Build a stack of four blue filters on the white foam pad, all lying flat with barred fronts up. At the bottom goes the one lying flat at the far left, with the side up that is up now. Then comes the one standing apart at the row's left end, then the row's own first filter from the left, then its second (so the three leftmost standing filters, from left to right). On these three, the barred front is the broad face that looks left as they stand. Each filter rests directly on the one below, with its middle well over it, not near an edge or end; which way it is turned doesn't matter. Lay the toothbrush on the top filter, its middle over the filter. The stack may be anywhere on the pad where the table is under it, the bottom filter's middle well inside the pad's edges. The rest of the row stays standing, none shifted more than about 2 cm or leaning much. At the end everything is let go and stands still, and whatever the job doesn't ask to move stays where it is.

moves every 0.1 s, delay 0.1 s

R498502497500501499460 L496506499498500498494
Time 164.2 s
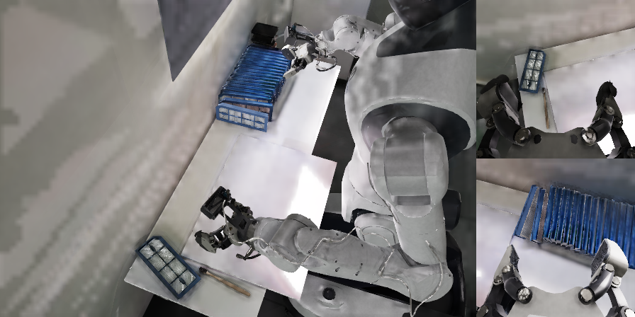C554 R544724512421561501506506600121e666696484 L486711354431556545556504583120e605703319

R495504495500501498460 L493512498497501496494
R489509486499502496460 L483525495494503492500
R485512482499504494460 L475536492491503489500
R478517472499505492460 L468545491488504486500
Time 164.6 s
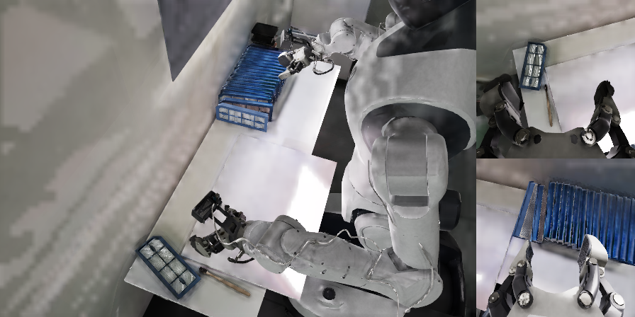C554 R542728510424565505511506599070e662698485 L482719352437565542558504581115e597704316

R473520467499506490466 L465551490486505483500
R469522462498506490482 L462552489486505483500
R468523463498507490493 L462552489486504484500e432485492
R471521465498506490500 L463551489486504483500e432481499
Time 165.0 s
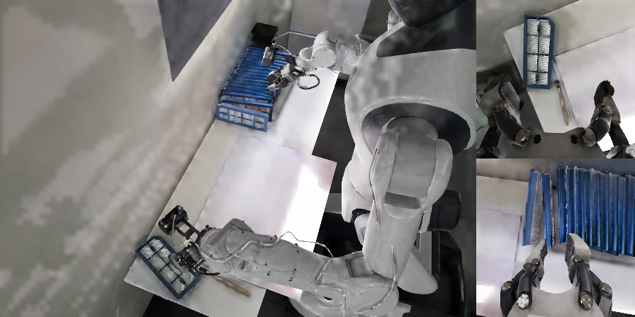C554 R532738496439578513526504597029e646706488 L466744348460587529565505576115e570701313

R473518468498505491500 L464551487485505483500
R477514476498504493500 L468541491488504486500
R482512480498503495500e468505501 L474533494491502489500
R488508487499502497500e479501506 L483522497494502493500
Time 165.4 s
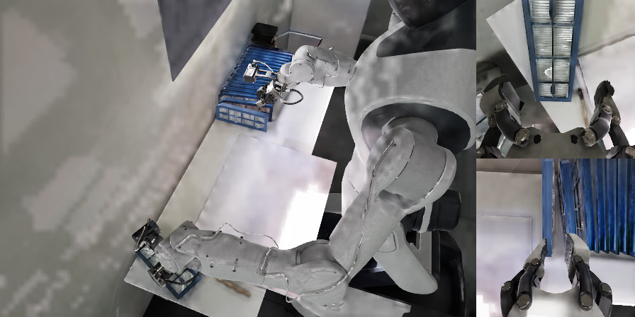C554 R524744487448584515532503595028e631711487 L455761343479597515570504571115e549696316

R493505492500501498500 L490513499497501495500
R496502498 L495506500e488491503
R498501498 L498501502e495495498
hold
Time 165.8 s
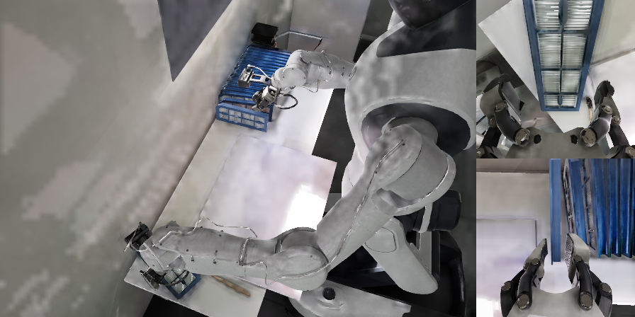C554 R522746484451586515534503594028e626712488 L452767343485598512571502570115e540692321

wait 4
R500501500 L500501499
R500502500 L501501499
R499505500 L502503498
R499507500501499499500e499497507 L503504497
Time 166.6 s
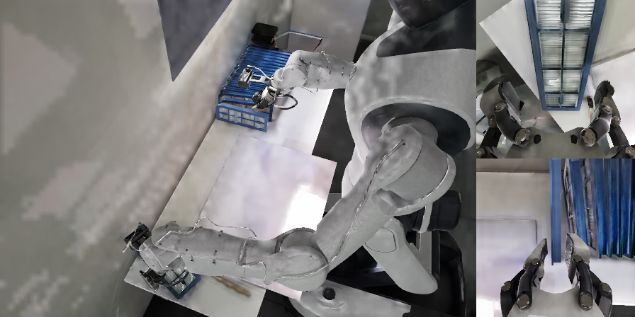C554 R521747484450585516535503594028e626712488 L452767342485598511571503570115e540692321

R500509499e500496509 L505506496
R499507502 L505507496
R500507501 L504508497
R501508501 L503508498e501498495
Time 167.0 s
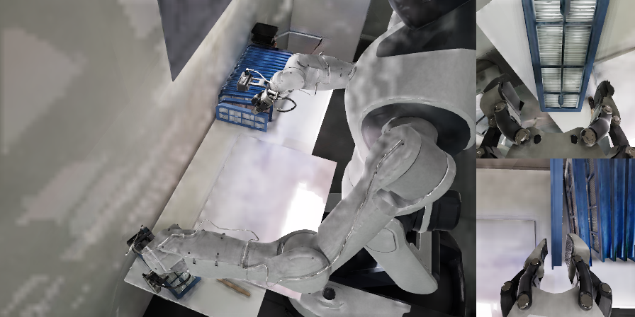C554 R521750484451586516534502594028e625711489 L453769341485598511571503570115e541692320

R502509500 L502509498e499497496
R501509499 L501509497
R501509499e502497506 L497504496
R501509499e502497508 L495501495
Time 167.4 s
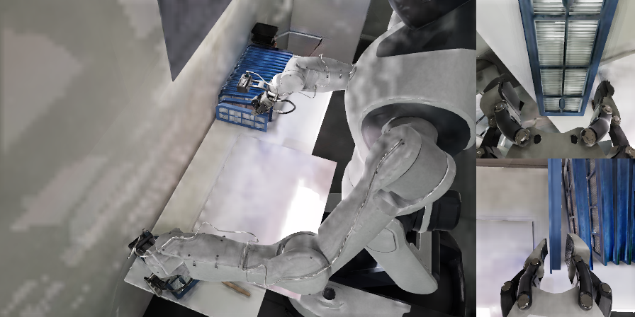C554 R521753484451586516534502594028e626711489 L453772340485598511571503571115e540691319

R501507502 L495503497
R500506501 L497506499
R500504500 L500506500
R501504499 L501505501
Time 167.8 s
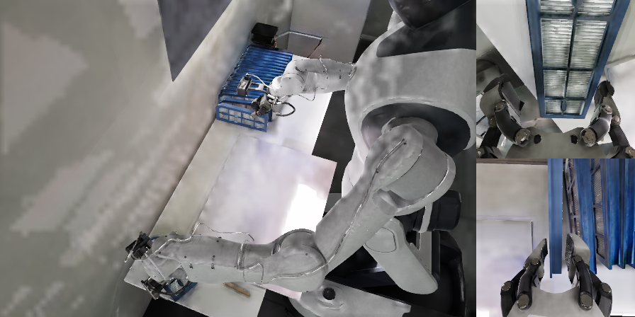C554 R521755484451586516534502594028e626710491 L452773338485598511571503571115e539690320

R501502499 L500503502
R501502499e501498504 L501502502
L501501502
L501501502
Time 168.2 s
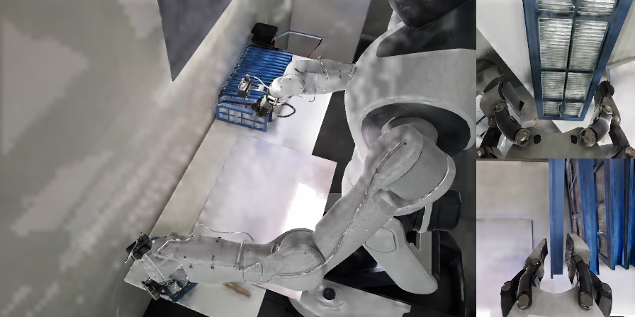C554 R521756484451586516534502594028e626710491 L452774338485598511571503571115e538690320

L501501501
L501501501
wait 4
R500500500500500500472 L500500500500501500460
R500500500500500501472 L500501500500501500460
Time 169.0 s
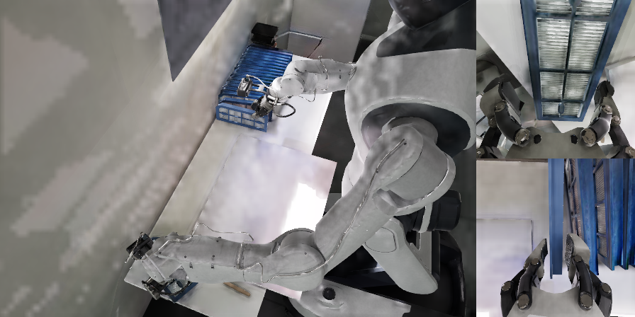C554 R521756484451586516534502594024e626710491 L452774339485598511571503570109e539690320

R500500500500500501482 L500500498500500501460
R500500500500500500482 L500500500500500500500
R500500500500500500482 L500500500
hold
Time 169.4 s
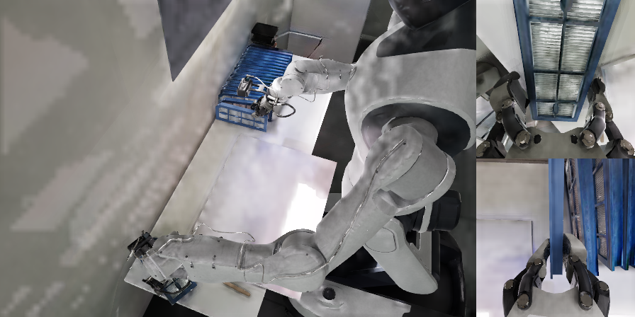C554 R521756484451585516533502594019e626710491 L452774340485598512572502569096e539691320

L500500500500500500514
hold
L501497500500500500496
L502495499500500500489
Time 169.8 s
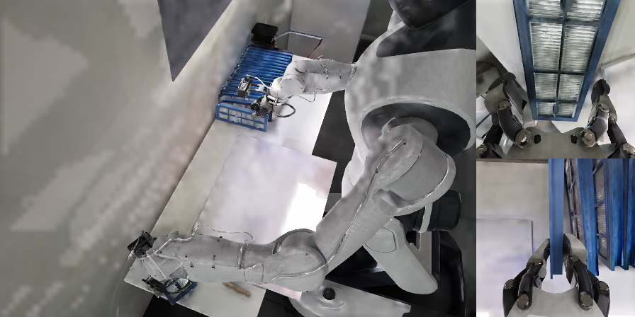C554 R521756484451586516533502594019e626710491 L452773340485598512572502569105e539691320

L504489497500500501492
L505485496
L503487496
L502491496
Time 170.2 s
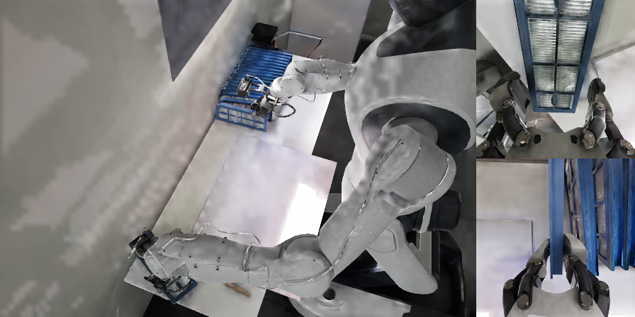C554 R521756484451585516533502594019e627710491 L454769340485598512573503569096e542691317

L501495497
L500498498
L499499498
L499500498
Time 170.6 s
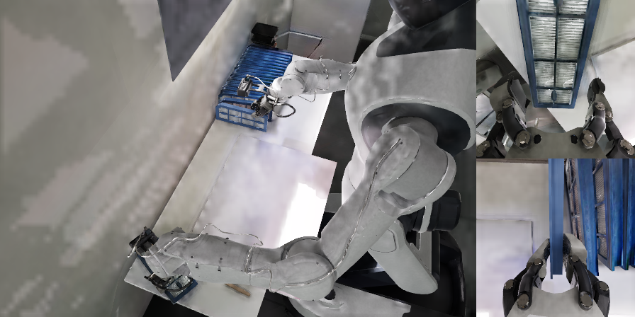C554 R521756484451585516533502594019e627710491 L455768339485598512572503569096e543691316

L499500498
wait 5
L499500500500501500506
L499501501500502500506
L497503503499503500500
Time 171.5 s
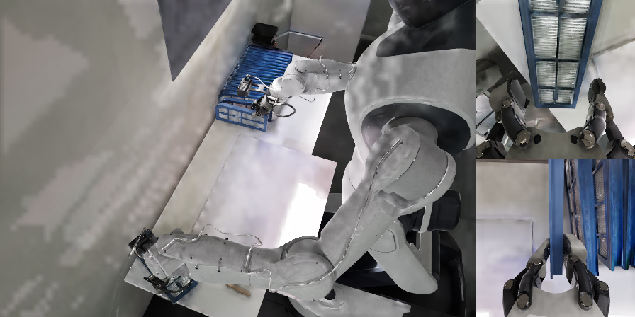C554 R521756484451585516533502594019e627710491 L454768339485598512573503569099e542691316

L496506504499505499500
L498508505500504499500
L500508504
L501509503
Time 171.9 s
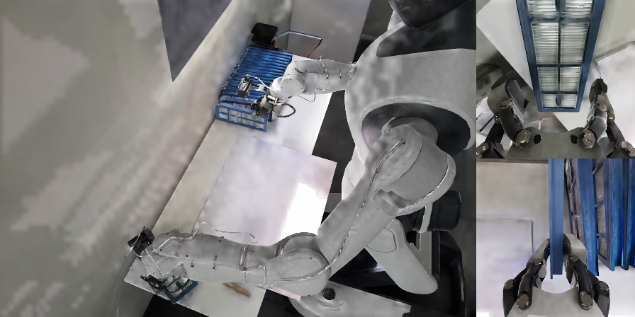C554 R521756484451585516533502594019e627710491 L453770339486598512576503565101e540690318

L501509503
L502508502e498497499
L502507502e498497498
L501505499
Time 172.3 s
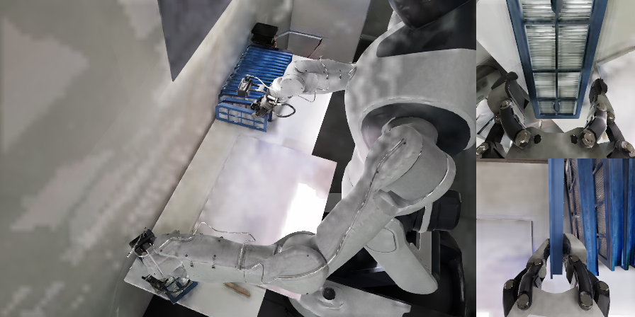C554 R521756484451585516533502594019e627710491 L453773340486598512576503565101e539690319

L500503500
hold
L501501502
L501501502
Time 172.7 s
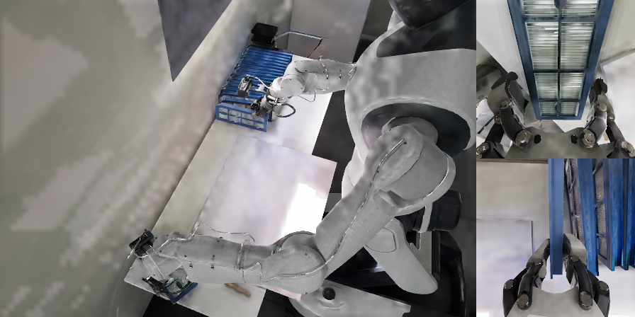C554 R521756484451585516533502594019e627710491 L453773340486598512576503565101e539689319

L501501502
L501501502
hold
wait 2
L500500500500500500460
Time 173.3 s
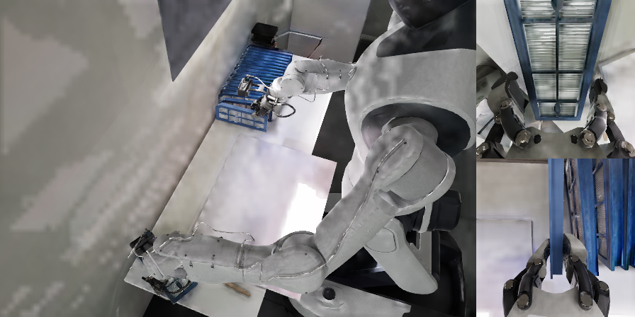C554 R521756484451585516533502594019e627710491 L453774340486598512576503565101e539689319

L500500500500500500460
L500500500500500500460
L500500500500500500460
L500500500500500500460
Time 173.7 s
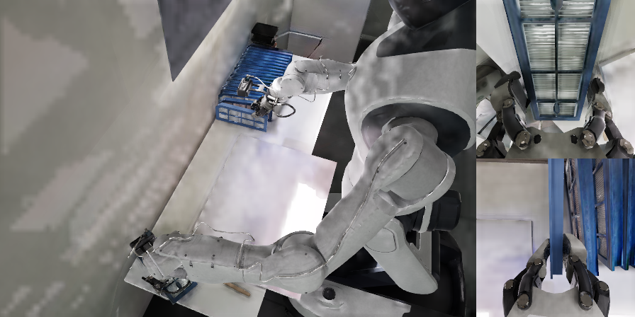C554 R521756484451585516533502594019e627710491 L453774340486598512576503565094e539690319

hold
R500497497499500500490 L502496499
R500495495498500501490 L503491499
R498488488494500503490 L506481498
R498483482492500504490 L509473499
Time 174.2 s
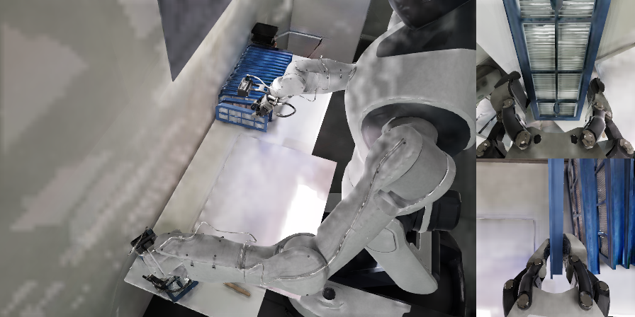C554 R521755482450585514533505594019e627710491 L454771341487598512576502565094e540690317

R498481476490500505490 L519476510500498501490
R498482471488500506490e507502494 L528483520500496501490
R498485468486501508490e512503488 L540494534500496500490
R498488466486500510490 L546499541500495501490e526508487
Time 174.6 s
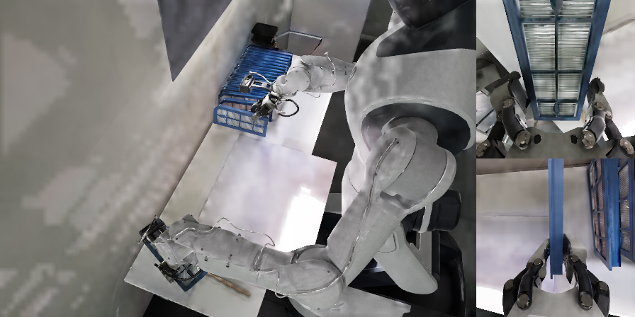C554 R520747470442581499532525591019e630711487 L465763348485598510572503569094e549693311

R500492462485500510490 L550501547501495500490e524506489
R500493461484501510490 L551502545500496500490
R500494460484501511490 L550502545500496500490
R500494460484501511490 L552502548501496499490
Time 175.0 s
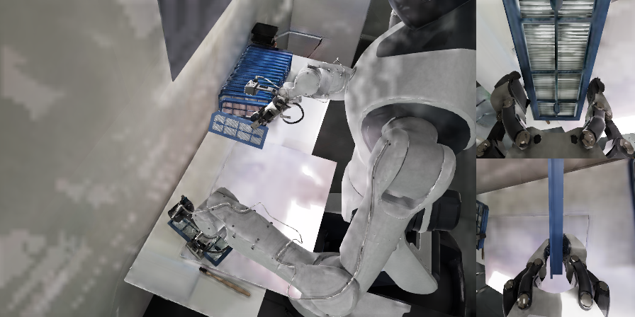C554 R518744456431570484527546585019e637713478 L482763364484598509566504575094e558696309

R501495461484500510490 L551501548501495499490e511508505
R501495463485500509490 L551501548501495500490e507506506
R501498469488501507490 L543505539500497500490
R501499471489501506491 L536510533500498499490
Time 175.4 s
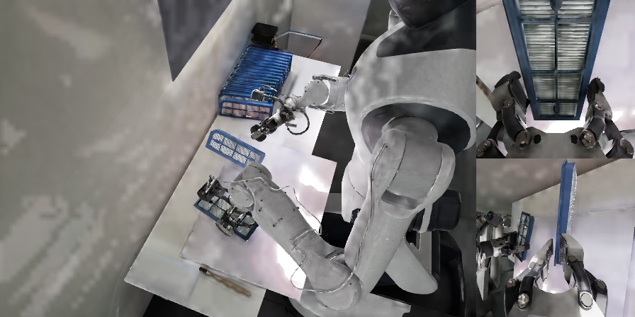C554 R518741441421554471519566573005e644712467 L501764383483598508559504580094e563700313

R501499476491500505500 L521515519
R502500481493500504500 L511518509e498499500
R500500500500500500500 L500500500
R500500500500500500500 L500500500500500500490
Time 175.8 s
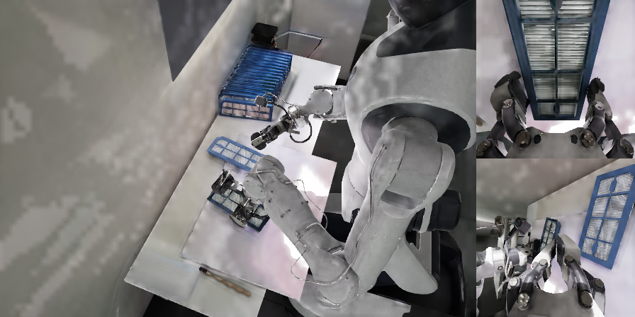C554 R518740433418546466515574565000e647712462 L509769389485599508558503581094e564703316

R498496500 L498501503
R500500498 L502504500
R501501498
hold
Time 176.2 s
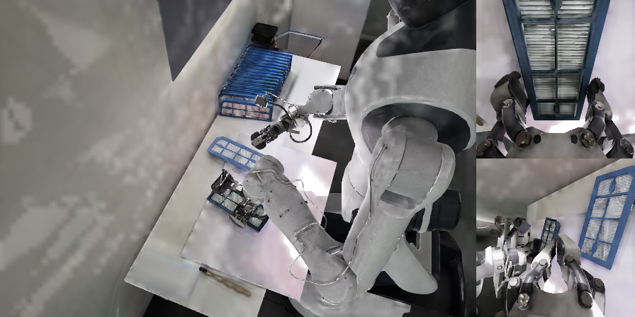C554 R517739434417544467514574565000e647712462 L508769390484598509558503581094e564702316

hold
L501502500
L502505499
L502506498
L502506498e493495495
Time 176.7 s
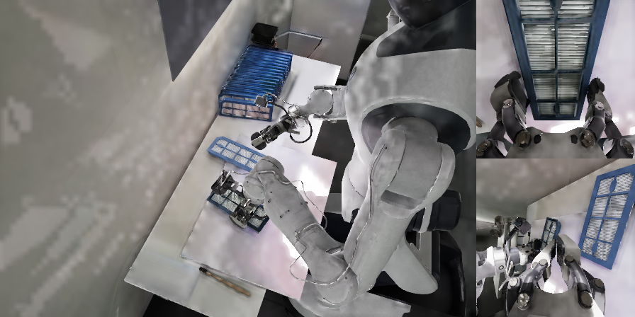C554 R517739433417544466514575565000e647712462 L509770390483598509558502581094e563702315

L501504499e492495496
L498501497
L498501497
L498501497
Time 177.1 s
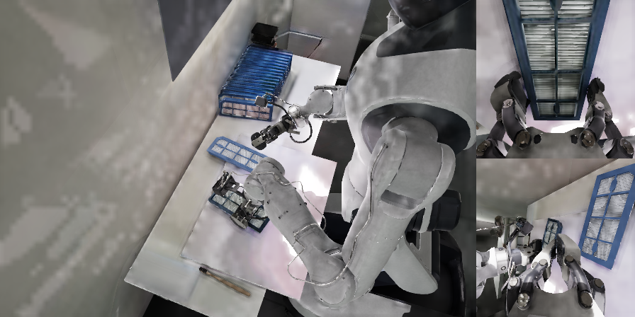C554 R517739433417544466514575565000e647712462 L509771390484598510558502581094e562701314

L499501497
L499501497
L499501498
L499501498
R500500506502500499528 L499501498499499500519
R501501511505499497528 L500501498499499500519
R502501526511498495520 L500493499499500500516
R503500539515498493500 L500485501e488492493
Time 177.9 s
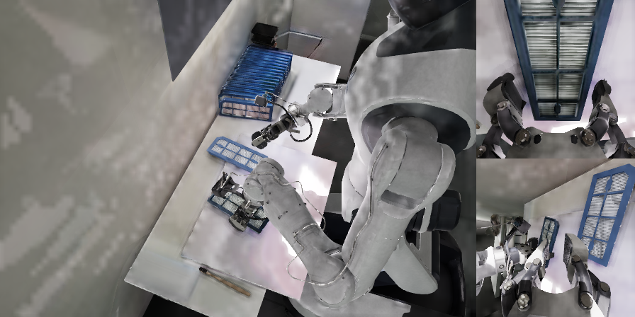C554 R518740436419549468516571569025e646712465 L509771389484598508558503582110e561701314

R504499552520498491500 L497476510e481491498
R505499558524497489500 L496472516
R504498561525496489500 L495478534501499501500
R503497561524496489500 L494488547
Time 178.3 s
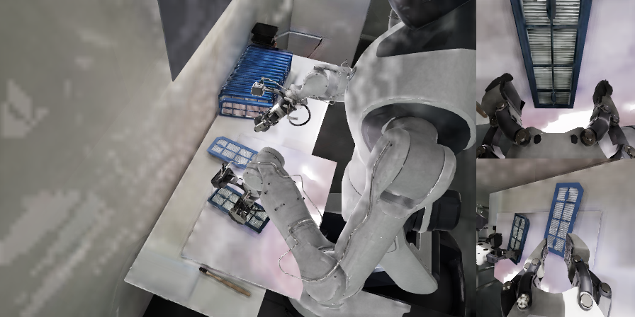C554 R522742456430569481522546586027e641711479 L508763394484598507557503582112e555699316

R503498562525497488500 L495496557501498500500e472502545
R503498562525497488500 L493499560e472499549
R504501556522496489500 L491500561500499501500
R504503552520497490500 L493500561501498501500
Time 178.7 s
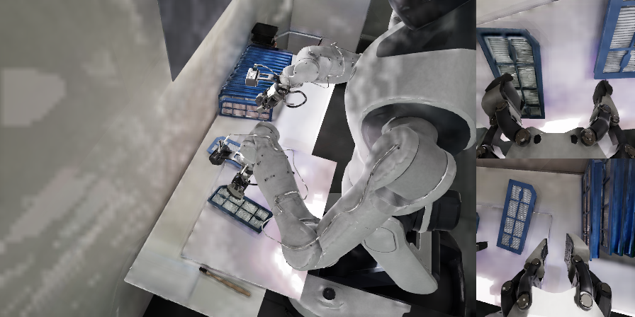C554 R524742480444583504522510597027e632707496 L506762415484598507555503584112e547700334

R503508539513498494500 L494501558501498500500
R502512526507499497500 L494501555500498500500
R503513516503500498500e502492511 L495500545
R502510511e501492511 L496500537500498500500
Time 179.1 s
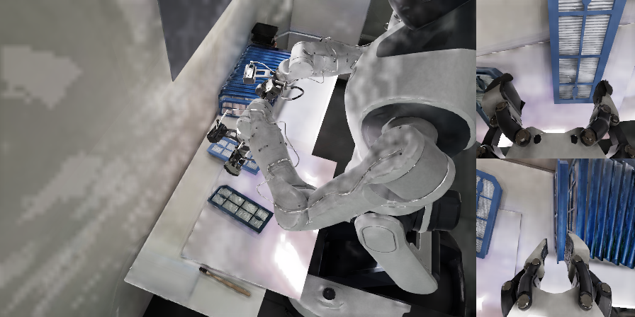C554 R525745493450585515519493598027e630703503 L503763438483598507552503585112e544699356

R501505506 L497500524
R500501504 L499499516e495492515
R500500503 L499499508e495494506
R499499503 L498498503
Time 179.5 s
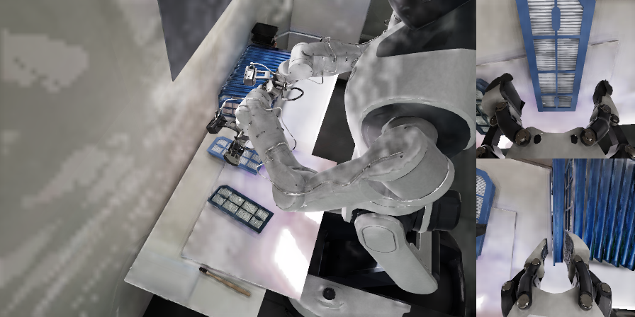C554 R526747495451585516519493598027e631701505 L503763447484598507551502586112e543696366

R500499503 L500498502
R500500503 L500498502
R500500502 L501499502
hold
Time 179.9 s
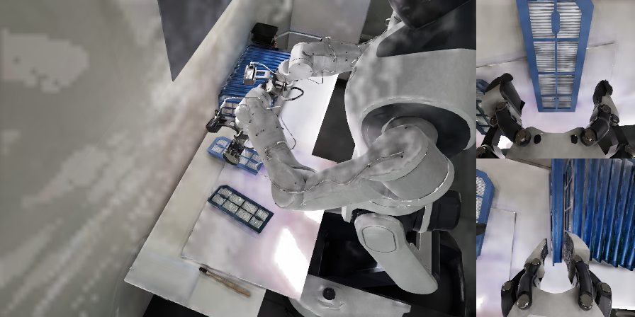C554 R526747495451585516519492598027e631701505 L502763447483598507551503586112e542695366

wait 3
R500502502502501500500 L500501500
R500503503
R500506501 L500504500
R500508501501500500500 L500507500
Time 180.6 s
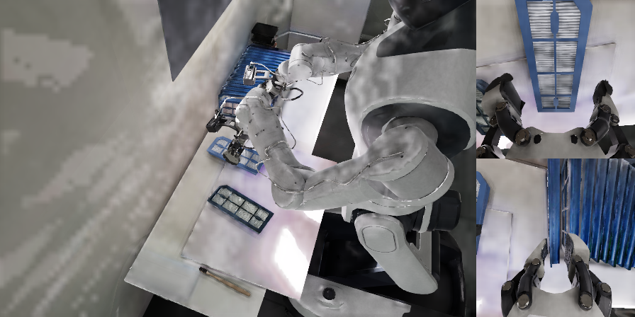C554 R526748497451585519520490598027e630701505 L502763447483598507551503586112e543695366

R501510499e499498503 L500510499
R501510496e499498503 L500510499
R499508496 L500509499
R498507494 L500509499
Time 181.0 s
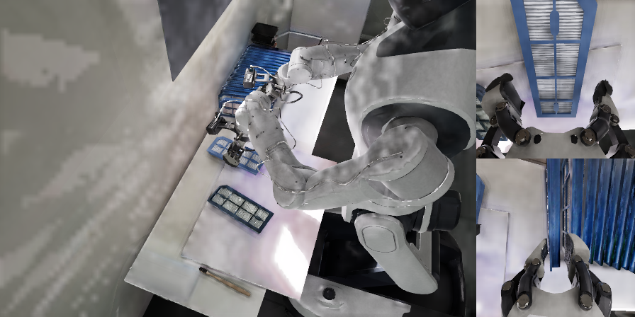C554 R526751496451585519520489597027e630701506 L502767447483598507551503586112e544696367

R499508494 L500509499
R499508495 L501509499
R500509497 L501508500
R501509497 L500507500
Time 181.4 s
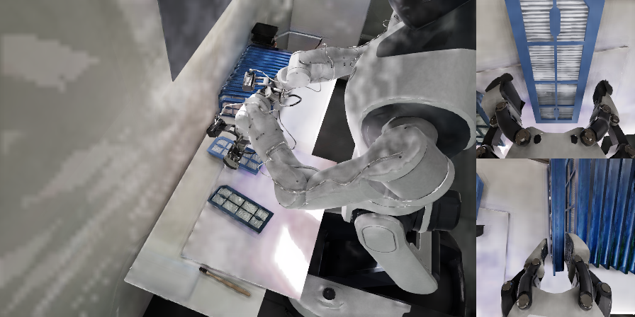C554 R525754495451585519520489597027e630701505 L502770447483598507551503586112e545696368

R501507497 L500504500
R500505497 L500503499
R500503498
R500501498
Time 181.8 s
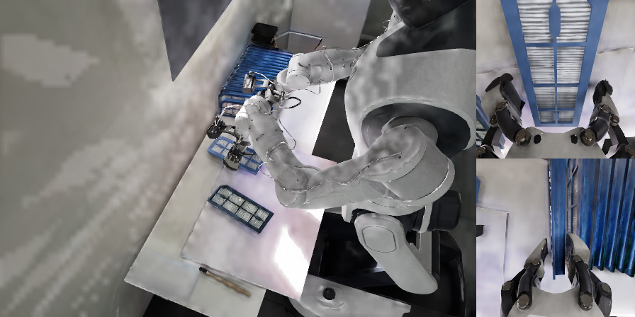C554 R525756495451585519520489597027e630702504 L502771447483598507551503586112e545697368

R500501498
R500501498
R500501498
R501501498
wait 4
L500500500500500500460
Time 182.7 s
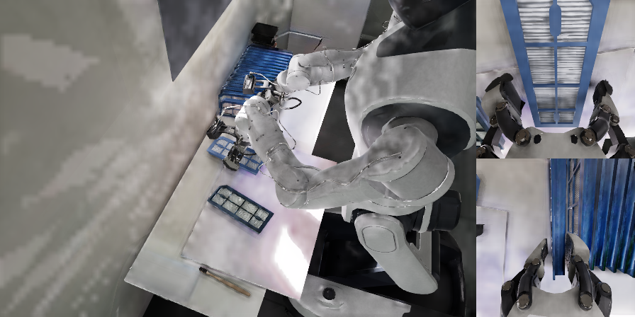C554 R526756495451585519520489597027e630702504 L502771447483598507551503586112e545697368

L500500500500500500460
L500500500500500500460
L500500500500500500460
L500500500500500500460
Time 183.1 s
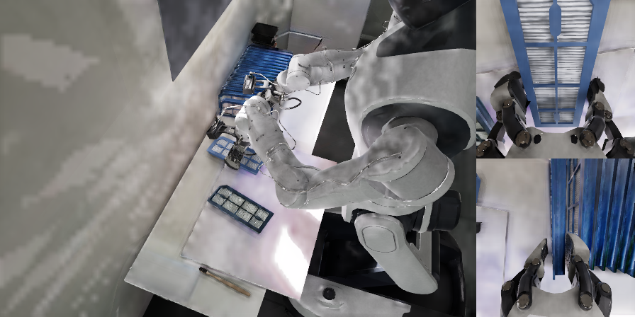C554 R526756495451585519520489597027e630702504 L502771447483598507551503586095e545697368

L500500500500500500460
R500500500500500500473 L500497499
R500500500500500500473 L499493499
R500500500500500500482 L497485496
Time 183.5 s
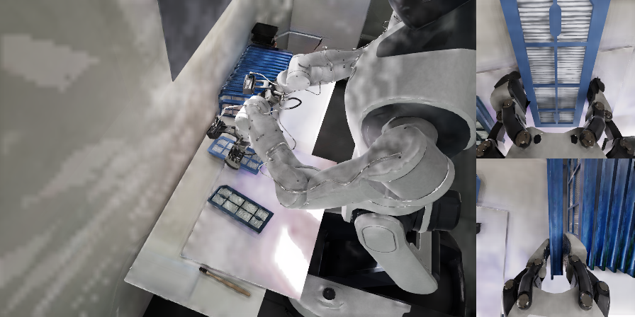C554 R526756495451585519520489597019e630702504 L502771447484598507551502586095e545697367

R500500500500500500482 L495477494
R500495495498500500482 L495476487
R500490491496500501490 L496478480
R499482479490501503490 L498485466500502501490
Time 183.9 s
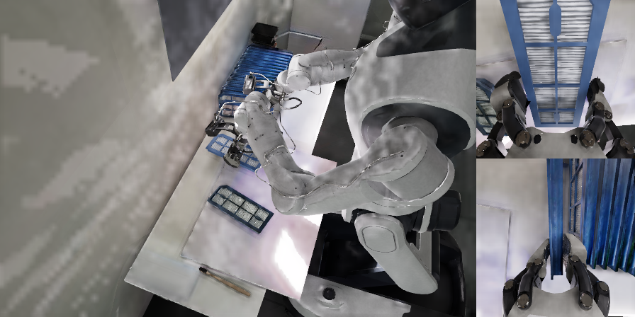C554 R526755493451585517519491598019e631702504 L502763443484598507551502586095e542697361

R499477470486501505490 L502491456500503501490
R496478460483502508490 L504497447500503501490
R494482455481503510490 L505499445500503500490e499497441
R493488448478503511490 L505499443500503500490e500492441
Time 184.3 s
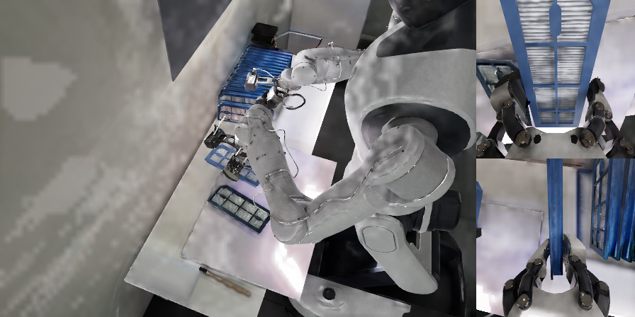C554 R524747476442581497521518596019e634705497 L503760422484598508554502584095e542697340

R492491446478504512490 L503498443499503501490
R493493445478505513490 L505500447500503500490
R494493444477504513490 L504501450500503501490
R495494446478504511490 L503507461
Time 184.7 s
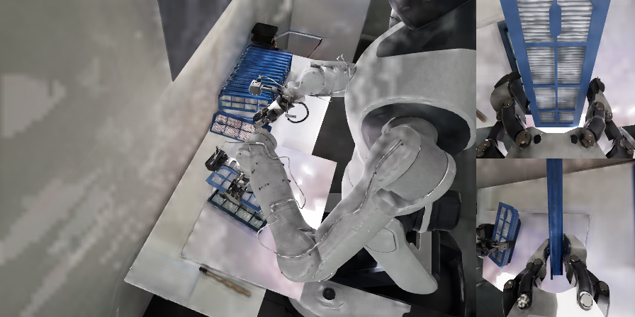C554 R520742452427564477518552583019e641710482 L504760400483598509558503581095e544694320

R495496450479504510490 L503512473e504489476
R496498457482503508490 L502514487e499492488
R497500467486503506490 L500515494
R498500478491502504490 L500510499
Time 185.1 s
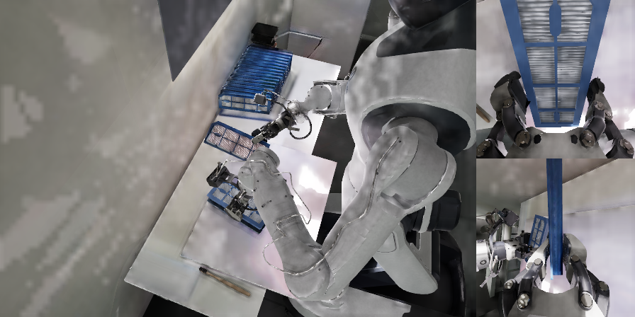C554 R518740436418548467514572568019e646712470 L505764393483598509558503581095e546692312

R500501485494500502490 L501506500
R500501494 L501503500
L501502500
Le496497499
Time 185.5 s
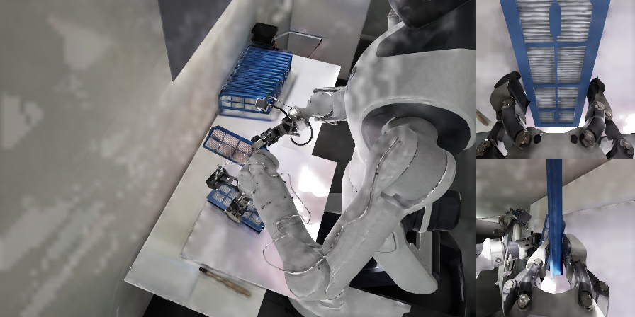C554 R518740431417543464513577563019e647712465 L505767393483598508558503581095e546692312

Le496497499
hold
hold
hold
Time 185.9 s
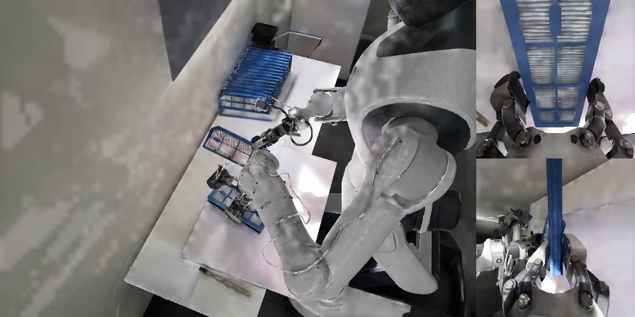C554 R518740431417543464513577563019e647712465 L505767393483598509558503581095e546691312

hold
L500499500500500500522
L500500500500500500522
L501500500500501500519
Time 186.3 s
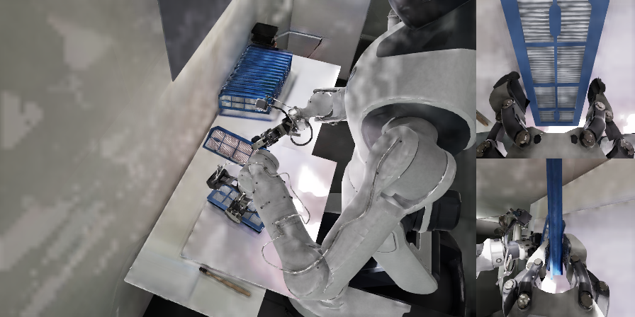C554 R518740431417543464513577563019e647712465 L505767393483598508558503581104e546691312

L501500500500501500505
hold
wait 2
L500492501
L500485501
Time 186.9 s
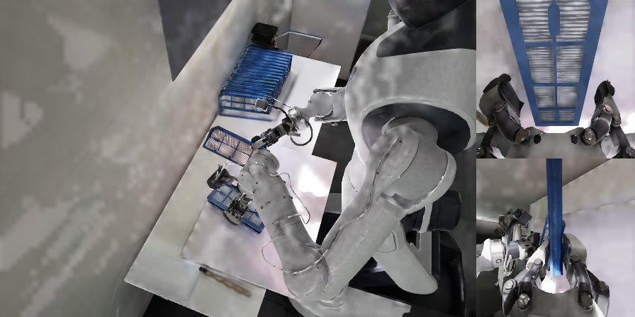C554 R518740431417543464513577563019e647712465 L505766393484598508559503581116e545691312

L498474507504499499500
L496465514508498498500
L492464526515497498500
L492467535520496496500
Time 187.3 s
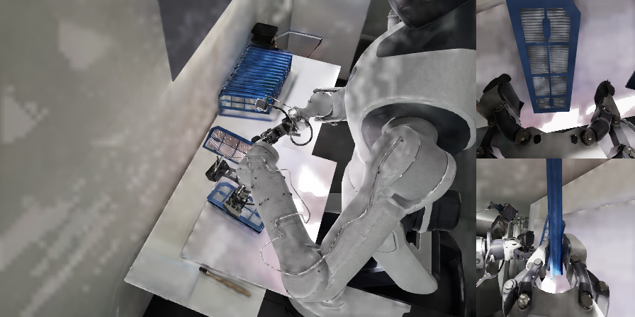C554 R518740431417543464513577563019e647712465 L505756398486598517558494581116e545690311

L493471540523496495500e506506502
L492472544525496495500e509511506
L492475540523496494500
L493476538522495494500
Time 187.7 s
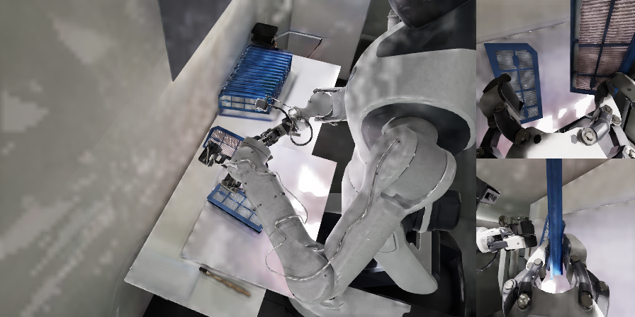C554 R518740431417543464513577563019e647712465 L502743415491587548553463577116e547692312

L493481531518496495500
L495486524514497496500
L496491515509497498500
L498494510506498498500
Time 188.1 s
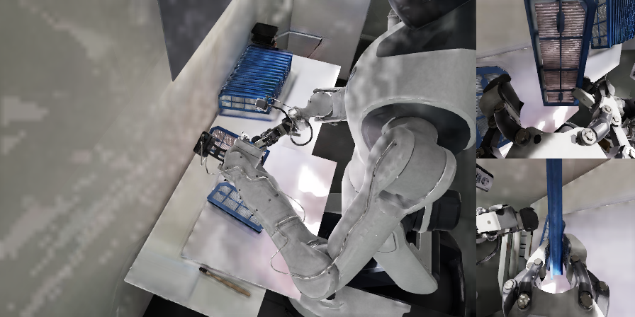C554 R518740431417543464513577563019e647712465 L500735427493574567547443568116e550697317

L500498505503500499500
hold
hold
hold
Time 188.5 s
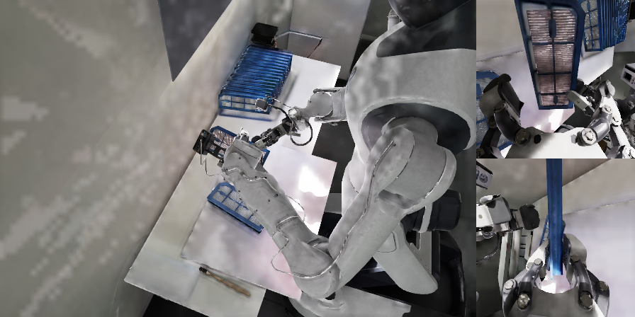C554 R518740431417543464513577563019e647712465 L500734429494571570546440565116e551698318

L499505503499499500500
L498509507499498500500
L500514512
L500518515499499501500
L501516513
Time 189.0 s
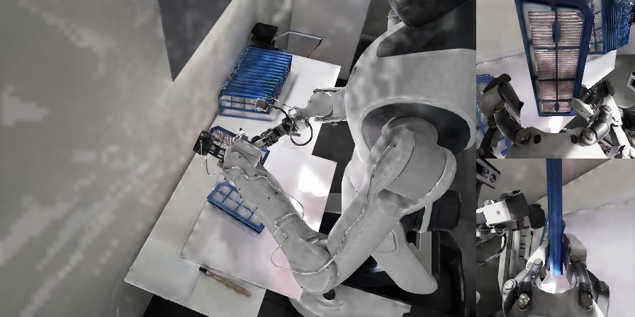C554 R518740431417543464513577563019e647712465 L499739433491572569545441567116e551700321

L503512511
L501507507
L502504505
L500501502
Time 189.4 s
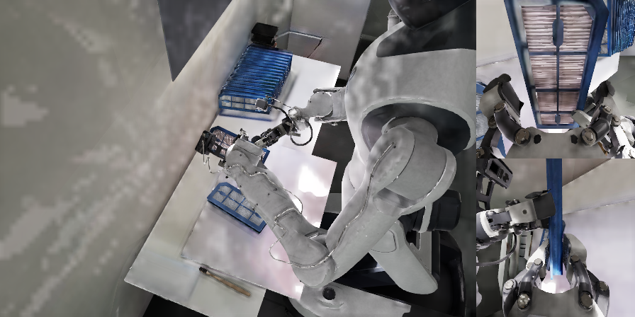C554 R518740431417543464513577563019e647712465 L499743436491572569545441568116e552701324

hold
hold
hold
L500500501500500500460
L501500501500500500460
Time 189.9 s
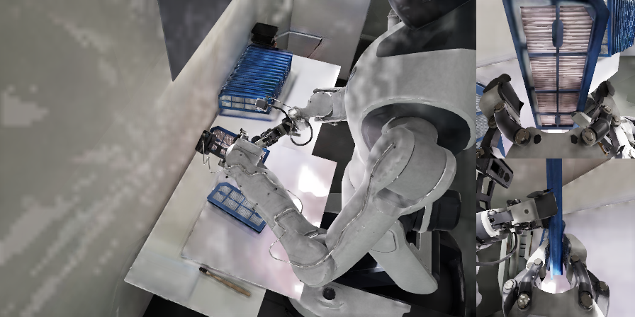C554 R518740431417543464513577563019e647712465 L499743436491572569545441568110e552701324

L501500500500500500460
L500501500500500500460
L500501500500500500460
L500501500500500500460
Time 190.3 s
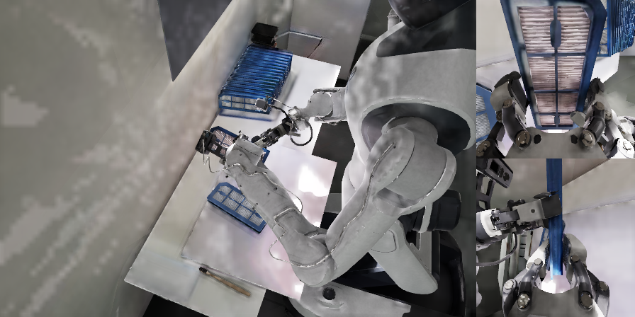C554 R518740431417543464513577563019e647712465 L499743436491572569545441567095e552701324

R500499500500500500514
R500499500500500500510
R500499500500500500507
hold
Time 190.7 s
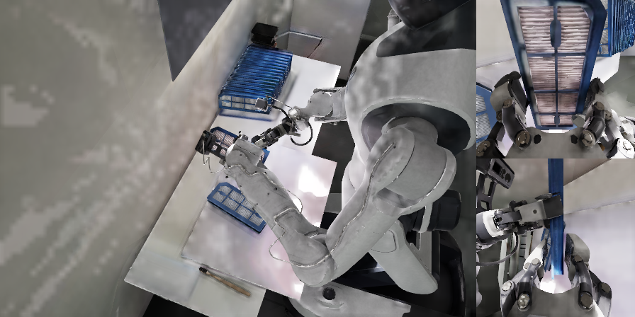C554 R517740431417543464513577563028e647712465 L499743436491572568545441568095e552701325

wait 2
R504497502
R507494505
R514491514502500499500 L500500497499500500490
R518488520504500498500 L501501494497500500490
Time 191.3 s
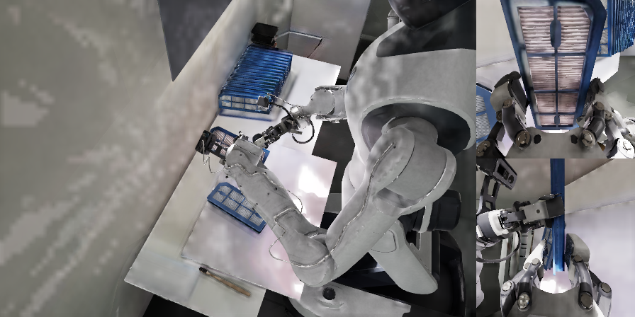C554 R519738432417543464513577563028e648711467 L499743436491572569545441568095e551701324

R514493529511500495500 L501504487494501501490
R508499535518499492500 L501505482491502502490
R501501540523499492500 L501506473487502503490
R497501543525499491500 L501507468485503504490
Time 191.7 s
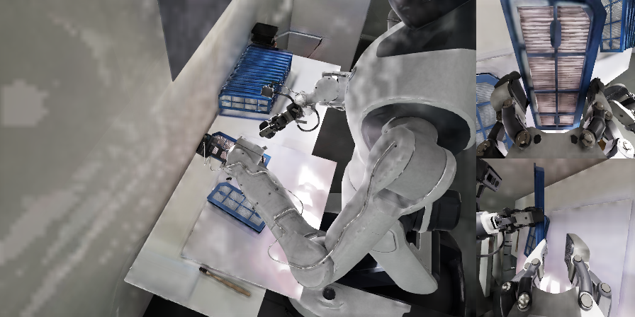C554 R525737445422557474519562576028e649709476 L500745430491579561546449573095e550699322

R497503541525498490500 L502509464483504504490
R495502541526498491500 L502510461482504504490
R496503541526498490500 L502509460482504505490
R496504542526498489500 L502509460481504505490
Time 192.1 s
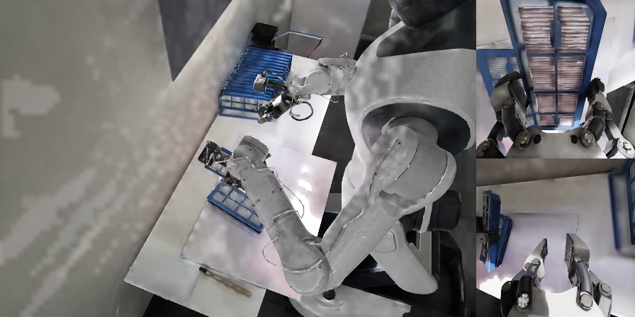C554 R524739463432574497525526593028e638708490 L502750415489591540552471580095e546694316

R496504543526498490500e470494522 L503510462482503504490
R496504543526498490500e473494516 L502510465483503504490
R497506542525499489500 L502512471486503503490
R497505543525499489500 L501513478490502502490
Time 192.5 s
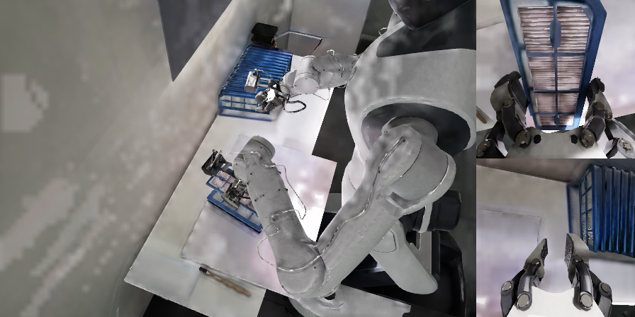C554 R524741482444579525524486596028e626706499 L503754400485598516557495582095e542689313

R497506541523498489500 L500514485494501501490
R498508539522499490500 L499515491496500501490
R500512530515500494500 L499513495
R504521516505501495500 L502511499e497498500
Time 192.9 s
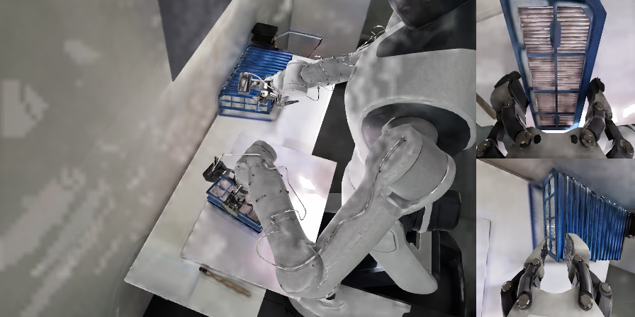C554 R522743499454573550518453586028e620705500 L503760395483598509558503581095e541688312

R503516512503500497500 L501507499e496496500
R502511509e507505492 L498504497
R502506504e506505491 L497501498
R502504501 L499500498
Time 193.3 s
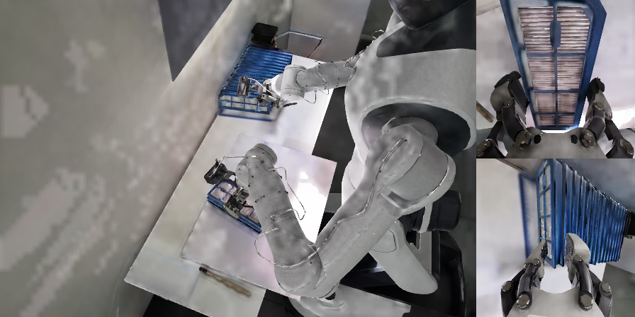C554 R523748503456573553517449584028e622707498 L503762395483598508558503581095e541687313

hold
hold
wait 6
R501502500 L500500500500500500523
R502505500 L500500500500500500523
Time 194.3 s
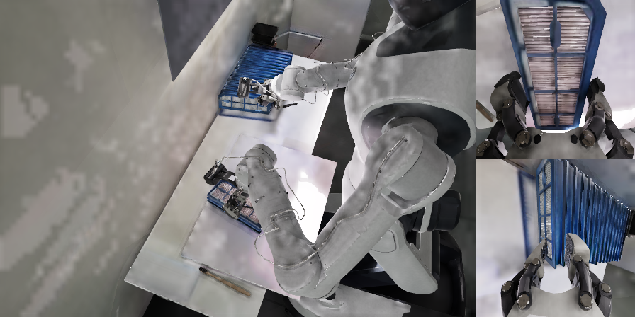C554 R523748503456573553517449584028e622708496 L503762394483598508558503581096e541687312

R502504500 L500500500500500500519
R502504500
R501505500e506505491
R501506500e506506489
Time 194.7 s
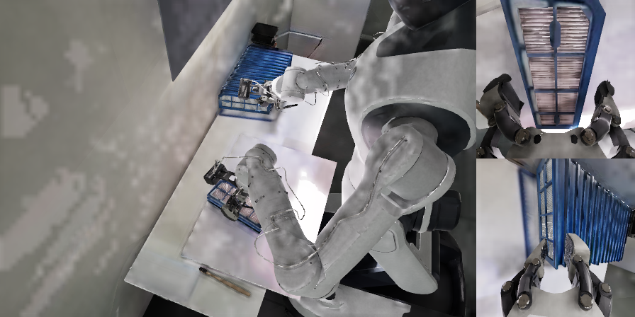C554 R524750503456573553517449584028e623708496 L503762394483598508558503581116e541687312

R502507499
R501504501 Le495495499
R500504501 Le495495499
R500505500e504504491 L498500500
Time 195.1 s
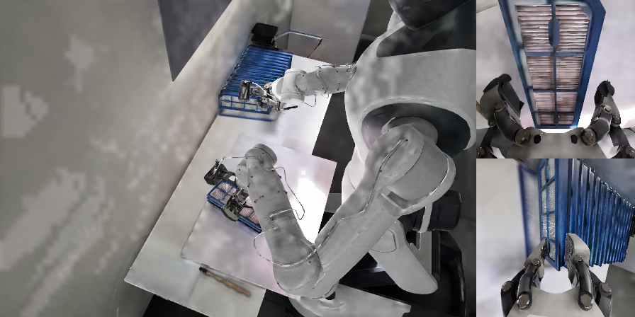C554 R524752503456573553516449584028e624709493 L503763394484598508558503581116e540687312

R501504499e504505490
R500500500500500500500 L500500500
hold
hold
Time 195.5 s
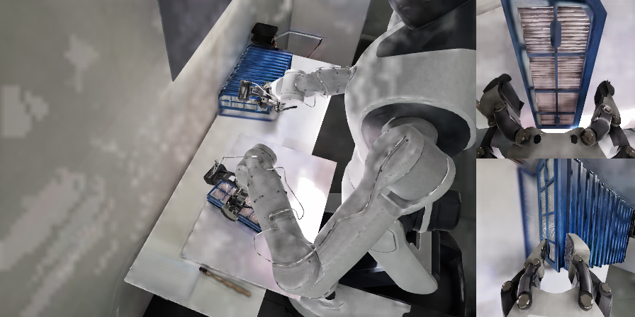C554 R524752503456572553517448584028e625710491 L503762394483598508558503581116e540686312

hold
R500502499
R500503498
R499503492
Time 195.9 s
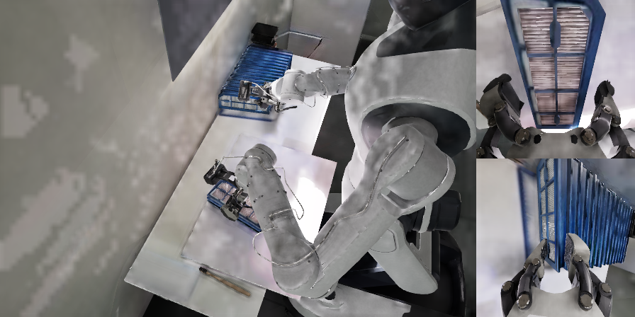C554 R524752504456572553517448584028e625711490 L503762394483598508558503581116e539686312

R498503487
R498503484e499508481
R499503485e500508478
R501502490
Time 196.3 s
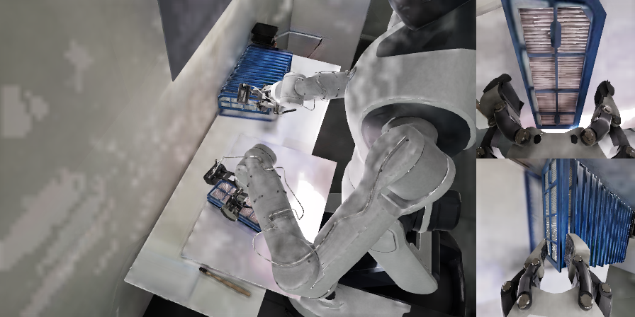C554 R522752499455572554517448584028e624712487 L503762394483598508558503581116e539686312

R501501496
R502497499
R502493499e502504488
R500494499e502504488
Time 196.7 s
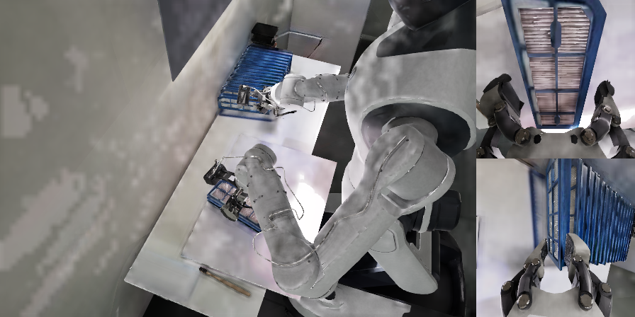C554 R523751498456572553516448584028e624713484 L503762394483598508558503581116e539686312

R500498499
hold
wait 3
R501498503498500501500
R502498506497500501500
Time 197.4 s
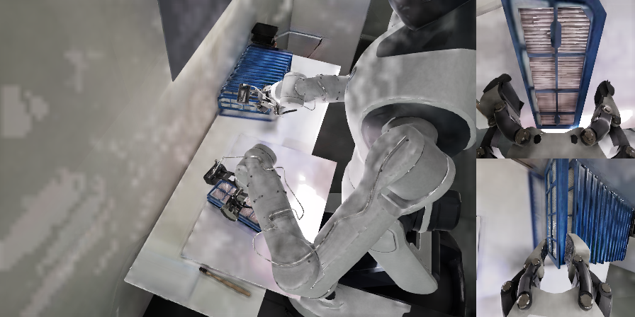C554 R523750498456573552517450585028e625714481 L503762394483598508558503581116e539686312

R503498509496501501500
R502499507496500501500e506502492
R501500508495500501500e506502490
R502503506493501501500
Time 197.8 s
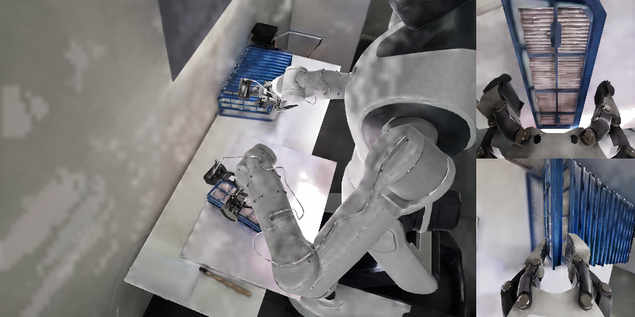C554 R523750500455575548517454587028e627714481 L503762394483598508558503581116e539686312

R502504505493501501500
R501506502493500501500
R501508502493500501500
R501508502494501501500e504501493
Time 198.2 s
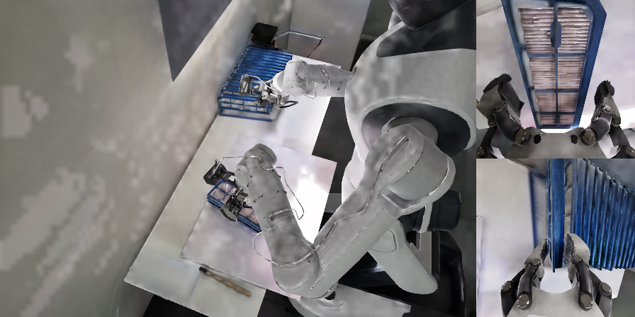C554 R523752501453579538518466592028e628714480 L503762394483598508558503581116e539686312

R502506502497501500500e502502493
R501506499497500500500
R500507499497500500500
R501507500497500500500
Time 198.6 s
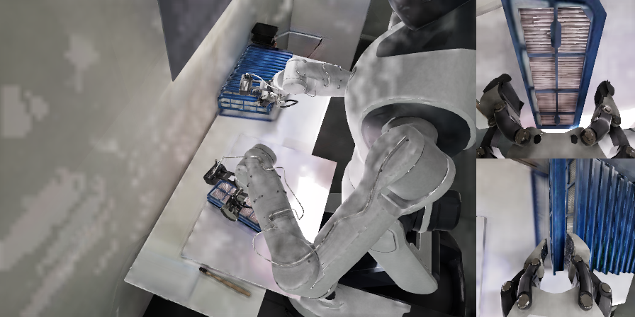C554 R523754501453581535518470594028e629714478 L503762394483598508558503581116e539686312

R501507500497500500500
R501507501498500500500
R501506501
R501504500
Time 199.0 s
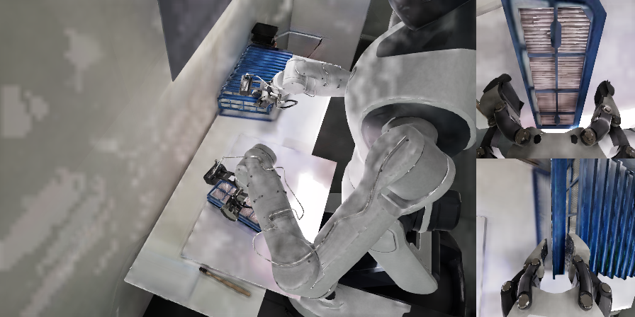C554 R523756501452581533518473594028e630714478 L503762394483598508558503581116e539686312

R501502500
hold
hold
R501501500499500500472
R501501500499500500472
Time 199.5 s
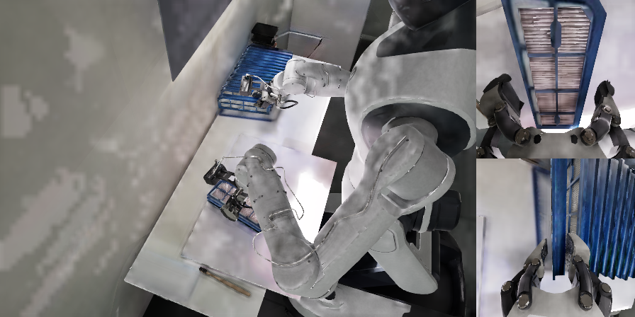C554 R523757501452582532518473595023e630714478 L503762394483598508558503581116e539686312

R500500500500501500482
R500500500500500500482
R500500499500500500482
hold
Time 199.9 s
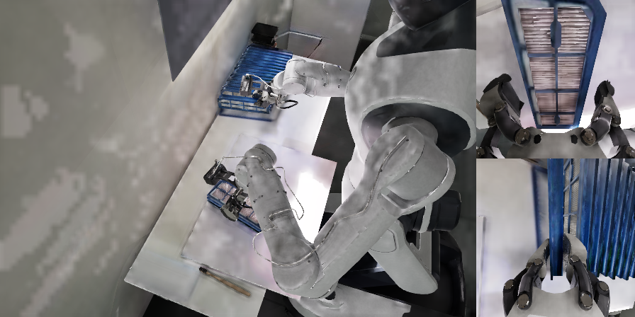C554 R524757501452582533519473595019e630714478 L503762394483598508558503581116e539686312

hold
R500494494497500500490 L500494500
R501488488494500501490 L500488500
R499479475489500504490 L499478507503500500500
R498474465484501506490 L498471512507499499500
R496478454479502509490 L496471522513498498500
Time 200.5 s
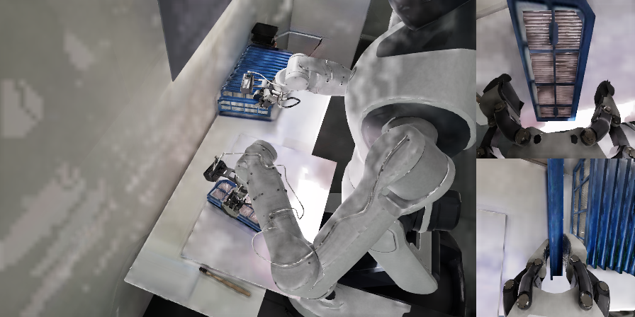C554 R524752493450584522519486597019e630715475 L503757395484598511558500582116e539685311

R495483449477504512490 L495474529517497497500
R495488444476504513490 L496478533519497496500
R495491443475504513490 L496479536521497495500
R496492443474504513490 L496480536521496495500
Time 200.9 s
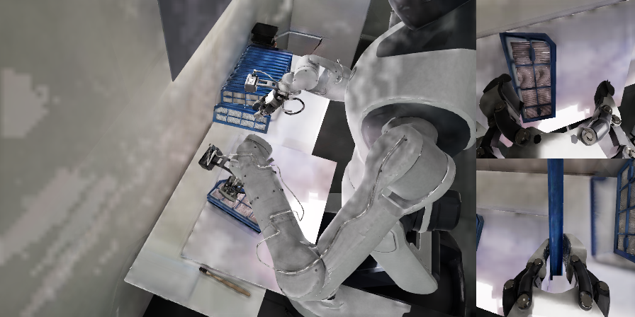C554 R521745470437577496522523595019e635715463 L502746408488593534555477581116e541686310

R496492443474504512490 L496481534520496495500
R496492444475504512490 L498483531519497495500
R496493444476503512490 L497485528517497496500
R498497452480502509490 L497488522513498497500
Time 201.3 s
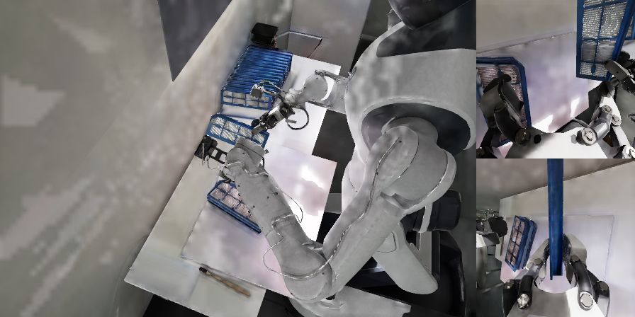C554 R518741446423558474518559578019e642712448 L500738422492580559549452573116e546691313

R499498460483502507490 L498490517510498497500
R499498474488502505490 L499493511507498498500
R500500483493501502490e505498500 L500496508504499499500
R499499493497500501490e503501505 L500498504
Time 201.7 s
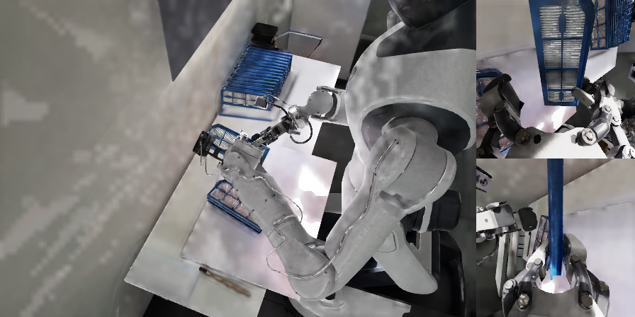C554 R517740432417543465513576563019e646709440 L499735428493573568545441567116e548694315

R500500497 L500499502
hold
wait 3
L500504505
L500508509
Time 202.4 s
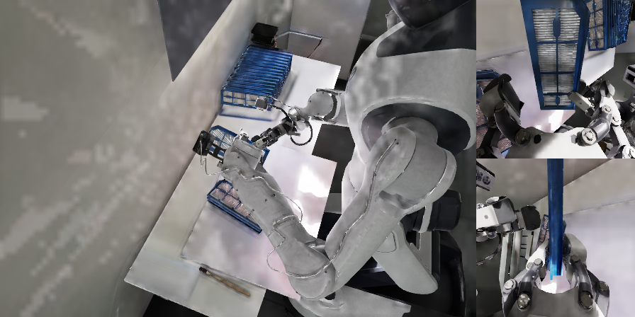C554 R517740431417542464513577562019e646709441 L499735429493572569545440566116e548695316

L501513513500500499500
L501516516
L502515514
L503512511
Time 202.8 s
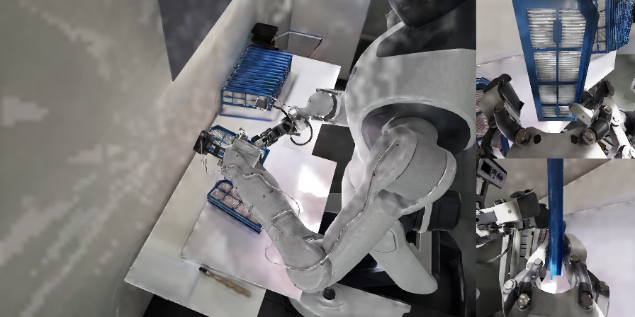C554 R517740431417542464513577562019e646709441 L499740434493572569544440566116e548697320

L502507507
L501504504
L500502502
hold
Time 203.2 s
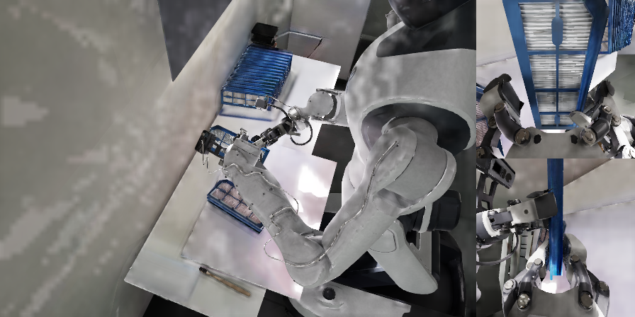C554 R517740431417542464513577562019e646709441 L500742436493572569544440567116e548698323

hold
hold
hold
L500500500500500499460
L500500500500500499460
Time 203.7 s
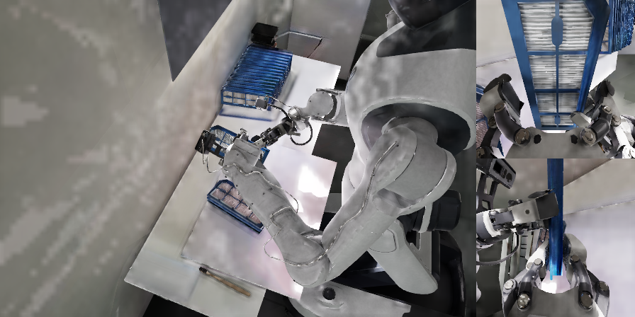C554 R517740431417542464513577562019e646709441 L500743436493572569544440567110e548698323

L500500500500500500460
L500500500500500500460
L500500500500500500460
L500500500500500500460
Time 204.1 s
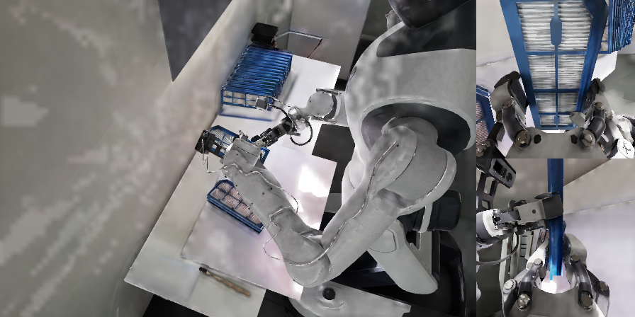C554 R517740431417542464513577562019e646709441 L500743437494572569544440566095e548698323

R500500500500500500527
R500500500500500500527
R500500500500501500522
R500500500500501500505
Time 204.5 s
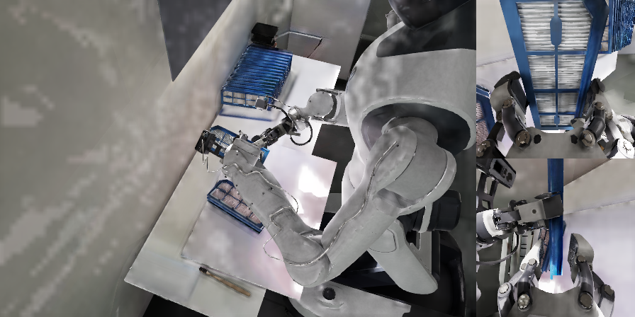C554 R517740431417542465513577562044e647709441 L500743437494572569544440566095e548698323

hold
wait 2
R505497503
R509493506
R517489514 L500501494497501501490
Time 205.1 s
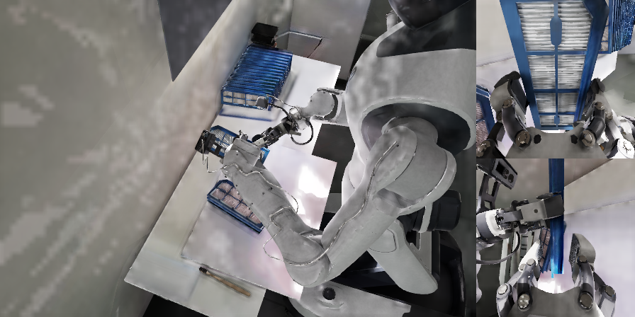C554 R518738431416542465513578562045e648708441 L500743437494572569544440566095e548698323

R523487521 L501502488494501501490
R524491527 L501504474488502503490
R524495529 L502506463483503505490
R518499524 L502507452478505507490
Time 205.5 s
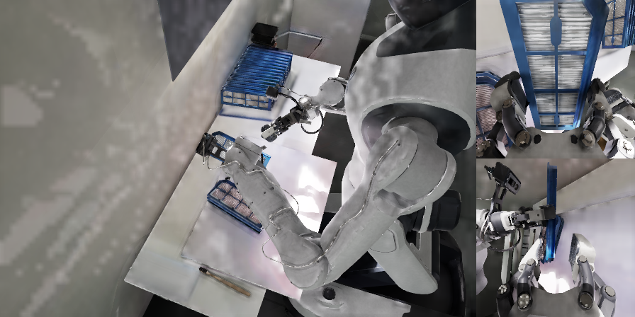C554 R528733440416542464513578561045e655705443 L501745427493582557547453574095e545694319

R512501517 L504508446475506508490
R506501509 L503509444474505508490
R502501504 L504509445474505507490
L503511456479504505490
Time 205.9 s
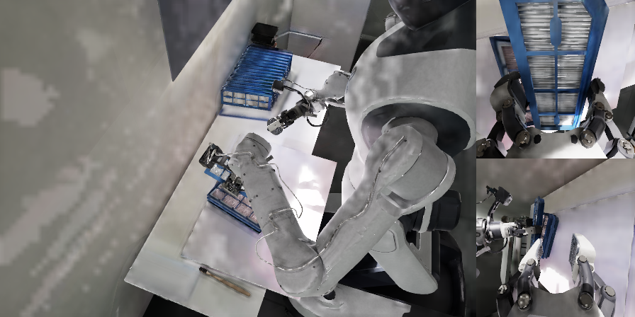C554 R531734445416542465513577562045e658704445 L503750403487596523556488582095e540686312

L501514466484503504490
L501517480491502503490
L501518491497501501490
L500514496
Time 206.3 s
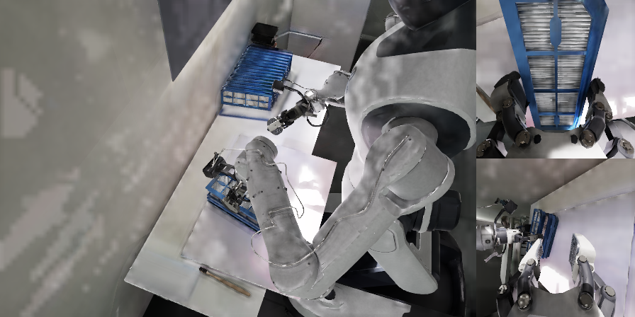C554 R531734445417542465513577562045e658704445 L503755395483598510558502581095e538683311

L501510498
L501505500
L501502500
hold
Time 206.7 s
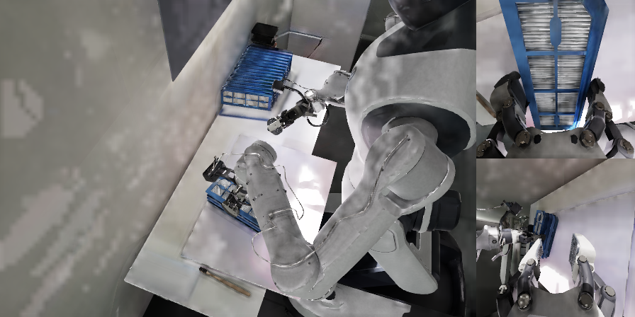C554 R531734445417542465513577562045e658704445 L503758394484598509558502581095e538684311

hold
L501501499499500500516
L501501500499500500516
L500500500500500500514
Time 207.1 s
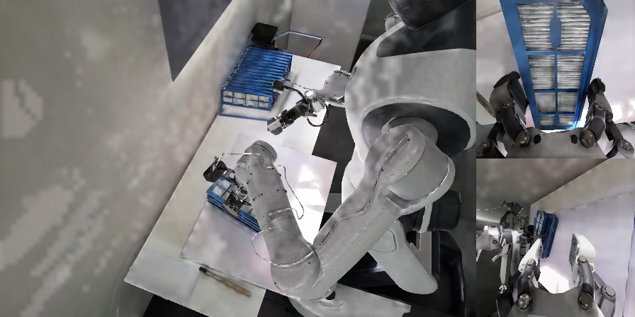C554 R531734445417542465513577562045e658704445 L503758394484598509558502581107e538684311

hold
hold
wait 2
L500494500
L500487500
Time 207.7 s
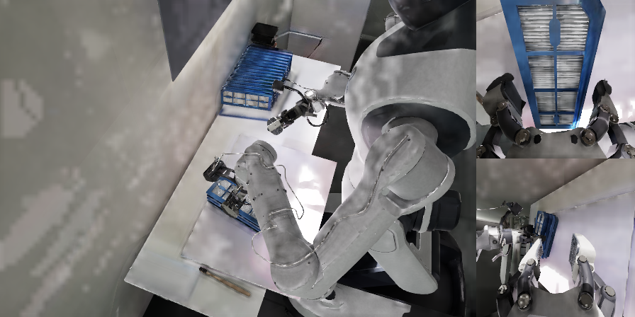C554 R531734445417542465513577562045e658704445 L503758394484598509558502581110e538684311

L497477495
L496471490501500502500
L492480472502498504500
L491491457502497504500
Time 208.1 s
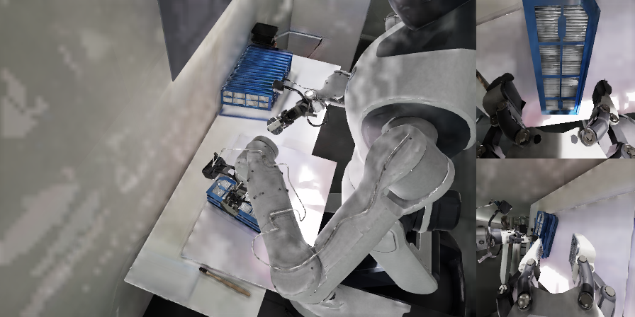C554 R531734445417542465513577562045e658704445 L502749390482598510558502581110e539679306

L491502443501496503500
L491506440502496504500
L491509437501496504500
L492510437501496503500
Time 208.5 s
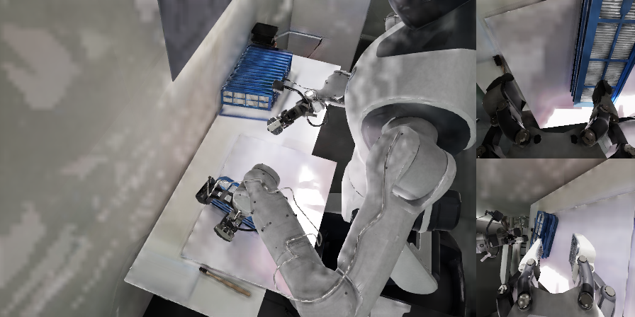C554 R531734445417542465513577562045e658704445 L498749369476596513554503584110e548668290

L492514441501496503500
L492517442500496503500
L494520449500497503500
L494522454500497503500
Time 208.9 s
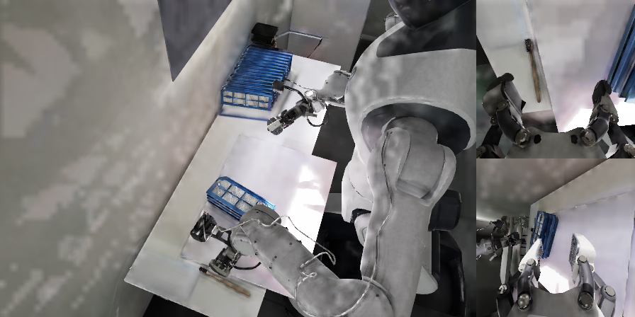C554 R531734445417542465513577562045e658704445 L494754347470594514550503587110e556655281

L499518468
L501513478
L500506491
L501503496
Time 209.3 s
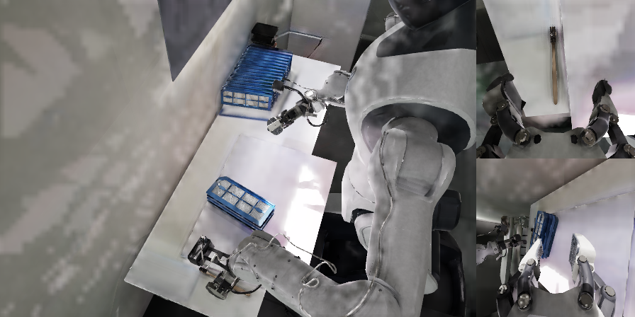C554 R531734445417542465513577562045e658704445 L492760335468594514548504588110e558651279

L502502500
L502502500
L501501500
L501501500
hold
L501503500501499500460
L501504500501499500460
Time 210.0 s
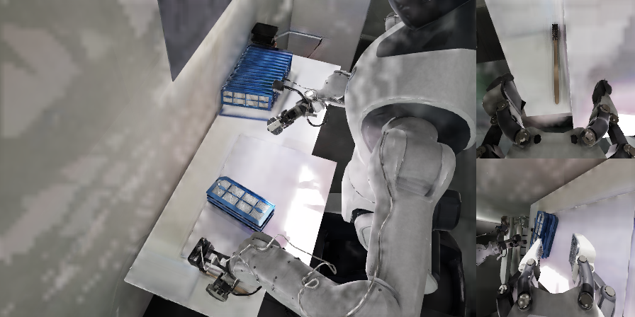C554 R531734445417542465513577562045e658704445 L492760335468594514548504588104e558651279

L502509499500499500460
L501513500500499500460
L502517499500500500460
L501518499500500500472
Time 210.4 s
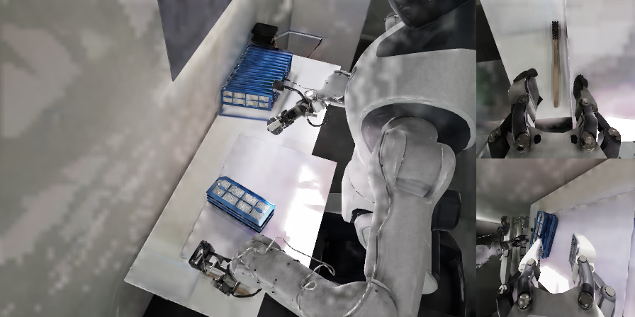C554 R531734445417542465513577562045e658704445 L493764335467593514547503588045e558654280

L502517500500499499488
L501516500
L500511500
L500506500
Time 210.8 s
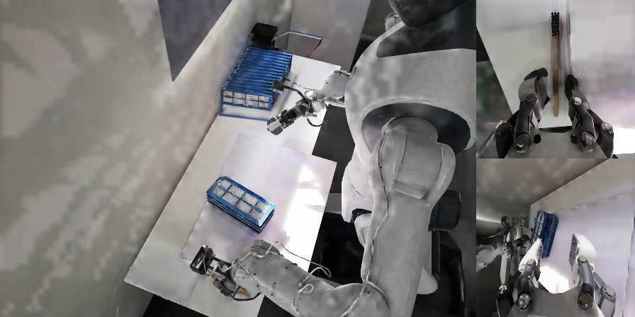C554 R531734445417542465513577562045e658704445 L493771334468594513546503589025e558659281

L500502501
hold
hold
hold
L499500500500500500475
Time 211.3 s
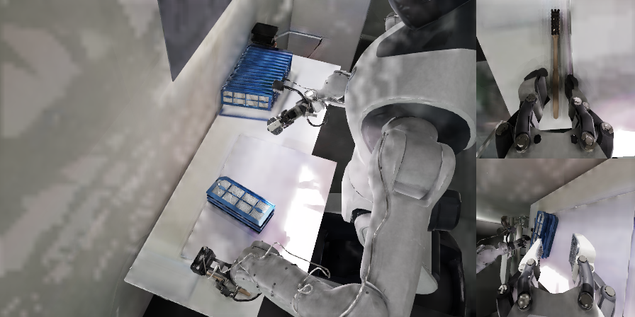C554 R531734445417542465513577562045e658704445 L493772334468594513546503589025e558660281

L499500500500500500475
L500500500500500500488
L500500500500500500491
L500500500500500500491
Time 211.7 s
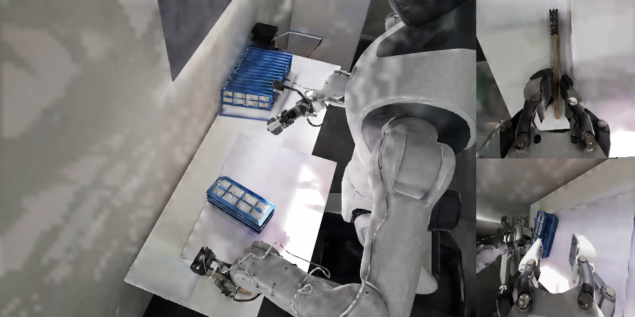C554 R531734445417542465513577562045e658704445 L493772334468594513546503589010e558659281

L500500500500500500491
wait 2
L500493500
L500485501
L500471508500501501491
L501461517
L504456532500503501491
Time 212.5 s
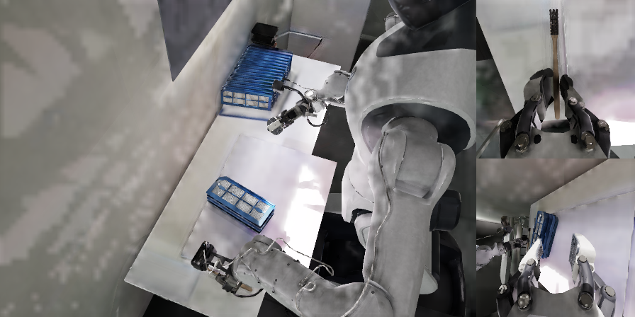C554 R531734445417542465513577562045e658704445 L494765336468594513546503589010e558655280

L506456542500504501491
L507462551501504501491
L507469554502504501491
L510479561502504501491
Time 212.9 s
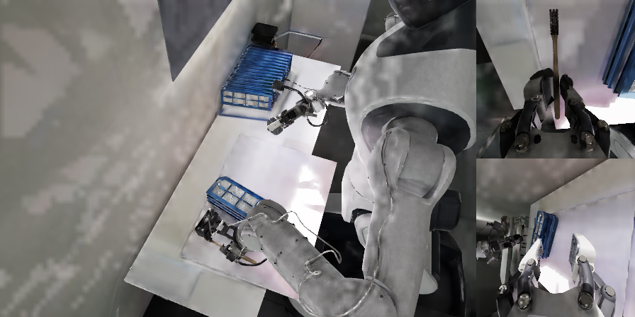C554 R531734445417542465513577562045e658704445 L498750353469594513550504587010e556655281

L510487563501504501491
L514494567502505500491e485553532
L513496567502505500491e484551539
L512501557502504499491
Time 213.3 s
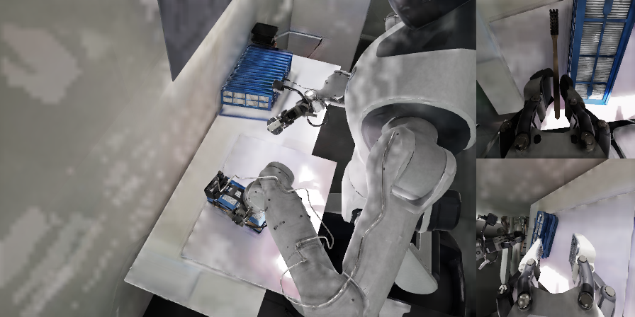C554 R531734445417542465513577562045e658704445 L502745377469594515555505583010e550672291

L509506546502503500491
L505512525
L503516511
L500514502
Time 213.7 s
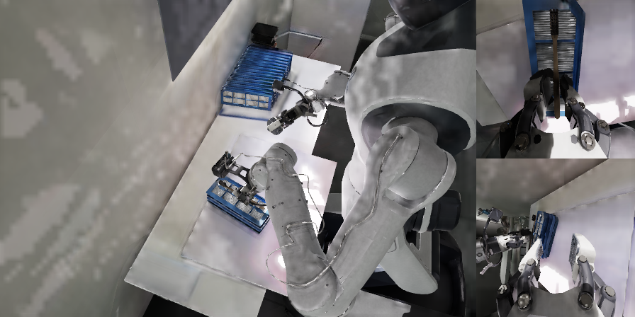C554 R531734445417542465513577562045e658704445 L505749393469593518558503582010e546683302

L501510500e508510503
L500505500e507507502
L501502500
hold
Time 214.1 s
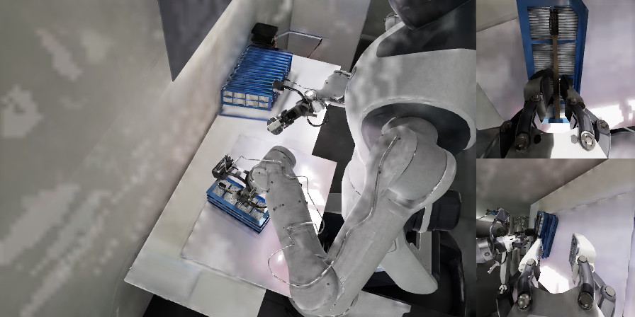C554 R531734445417542465513577562045e658704445 L505752394469593518558503581010e547686303

hold
L500500499500500500540
L500500499500500500540
L500499500500500500532
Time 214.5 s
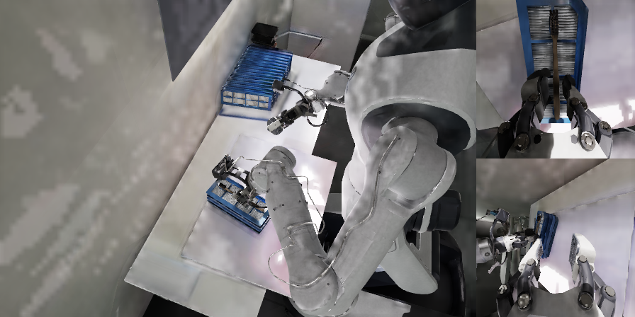C554 R531734445417542465513577562045e658704445 L505752394469593518558503581028e548686303

L499499500500500500513
hold
hold
hold
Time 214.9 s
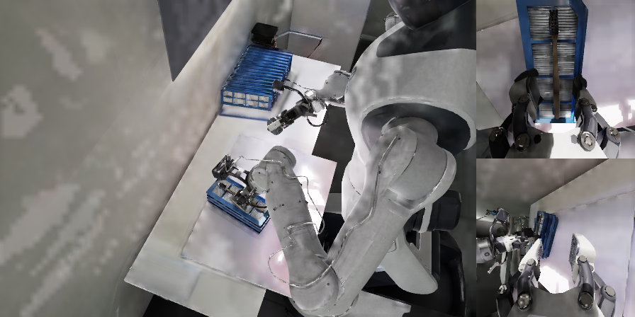C554 R531734445417542465513577562045e658704445 L505751394469593518558503581050e547685303

hold
L500494499
L500487499
L502474499503500504500
L505466497505500507500
L508470496505500508500
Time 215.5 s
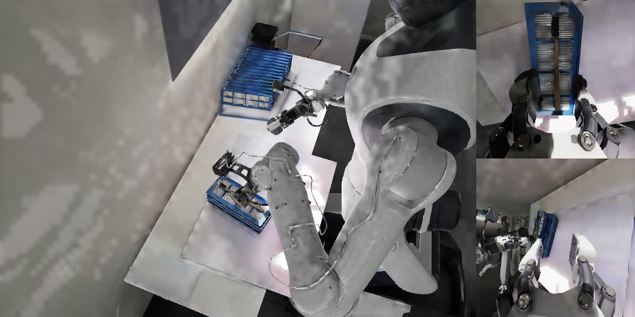C554 R531734445417542465513577562045e658704445 L506744393466592520558503582050e548683301

L508477496505500507500e518496484
L506489497503501504500e515501491
L504498498
hold
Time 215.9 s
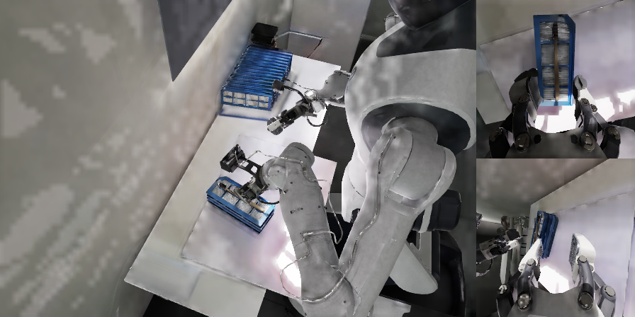C554 R531734445417542465513577562045e658704445 L508736391459588525558504582050e552681296

hold
hold
hold
hold
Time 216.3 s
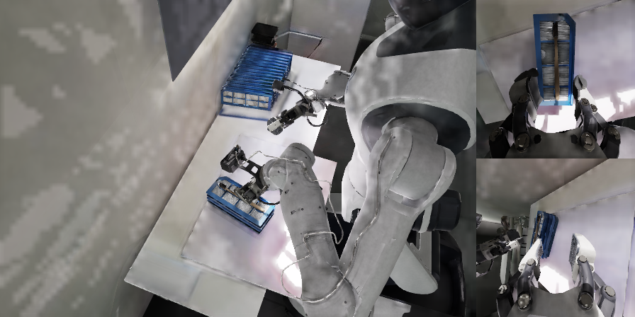C554 R531734445417542465513577562045e658704445 L508736391459588525558504581050e552681295

hold
hold
hold
hold
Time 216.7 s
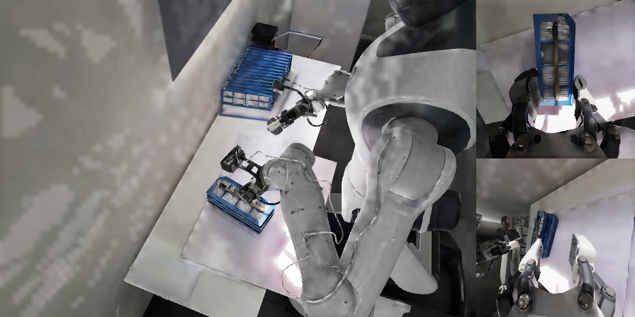C554 R531734445417542465513577562045e658704445 L508736391459588525558504581050e552681295

hold
hold
hold
hold
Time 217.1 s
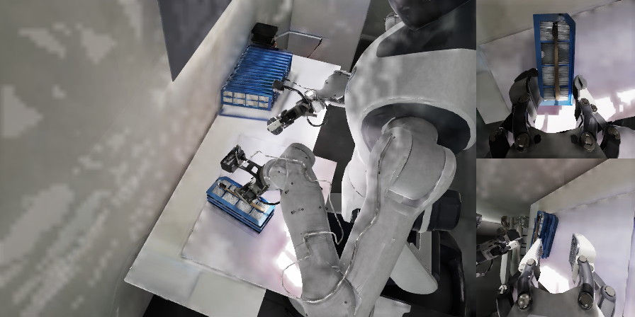C554 R531734445417542465513577562045e658704445 L508736391459588525558504581050e552681295

done
